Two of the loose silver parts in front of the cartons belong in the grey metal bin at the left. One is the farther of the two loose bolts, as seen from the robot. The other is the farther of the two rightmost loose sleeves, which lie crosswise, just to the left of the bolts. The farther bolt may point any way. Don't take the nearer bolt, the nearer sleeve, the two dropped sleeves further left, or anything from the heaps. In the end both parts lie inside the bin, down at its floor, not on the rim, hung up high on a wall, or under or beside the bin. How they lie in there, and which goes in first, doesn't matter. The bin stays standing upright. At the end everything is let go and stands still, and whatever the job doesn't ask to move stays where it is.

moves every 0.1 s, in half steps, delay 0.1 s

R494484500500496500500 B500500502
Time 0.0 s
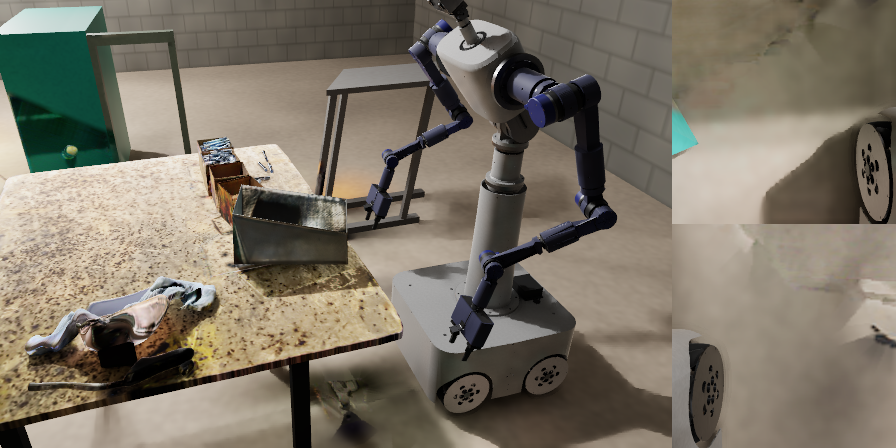C529 R540809813471595491472501596082e635701847 L597810607471595491474501597082e695701631 E500544

R484470504502490501500 L497498495
R472444504502478501500 L497498495
R461422505500468500500
R450402507502458501500
R441386508502452501500
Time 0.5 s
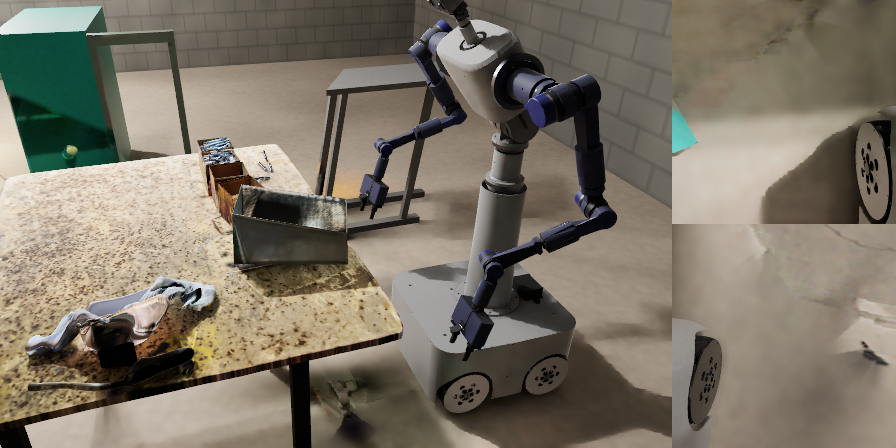C529 R534795813474595485455502589082e628699859 L597810607471595491474501597082e695701631 E500544

R437380509502450499500
R437380509502448501500
R435380509502450501500
R437380509504450501500
R435380510503450503500
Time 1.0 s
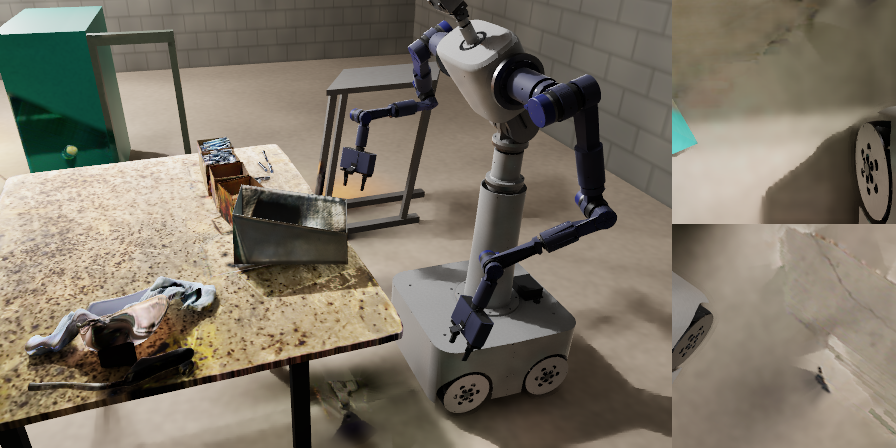C529 R520763814485596476420502560082e601690883 L597810607471595491474501597082e695701631 E500544

R435380509502450501500
R433378508502452501500
R433378508501452502500
R433378508501450502500
R433378508501452502500
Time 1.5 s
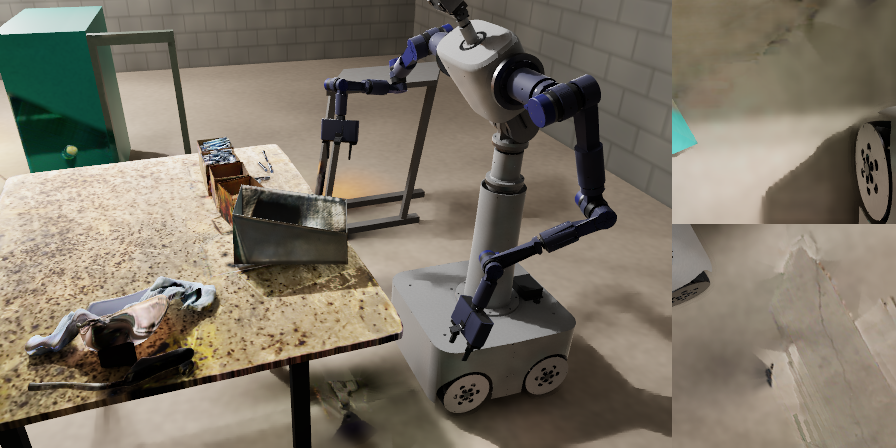C529 R504731815497596473401501516082e570676892 L597810607471595491474501597082e695701631 E500544

R431376507501452502500
R434376506501452502500
R434376504501454502500
R435380502499454502500
R444398501499462502500
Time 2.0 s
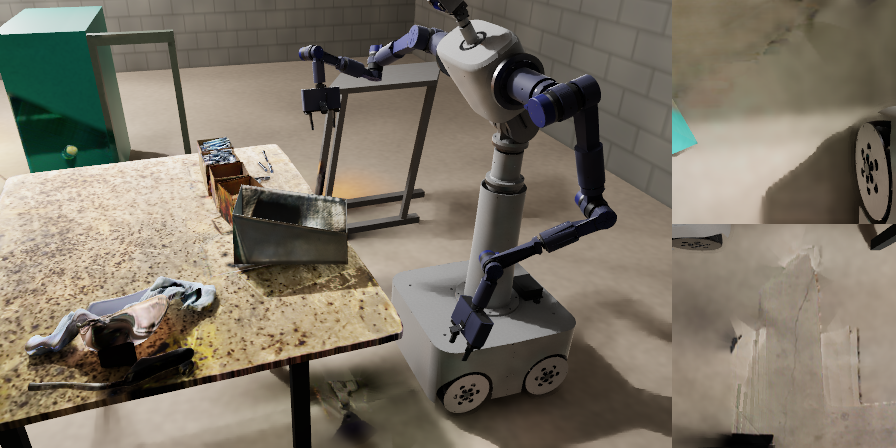C529 R489699818509597476404501471082e544662888 L597810607471595491474501597082e695701631 E500544

R454414500499470502500
R469444499499482502500
R477466500499492502500e479460500
R487486501e491468510
R493494502
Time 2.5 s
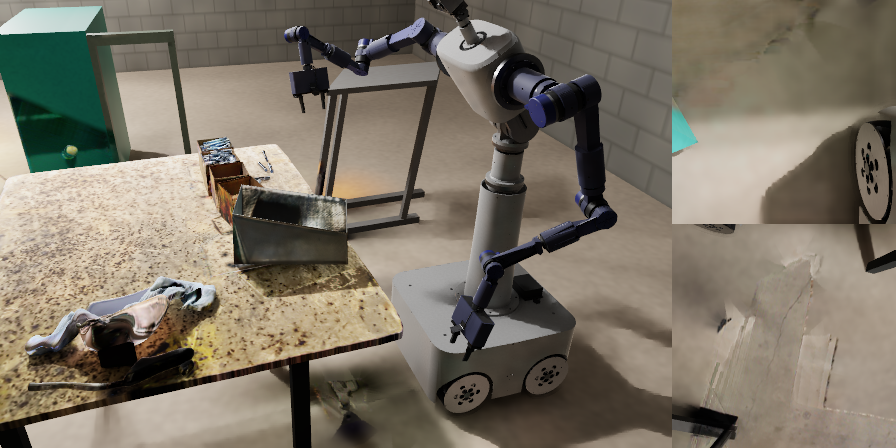C529 R481683817513597478412501452082e531654881 L598810607471595491474501597082e695701631 E500544

R496502499
R496502499
R496502501
R496502501
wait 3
B504504500
B507507500
B511511500
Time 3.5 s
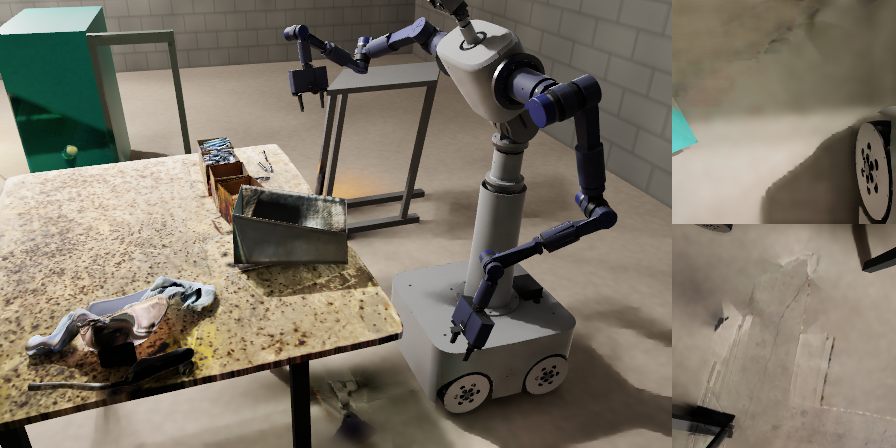C529 R480682817513597478412500452082e530652881 L598810607471595491474501597082e695701631 E500544

B513513500
B514514500
B514514500
B514514500
B514514500
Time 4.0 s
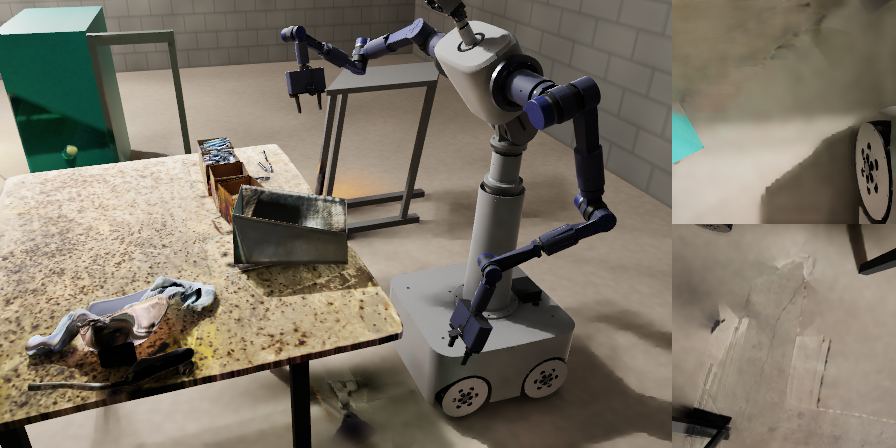C529 R477682812512597478412500452082e528652876 L595810602471595491474501597082e693701626 E500544

B514514500
B514514500
B514514500
B515514500
B515514500
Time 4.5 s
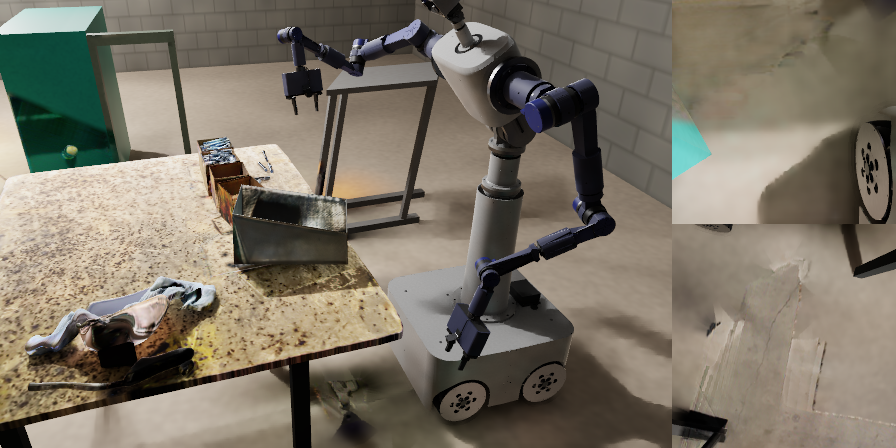C529 R474682806512597478412500452082e525652871 L592810596471595491474501597082e690701621 E500544

B515514500
B514514500
B514513500
B514513500
B514513500
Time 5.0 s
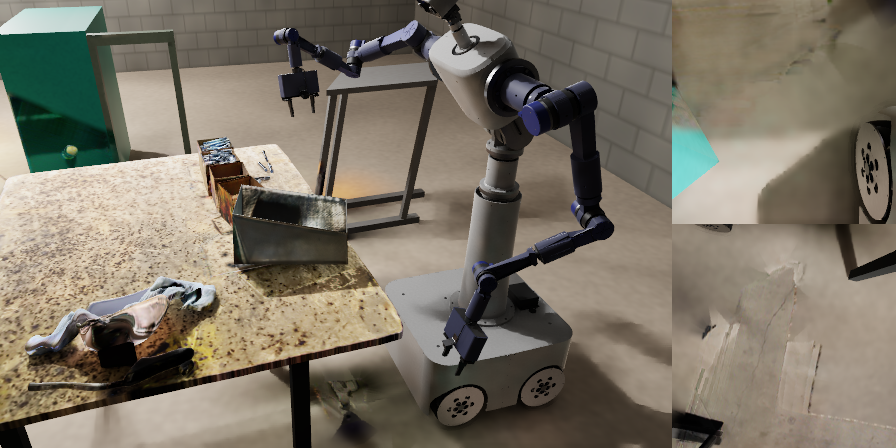C529 R471682801512597478412500452082e522652865 L589810591471595491474501597082e686701615 E500544

B514514500
B514514500
B514514500
B514514500
B514514500
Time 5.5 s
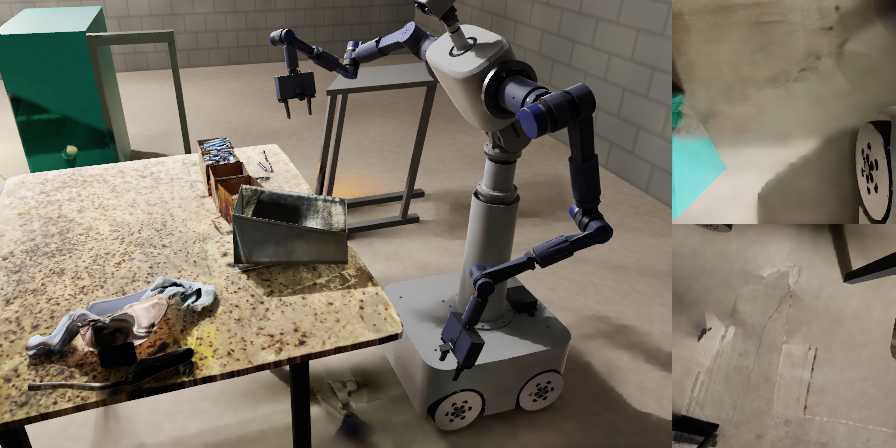C529 R468682796512597478412500452082e518652860 L586810586471595491474501597082e683701610 E500544

B514514500
B515514500
B515514500
B515514500
B514514500
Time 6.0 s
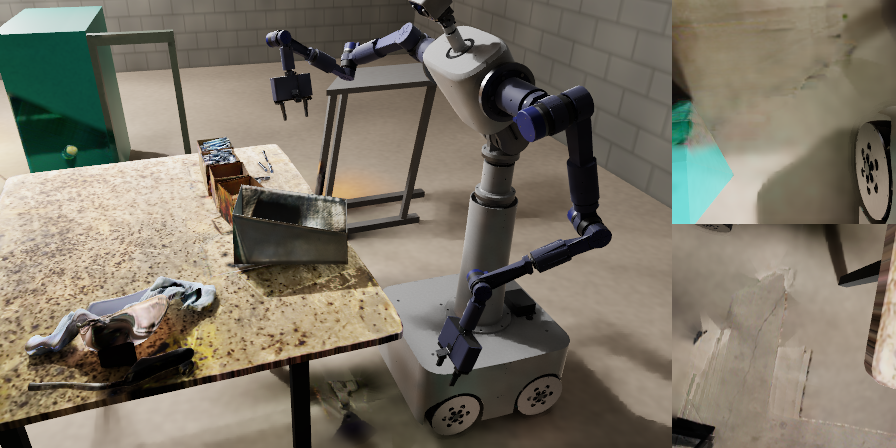C529 R465682790512597478412500452082e515652855 L582810580471595491474501597082e680701604 E500544

B514514500
B514514500
B514513500
B514513500
B514513500
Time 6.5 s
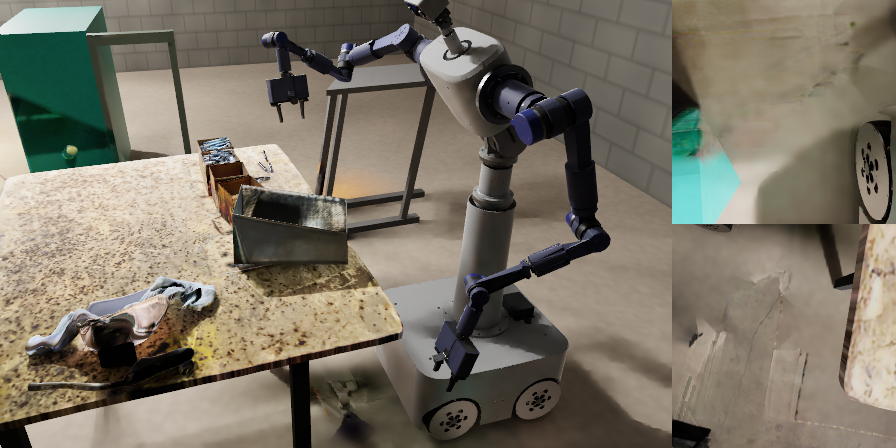C529 R462682785512597478412500452082e512652849 L579810575471595491474501597082e677701599 E500544

B514514500
B514514500
B514514500
B514514500
B515514500
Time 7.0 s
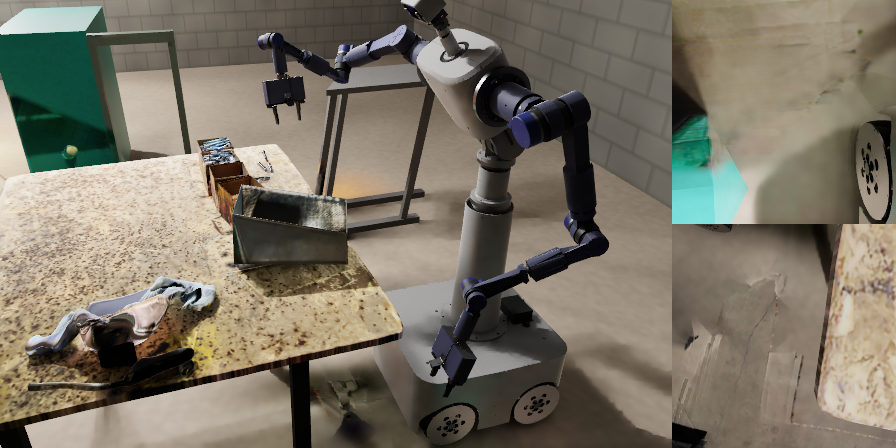C529 R459682779512597478412500452082e509652844 L576810569471595491474501597082e674701594 E500544

B515514500
B515514500
B514514500
B514514500
B514514500
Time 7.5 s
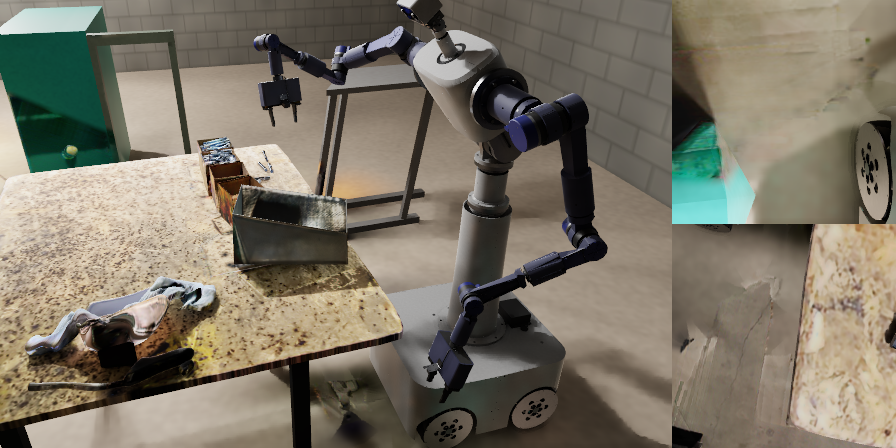C529 R455682774512597478412500452082e506652838 L573810564471595491474501597082e671701588 E500544

B514514500
B514514500
B514514500
B514514500
B514513500
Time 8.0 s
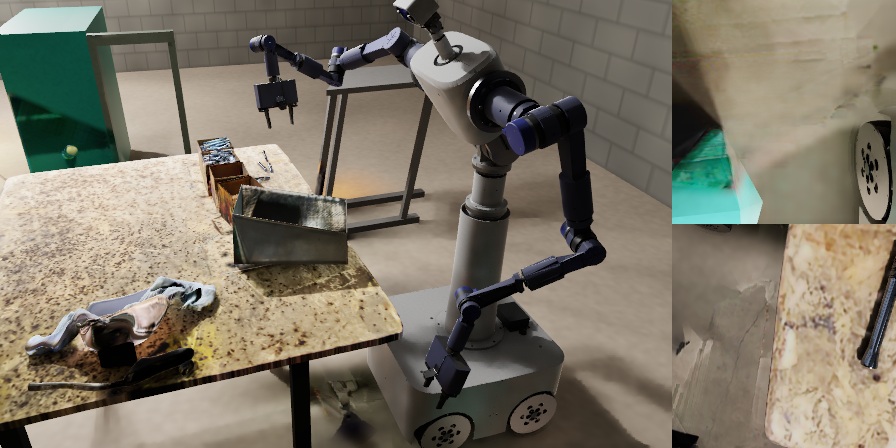C529 R452682768512597478412500452082e503652833 L570810558471595491474501597082e668701583 E500544

B514513500
B515513500
B515514500
B515514500
B514514500
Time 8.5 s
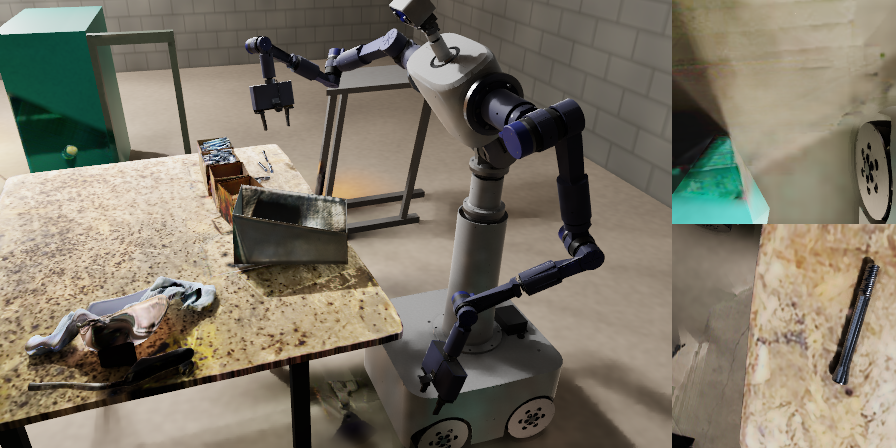C529 R449682763512597478412500452082e500652827 L567810553471595491474501597082e664701577 E500544

B514514500
B514514500
B514514500
B514514500
B514514500
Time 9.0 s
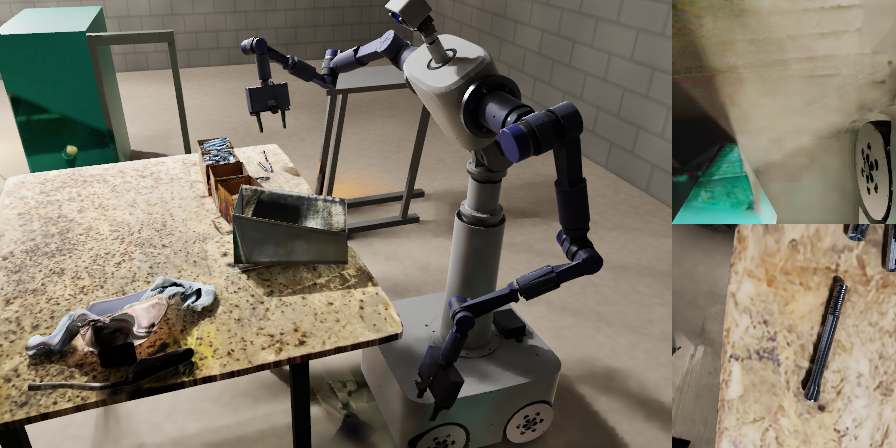C529 R446682757512597478412500452082e497652822 L564810547471595491474501597082e661701572 E500544

B514514500
B514514500
B515514500
B515514500
B515514500
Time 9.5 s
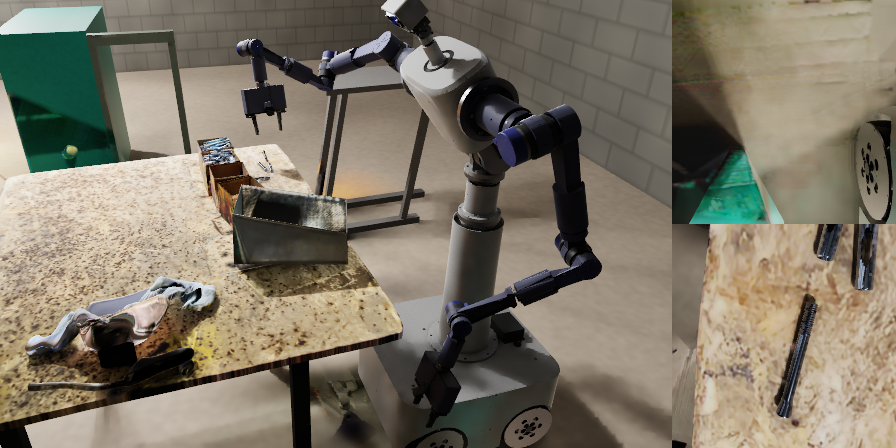C529 R443682752512597478412500452082e493652816 L561810542471595491474501597082e658701566 E500544

B514514500
B514514500
B514513500
B514513500
B514513500
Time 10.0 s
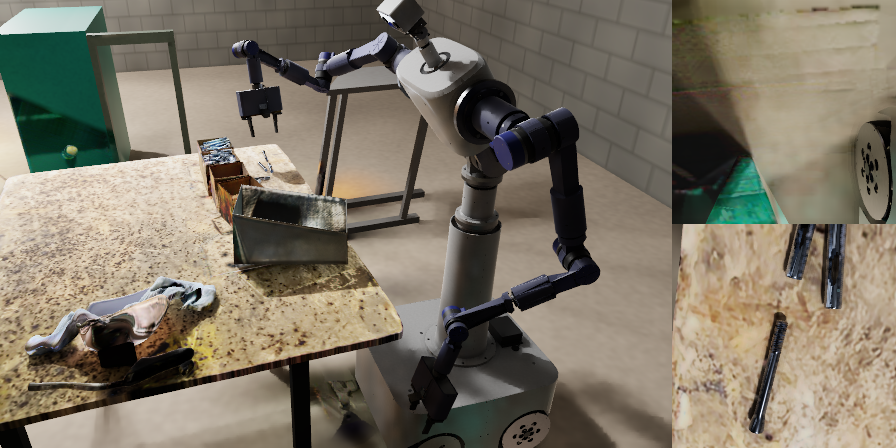C529 R440682746512597478412500452082e490652811 L557810536471595491474501597082e655701561 E500544

B514514500
B514514500
B514514500
B514514500
B514514500
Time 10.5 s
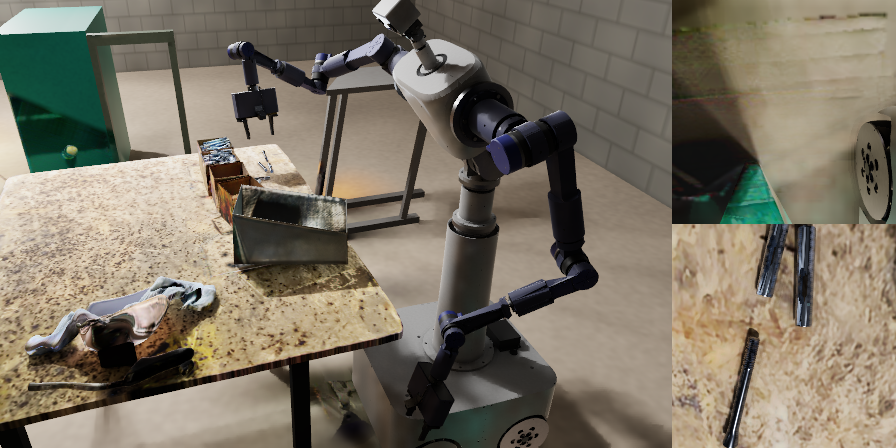C529 R437682741512597478412500452082e487652806 L554810531471595491474501597082e652701555 E500544

B514514500
B511510500
B508507500
B504504500
hold
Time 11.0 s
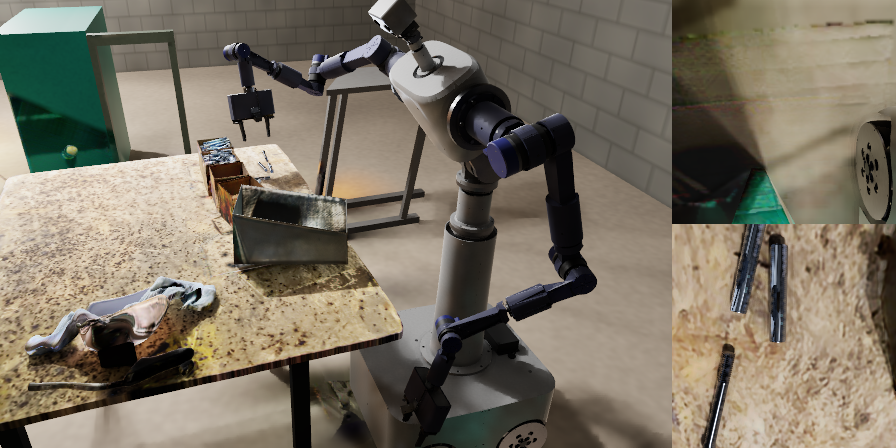C529 R434682737512597478412500452082e485652801 L552810527471595491474501597082e649701551 E500544

hold
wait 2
R500512500502500501489
R502524499504502501489
R505544497506502502471
R506560495507502504475e515506513
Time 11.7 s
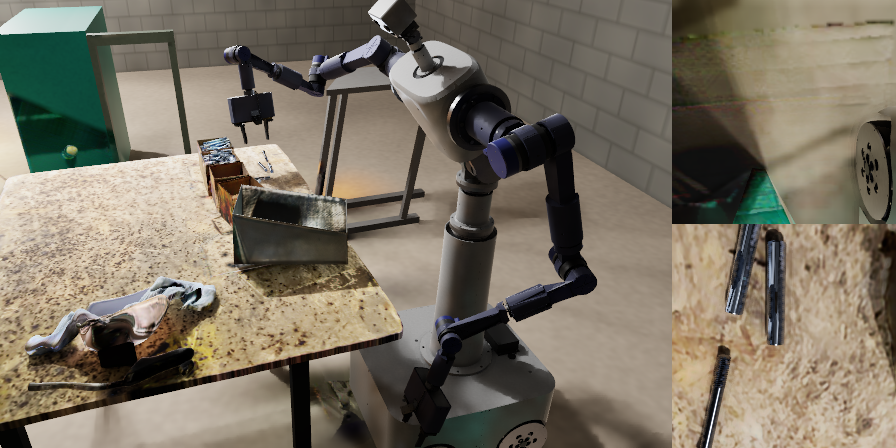C529 R434686736512597479412500452067e485653801 L552810526471595491474501597082e649701551 E500544

R507560498507502504467e515504513
R506554500508502502477
R504538499506500502482
R503524497504500501490
R502510499502500501494
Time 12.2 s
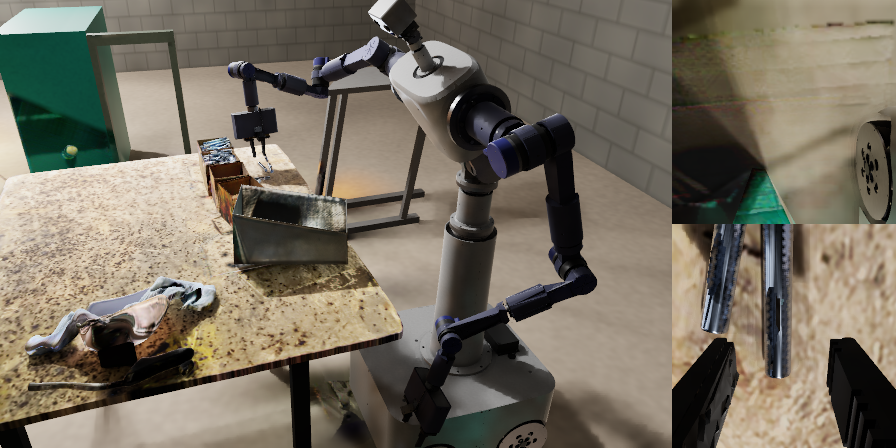C529 R435699735509598485411501454026e488656803 L552810526471595491474501597082e649701551 E500544

hold
hold
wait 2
R499510502504500501500
R499518504509500505500
R499528504518500509500
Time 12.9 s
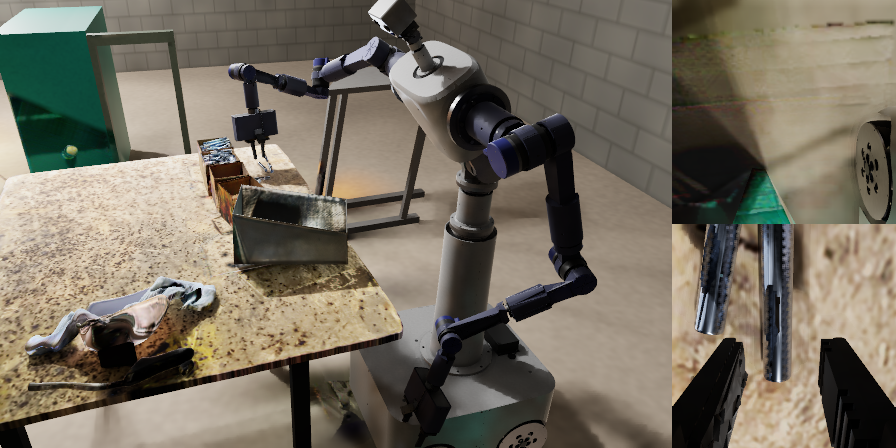C529 R435701736507599488412501453023e489656802 L552810526471595491474501597082e649701551 E500544

R499534504523498513500
R500532500514498508500
R500526500505500504500
R500518500
R500512500
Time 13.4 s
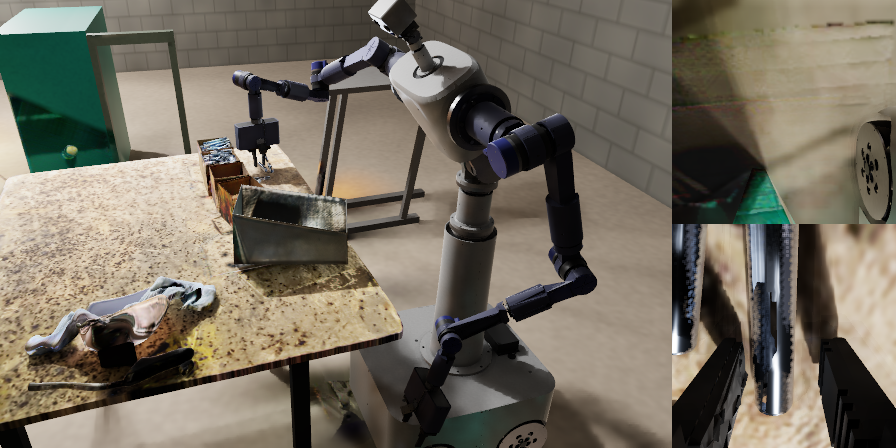C529 R435708736501600499412500453022e489659801 L552810526471595491474501597082e649701551 E500544

R500506500500500500477
R500502500500500500477
R500502500502500501488
R500500500500500500488
R502500501501500498488
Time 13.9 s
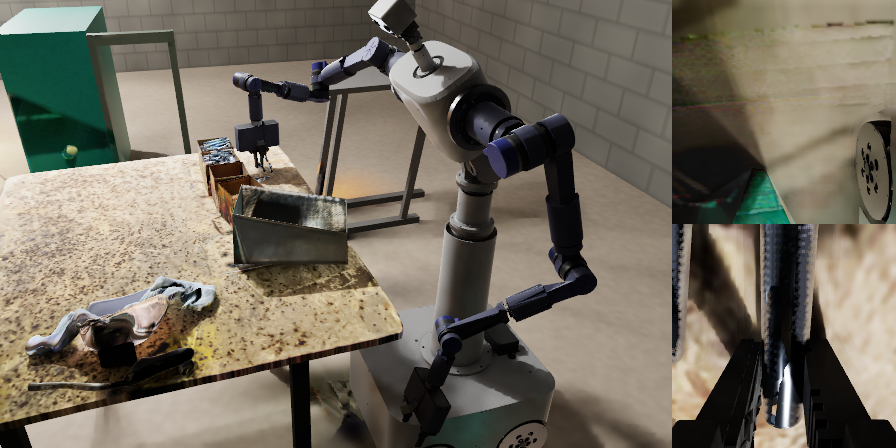C529 R435709736500600500412500453012e489659800 L552810526471595491474501597082e649701551 E500544

hold
hold
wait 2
R500484500
R500466500
R500434492
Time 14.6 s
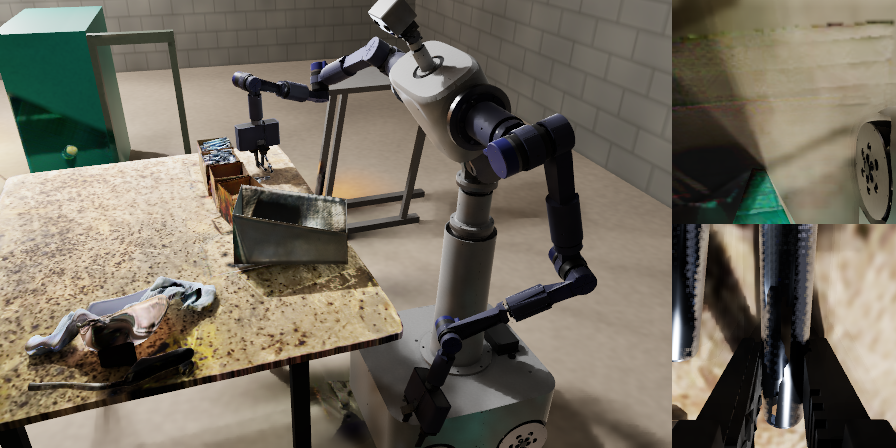C529 R435707736501600500412501453011e487659799 L552810526471595491474501597082e649701551 E500544

R502410486499502502490
R510404451499508502490
R519408420500512500490
R526428393500512500490e436480419
R529446377499512502490e438476412
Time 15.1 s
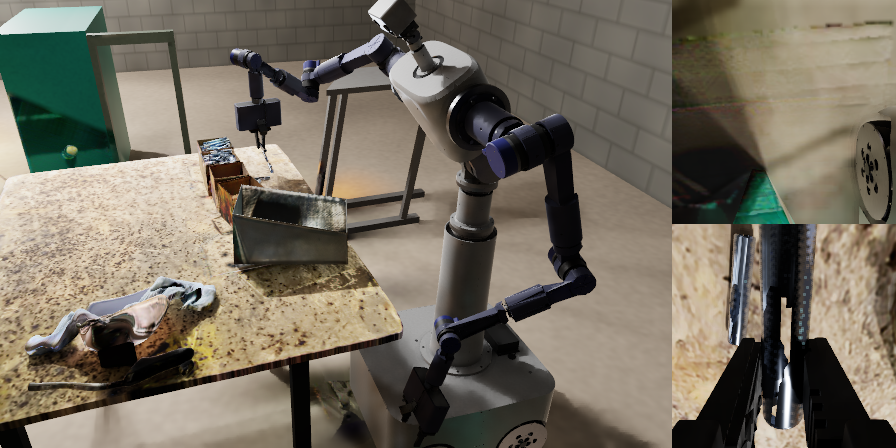C529 R439686725501600501408501461011e478655789 L551810526471595491475501597082e649701550 E500544

R530460371499512502490
R533472368498512499490
R536480367500512500490e457486388
R534480364500512500490e462472392
R533478368500512500490
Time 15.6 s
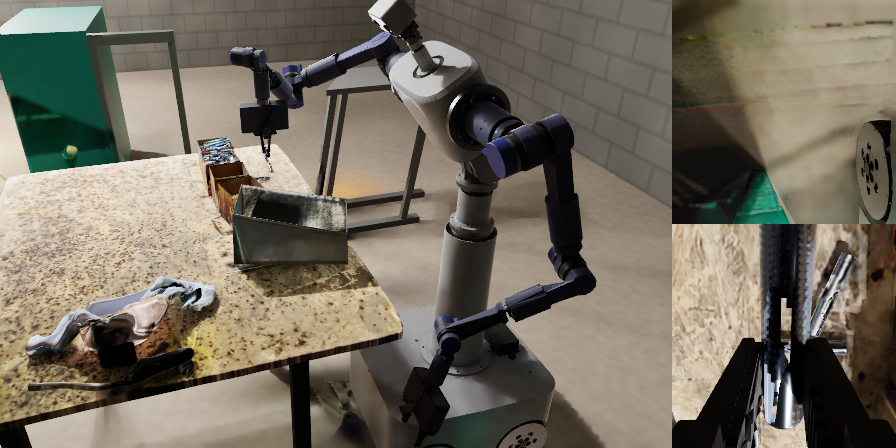C529 R447677691501600500403501474011e465652761 L551810526471595491474501597082e649701550 E500544

R535480369499512502490
R536482367499512502490
R536482365500512500490e490454387
R536480367500514500490e495442395
R533478368500514500490
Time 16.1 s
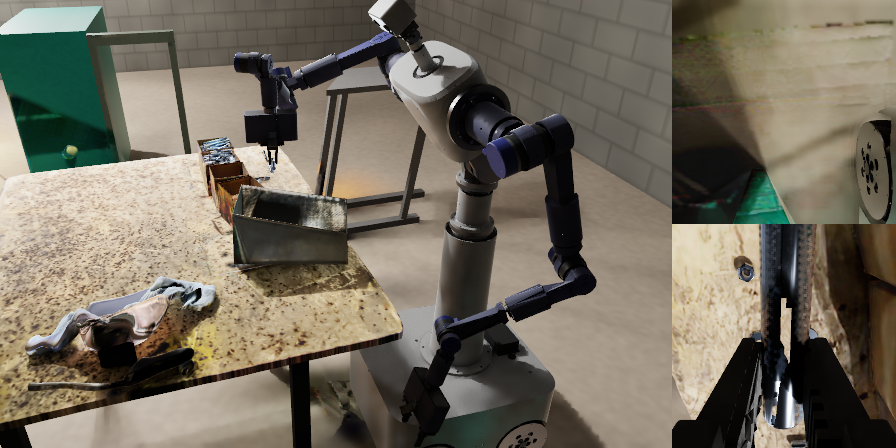C529 R457672653500600500401500489011e462644727 L551810526471595491474501597082e649701550 E500544

R536480367500512500490
R538480367500512500490
R538480367500512500490e531442390
R538482367500510500490e539434393
R533500383
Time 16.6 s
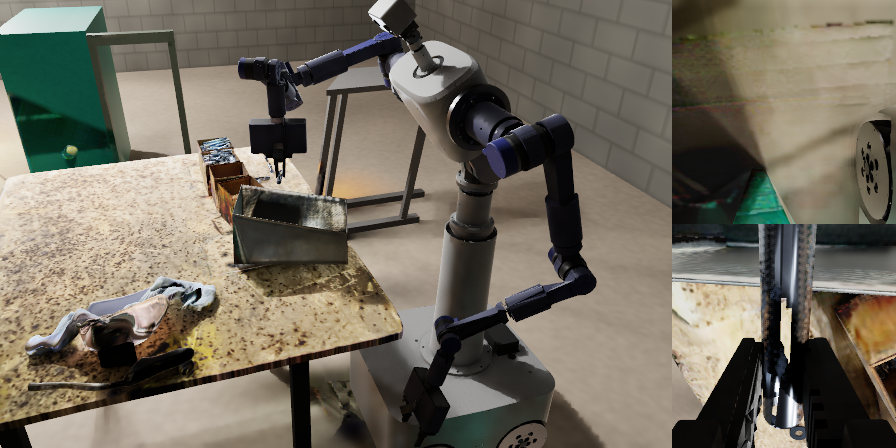C529 R465668622501600500400501501011e467634701 L551810526471595491474501597082e649701550 E500544

R531522392
R523564419
R519598441
R511622470
R508628486
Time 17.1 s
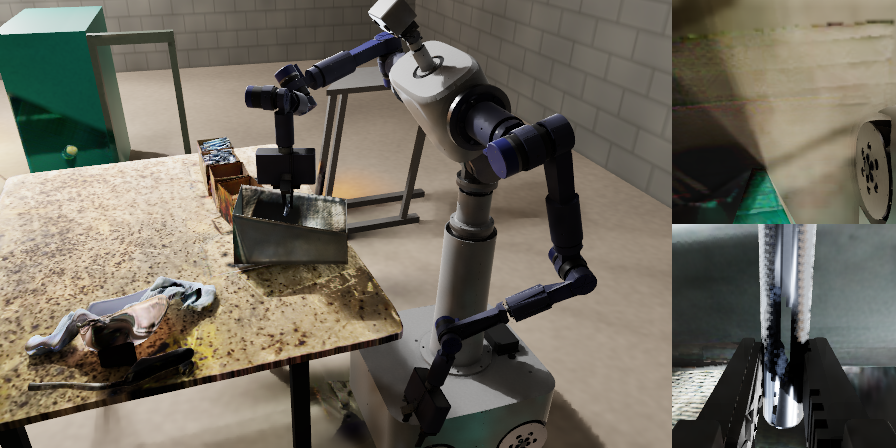C529 R471683599500600500400500502011e477633683 L552810526471595491474501597082e649701551 E500544

R503612497
R502592501
R500560500
R499536502e510528501
R500516500e508518500
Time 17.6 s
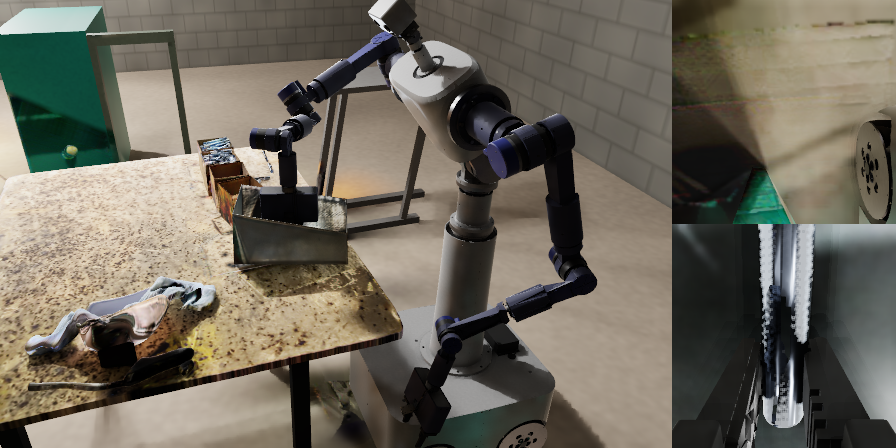C529 R471707598500600500400500502011e480645684 L552810526471595491474501597082e649701551 E500544

R502506501
hold
hold
R500500500500500500519
R500500500500500500519
R500500500500500500513
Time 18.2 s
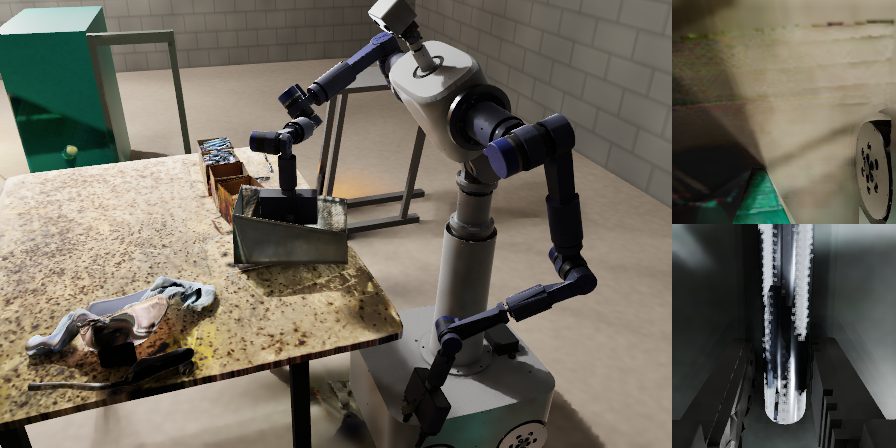C529 R471708598501600500400501502023e481646684 L552810526471595491474501597082e649701551 E500544

hold
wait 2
R500482500
R500466500
R500438500
R500416500
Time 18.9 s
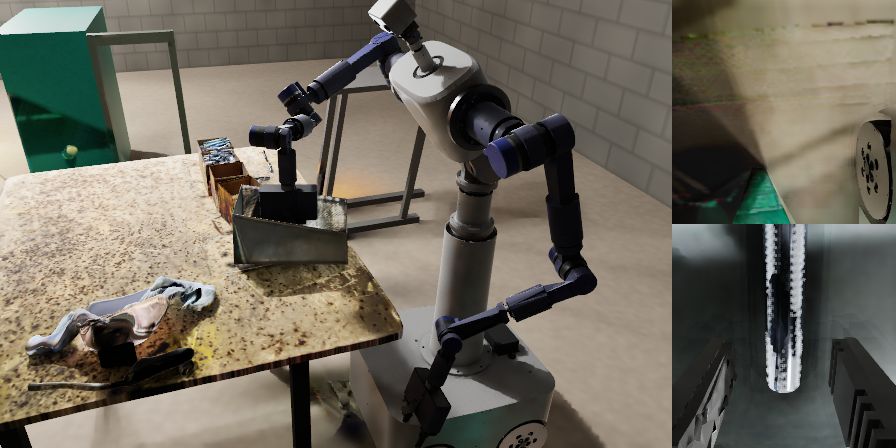C529 R471702599501600500400501501029e480644684 L552810526471595491474501597082e649701551 E500544

R499390504
R496376507
R486380525
R478390546
R468428574e461492549
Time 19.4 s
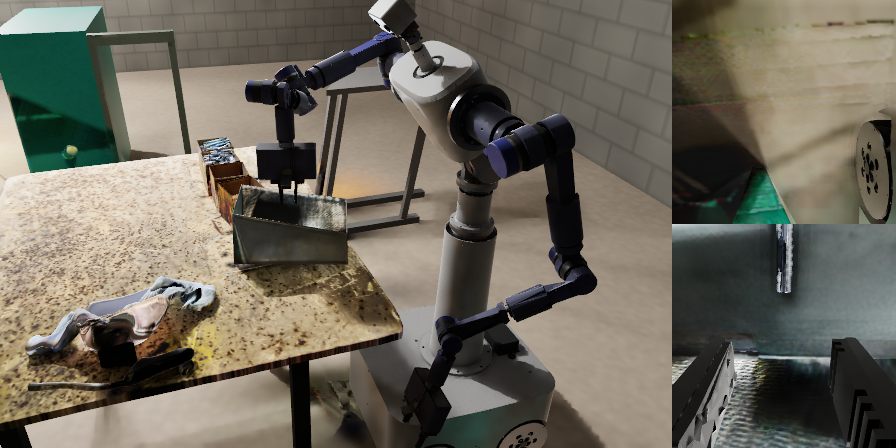C529 R470673602501600500400501501029e476632685 L552810526471595491474501597082e649701551 E500544

R460460595499504502500e452514573
R451490613498508501500
R448504620496510499500
R445510624496512499500
R445510624496512501500
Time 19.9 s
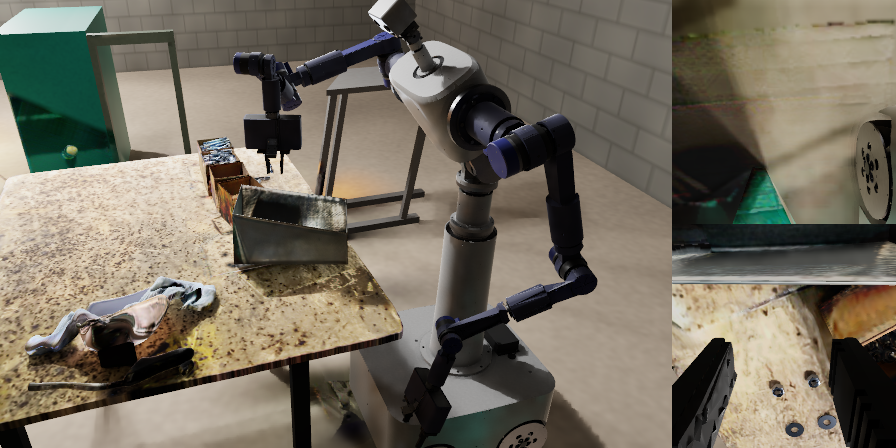C529 R459666629500600498400500506029e464635706 L552810526471595491474501597082e649701551 E500544

R447510624498512501500e465506634
R447510624498512499500e472494638
R447508626496510501500
R447510624496512501500
R447510624496512501500
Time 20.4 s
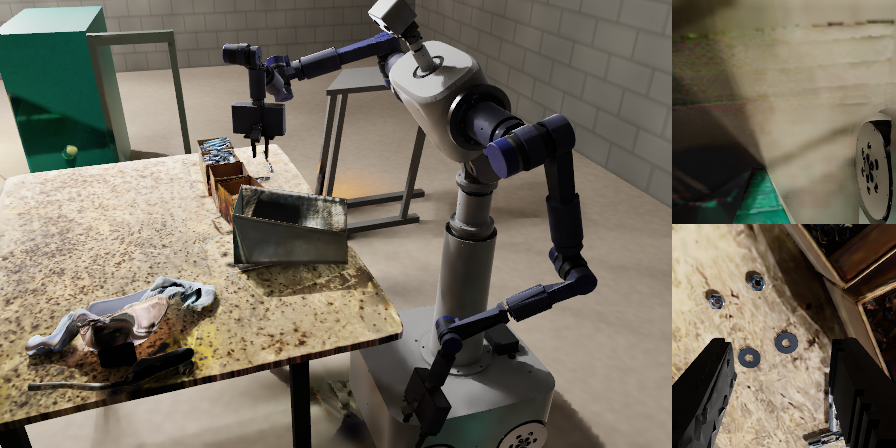C529 R445668661499600495401500517029e458638739 L552810526471595491474501597082e649701551 E500544

R447510624496512501500e512490631
R449510625498512501500e519484628
R449508627498512501500
R449508625496512501500
R449508625496512501500
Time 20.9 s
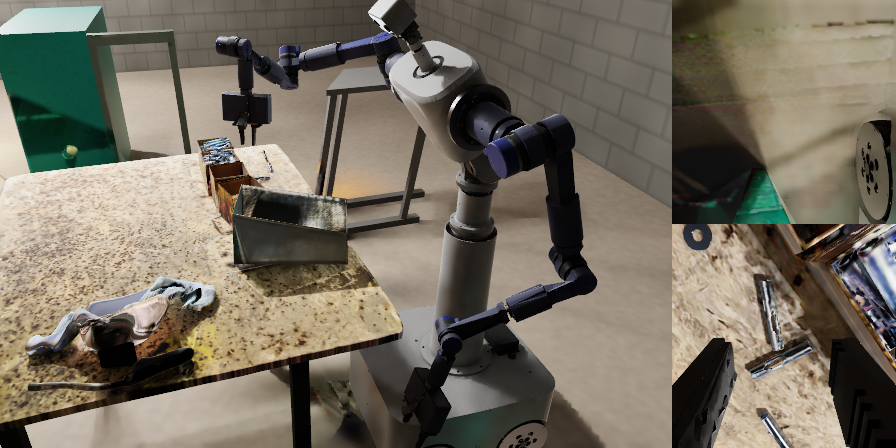C529 R432670693497600491403500526029e463637771 L552810526471595491474501597082e649701551 E500544

R449508625498512501500
R449510625498512501500
R447512624496514501500
R448516622496514501500
R447528618498512501500
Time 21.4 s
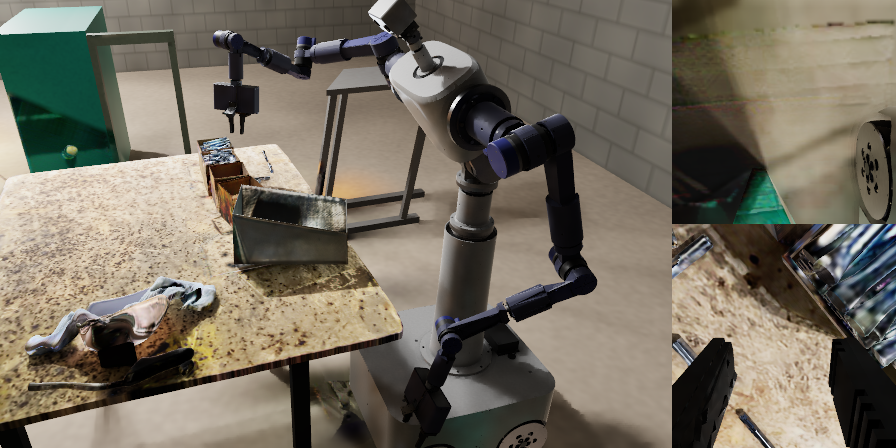C529 R418673725495599488407500536029e474635794 L552810526471595491474501597082e649701551 E500544

R444540613498512501500
R444564594496512501500e528522527
R445582576496512501500e519532512
R460586545498508499500
R469578520
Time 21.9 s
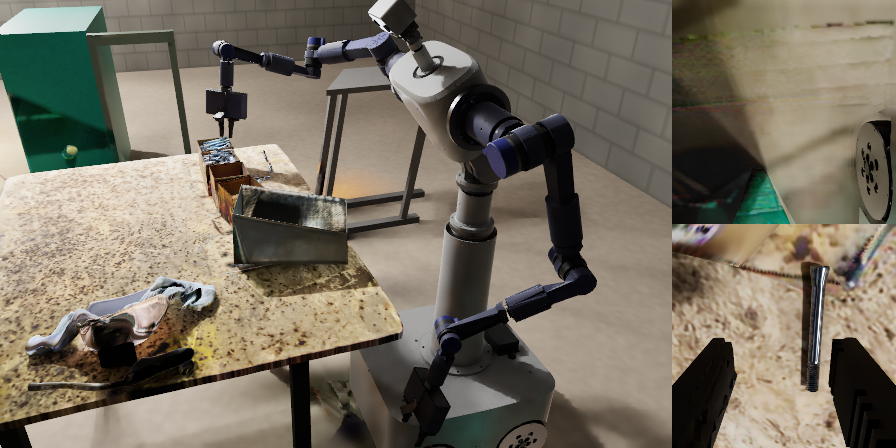C529 R404687750492599485411500545029e482638803 L551810526471595491474501597082e649701550 E500544

R482554505
R490534497
R494516498
R498504499
hold
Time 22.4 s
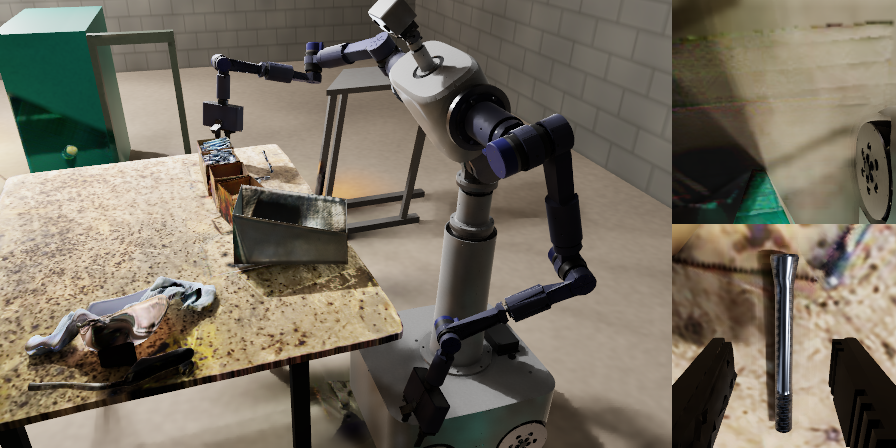C529 R400697752492599485411500546029e482642802 L551810526471595491474501597082e649701550 E500544

hold
R501510502505502497500
R503520505510502494500
R505532505517500490500
R504540507522500488500
R502536501515500492500
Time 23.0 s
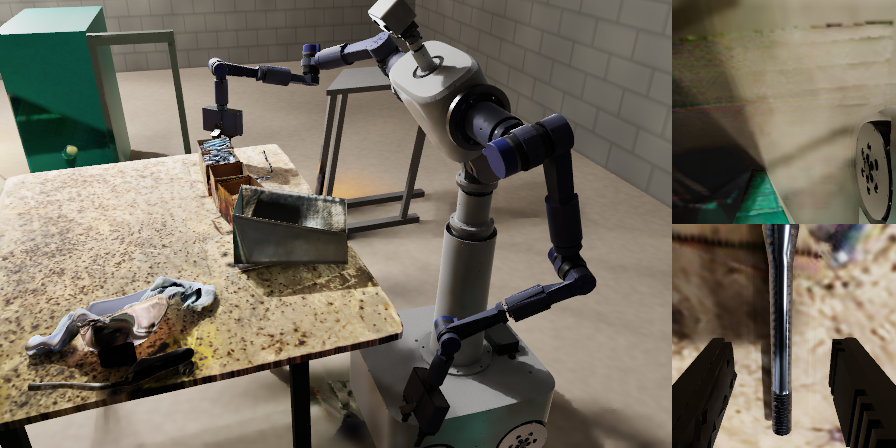C529 R401703753497600495411500546029e479643798 L551810526471595491474501597082e649701550 E500544

R501530498507500496500
R500522500
R500514500
R500506500500500500470
R500502500500500500470
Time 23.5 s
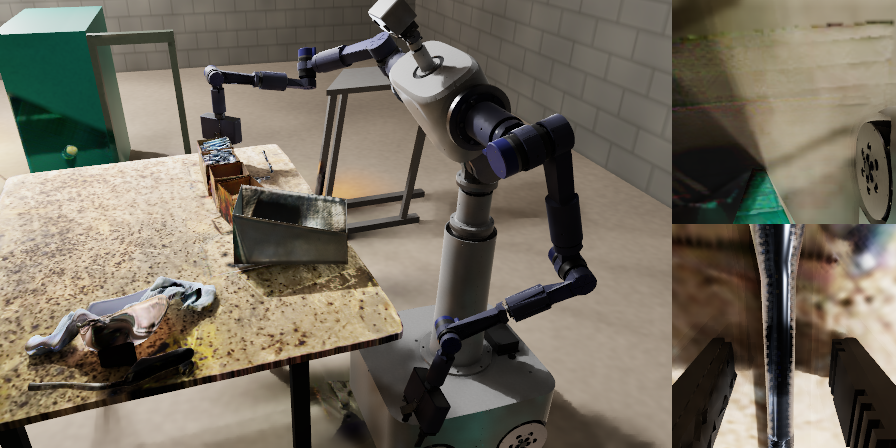C529 R401708753500600500411500547023e477645794 L551810526471595491474501597082e649701550 E500544

R500500500500500500483
R501500498500500500489
R501500498500500500489
R500500500500500500489
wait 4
R502484501
R506468502
R513440504
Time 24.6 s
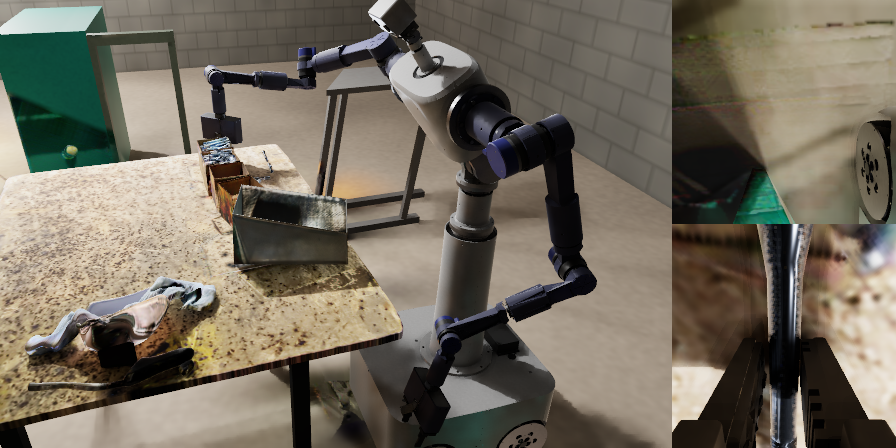C529 R401707753501600500411501546011e477644794 L551810526471595491474501597082e649701550 E500544

R517418507
R523394500
R531380494
R540384470499494502490
R548392449499490502490
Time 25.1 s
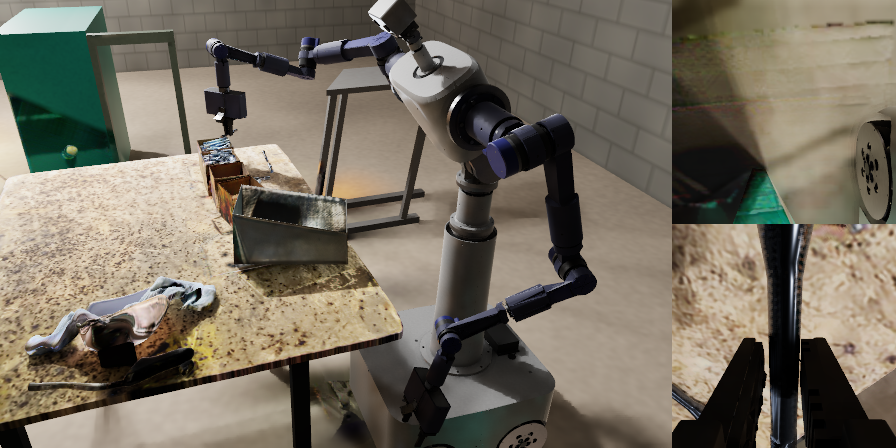C529 R408682752501600500411500546011e476636797 L551810526471595491474501597082e649701550 E500544

R553416424500488500490
R556436406500488500490
R556460391500488500490
R556478385500488500490
R555490380500488500490
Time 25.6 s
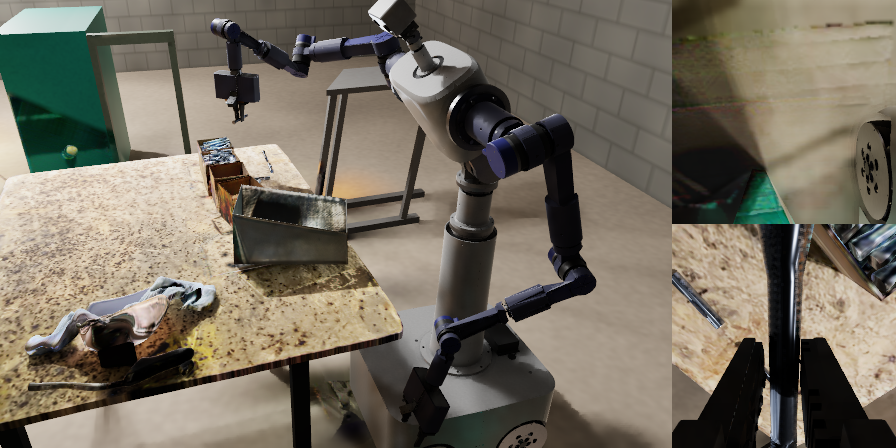C529 R423664730500600500407500538011e470632789 L551810526471595491474501597082e649701550 E500544

R555496380500488500490e466494436
R555498378500488500490e469486433
R555496380500488500490
R553498378500486500490
R555498378500488500490
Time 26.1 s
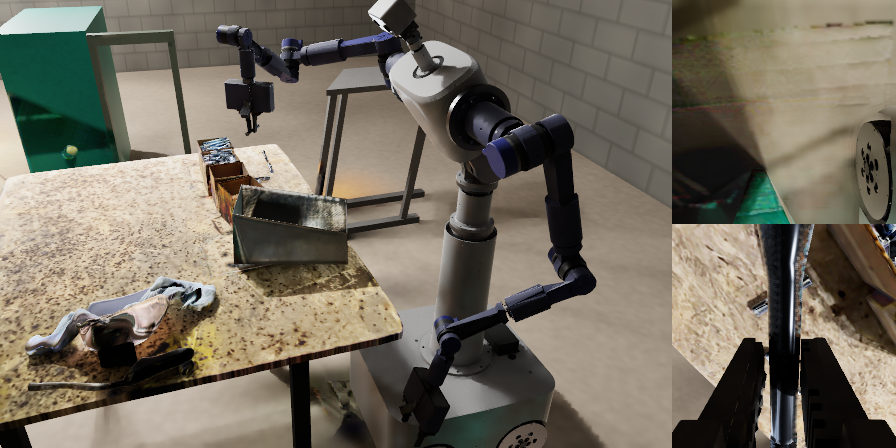C529 R437663698500600501404500528011e462632770 L551810526471595491474501597082e649701550 E500544

R555498378500488500490e478478410
R555498378500488500490e482468410
R555496380500488500490
R555498380500488500490
R555498378500488500490
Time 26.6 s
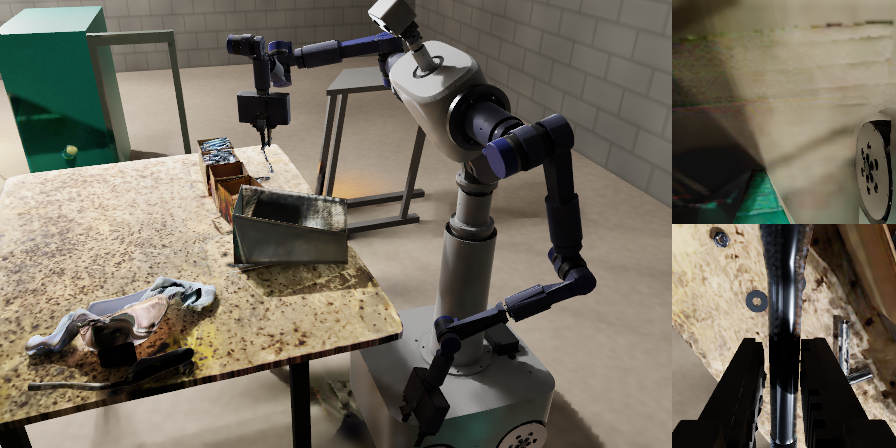C529 R451663667501600501402500518011e457628744 L551810526471595491474501597082e649701550 E500544

R557498379500488500490e505472393
R557498379500488500490e513466396
R555496380499488502490
R555498378500488500490
R557498379500488500490
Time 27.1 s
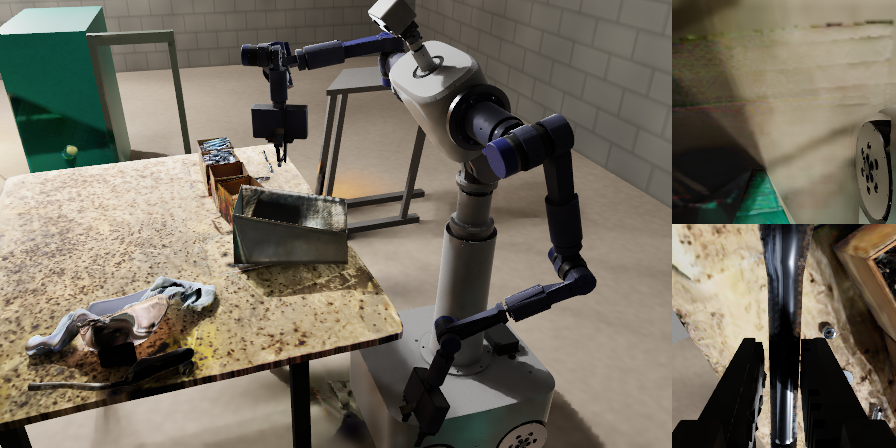C529 R466662635500600501400500509011e461623715 L551810526471595491474501597082e649701550 E500544

R557500381500492500490
R557502381500494500490
R550528398
R544554413
R530590440
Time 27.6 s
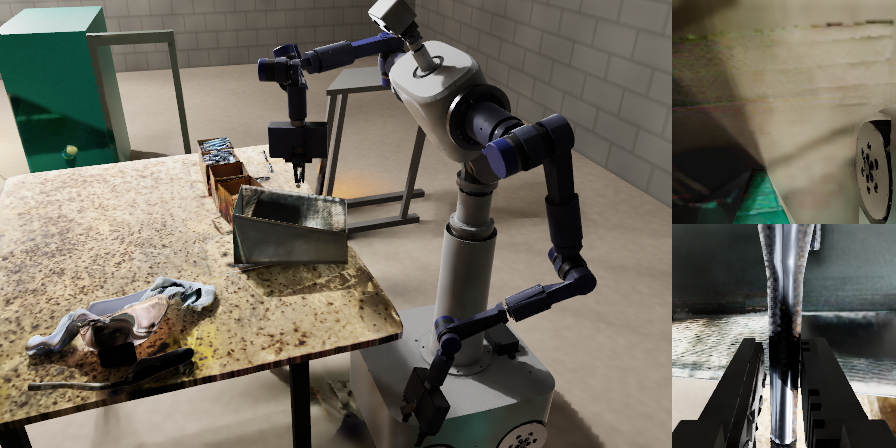C529 R479666606500600500400500503011e472621689 L551810526471595491474501597082e649701550 E500544

R522616459
R509626482
R506624493
R502604501e511570505
R502586501e511562505
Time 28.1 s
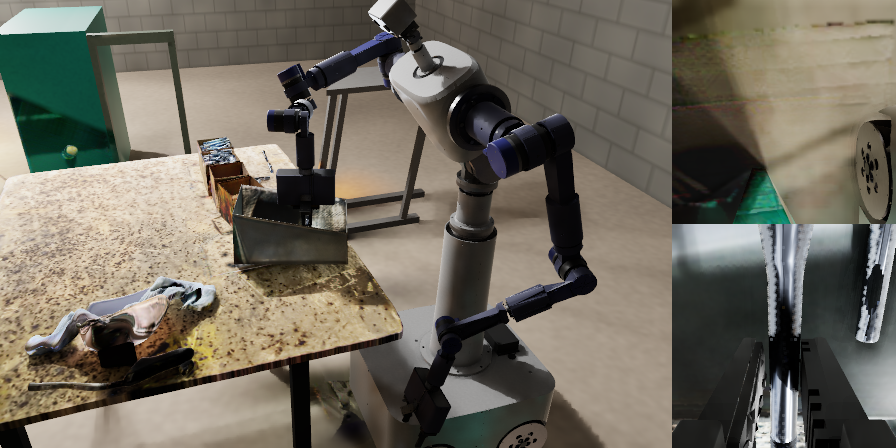C529 R483695598500600500400500503011e478634683 L552810526471595491474501597082e649701551 E500544

R502558501
R502534501
R500514500
R500504500
hold
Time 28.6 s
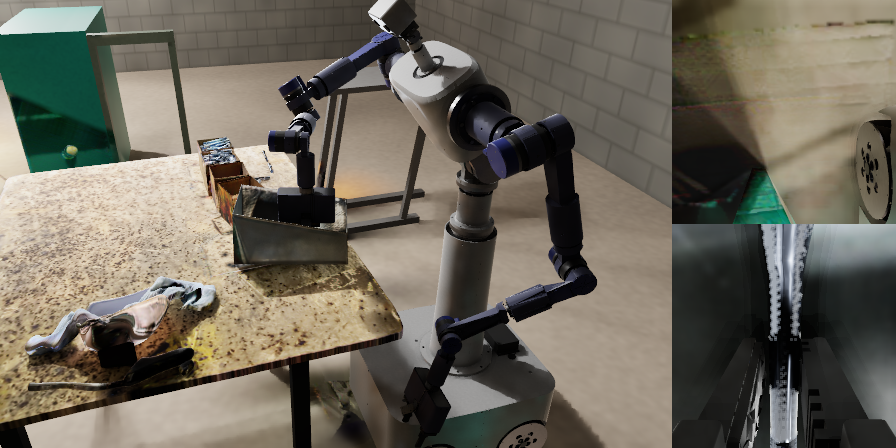C529 R483706598500600501400500503011e479642684 L552810526471595491474501597082e649701551 E500544

hold
R500500500500500500519
R499500502500500500519
R499502502500500500513
R500500500
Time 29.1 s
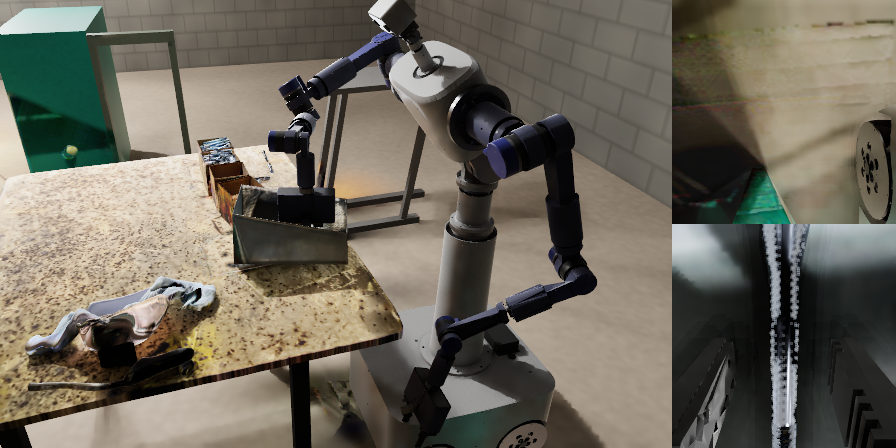C529 R483706598500600501400500503029e479641684 L552810526471595491474501597082e649701551 E500544

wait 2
R500486500
R500472500
R500446500500500500507
R500426500500500500507
R499404498489500501520
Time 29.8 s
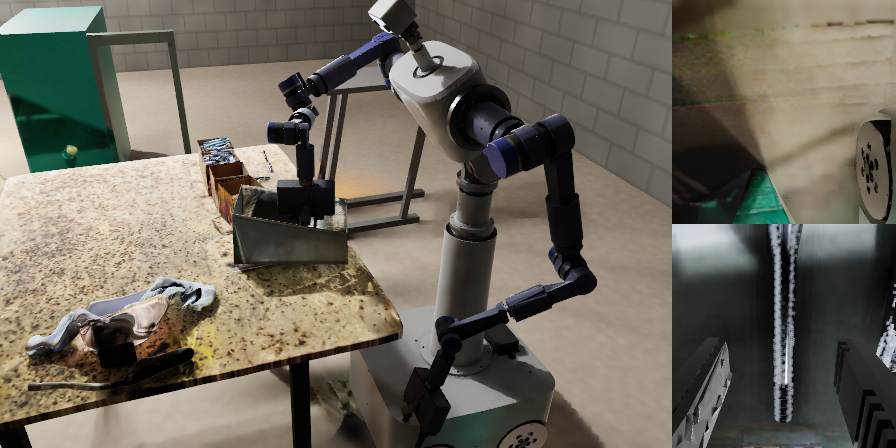C529 R483698598500600501400500502034e478638685 L552810526471595491474501597082e649701551 E500544

R499388498481500501517
R496388507471500500523
R498392514465500500516e461512562
R496412520470500502517e470518552
R496432520477500502510
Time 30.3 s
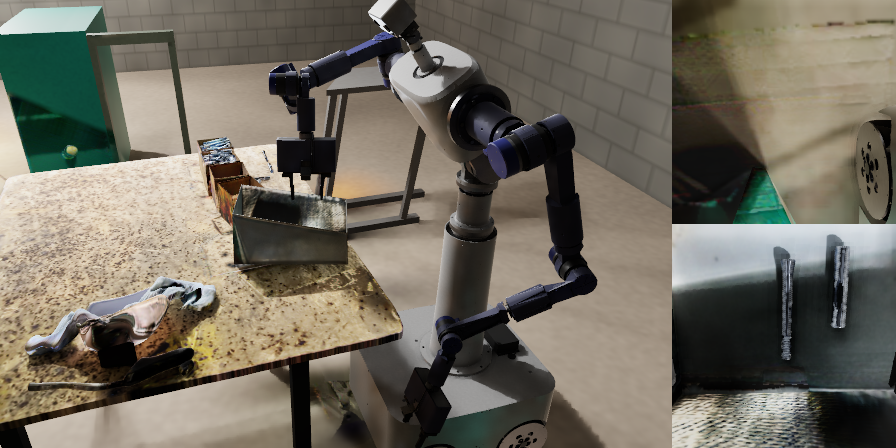C529 R483670599500598478400500502071e470634693 L552810526471595491474501597082e649701551 E500544

R497456516487500500508
R499474512494500498500
R499488504
R498496501
hold
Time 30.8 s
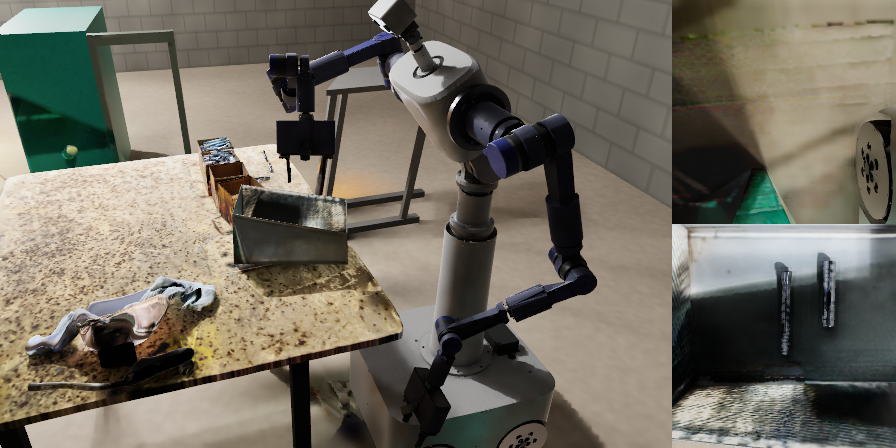C529 R483662602500595469400501502081e467635699 L552810526471595491474501597082e649701551 E500544

hold
hold
hold
hold
hold
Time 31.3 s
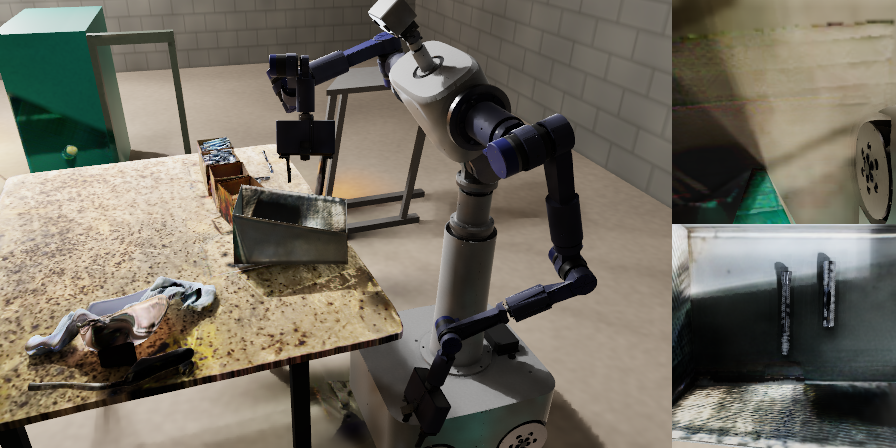C529 R483662602500595469400501502081e467635699 L552810526471595491474501597082e649701551 E500544

hold
hold
hold
hold
hold
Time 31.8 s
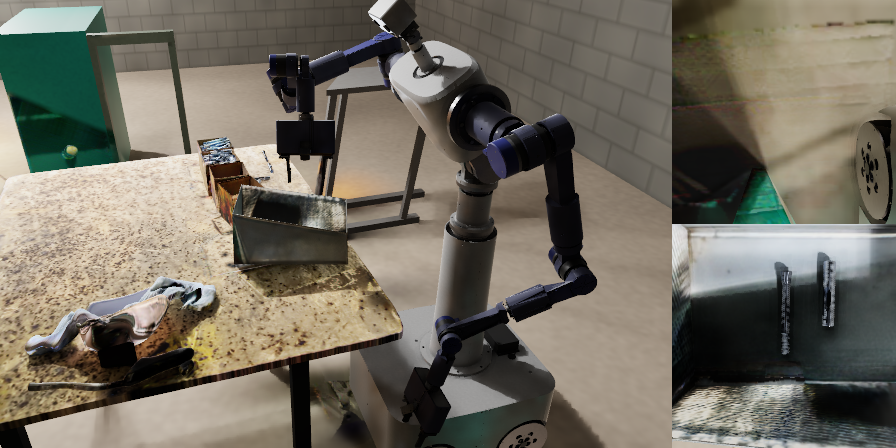C529 R483662602500595469400501502081e467635699 L552810526471595491474501597082e649701551 E500544

hold
hold
hold
hold
hold
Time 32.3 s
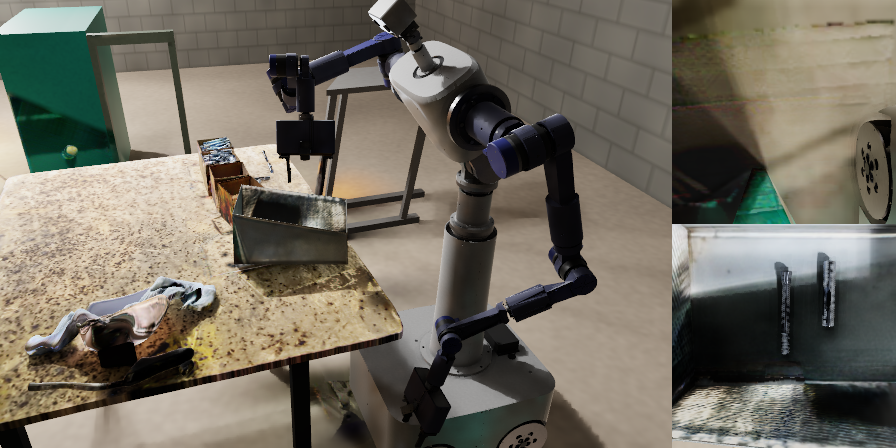C529 R483662602500595469400501502081e467635699 L552810526471595491474501597082e649701551 E500544

done
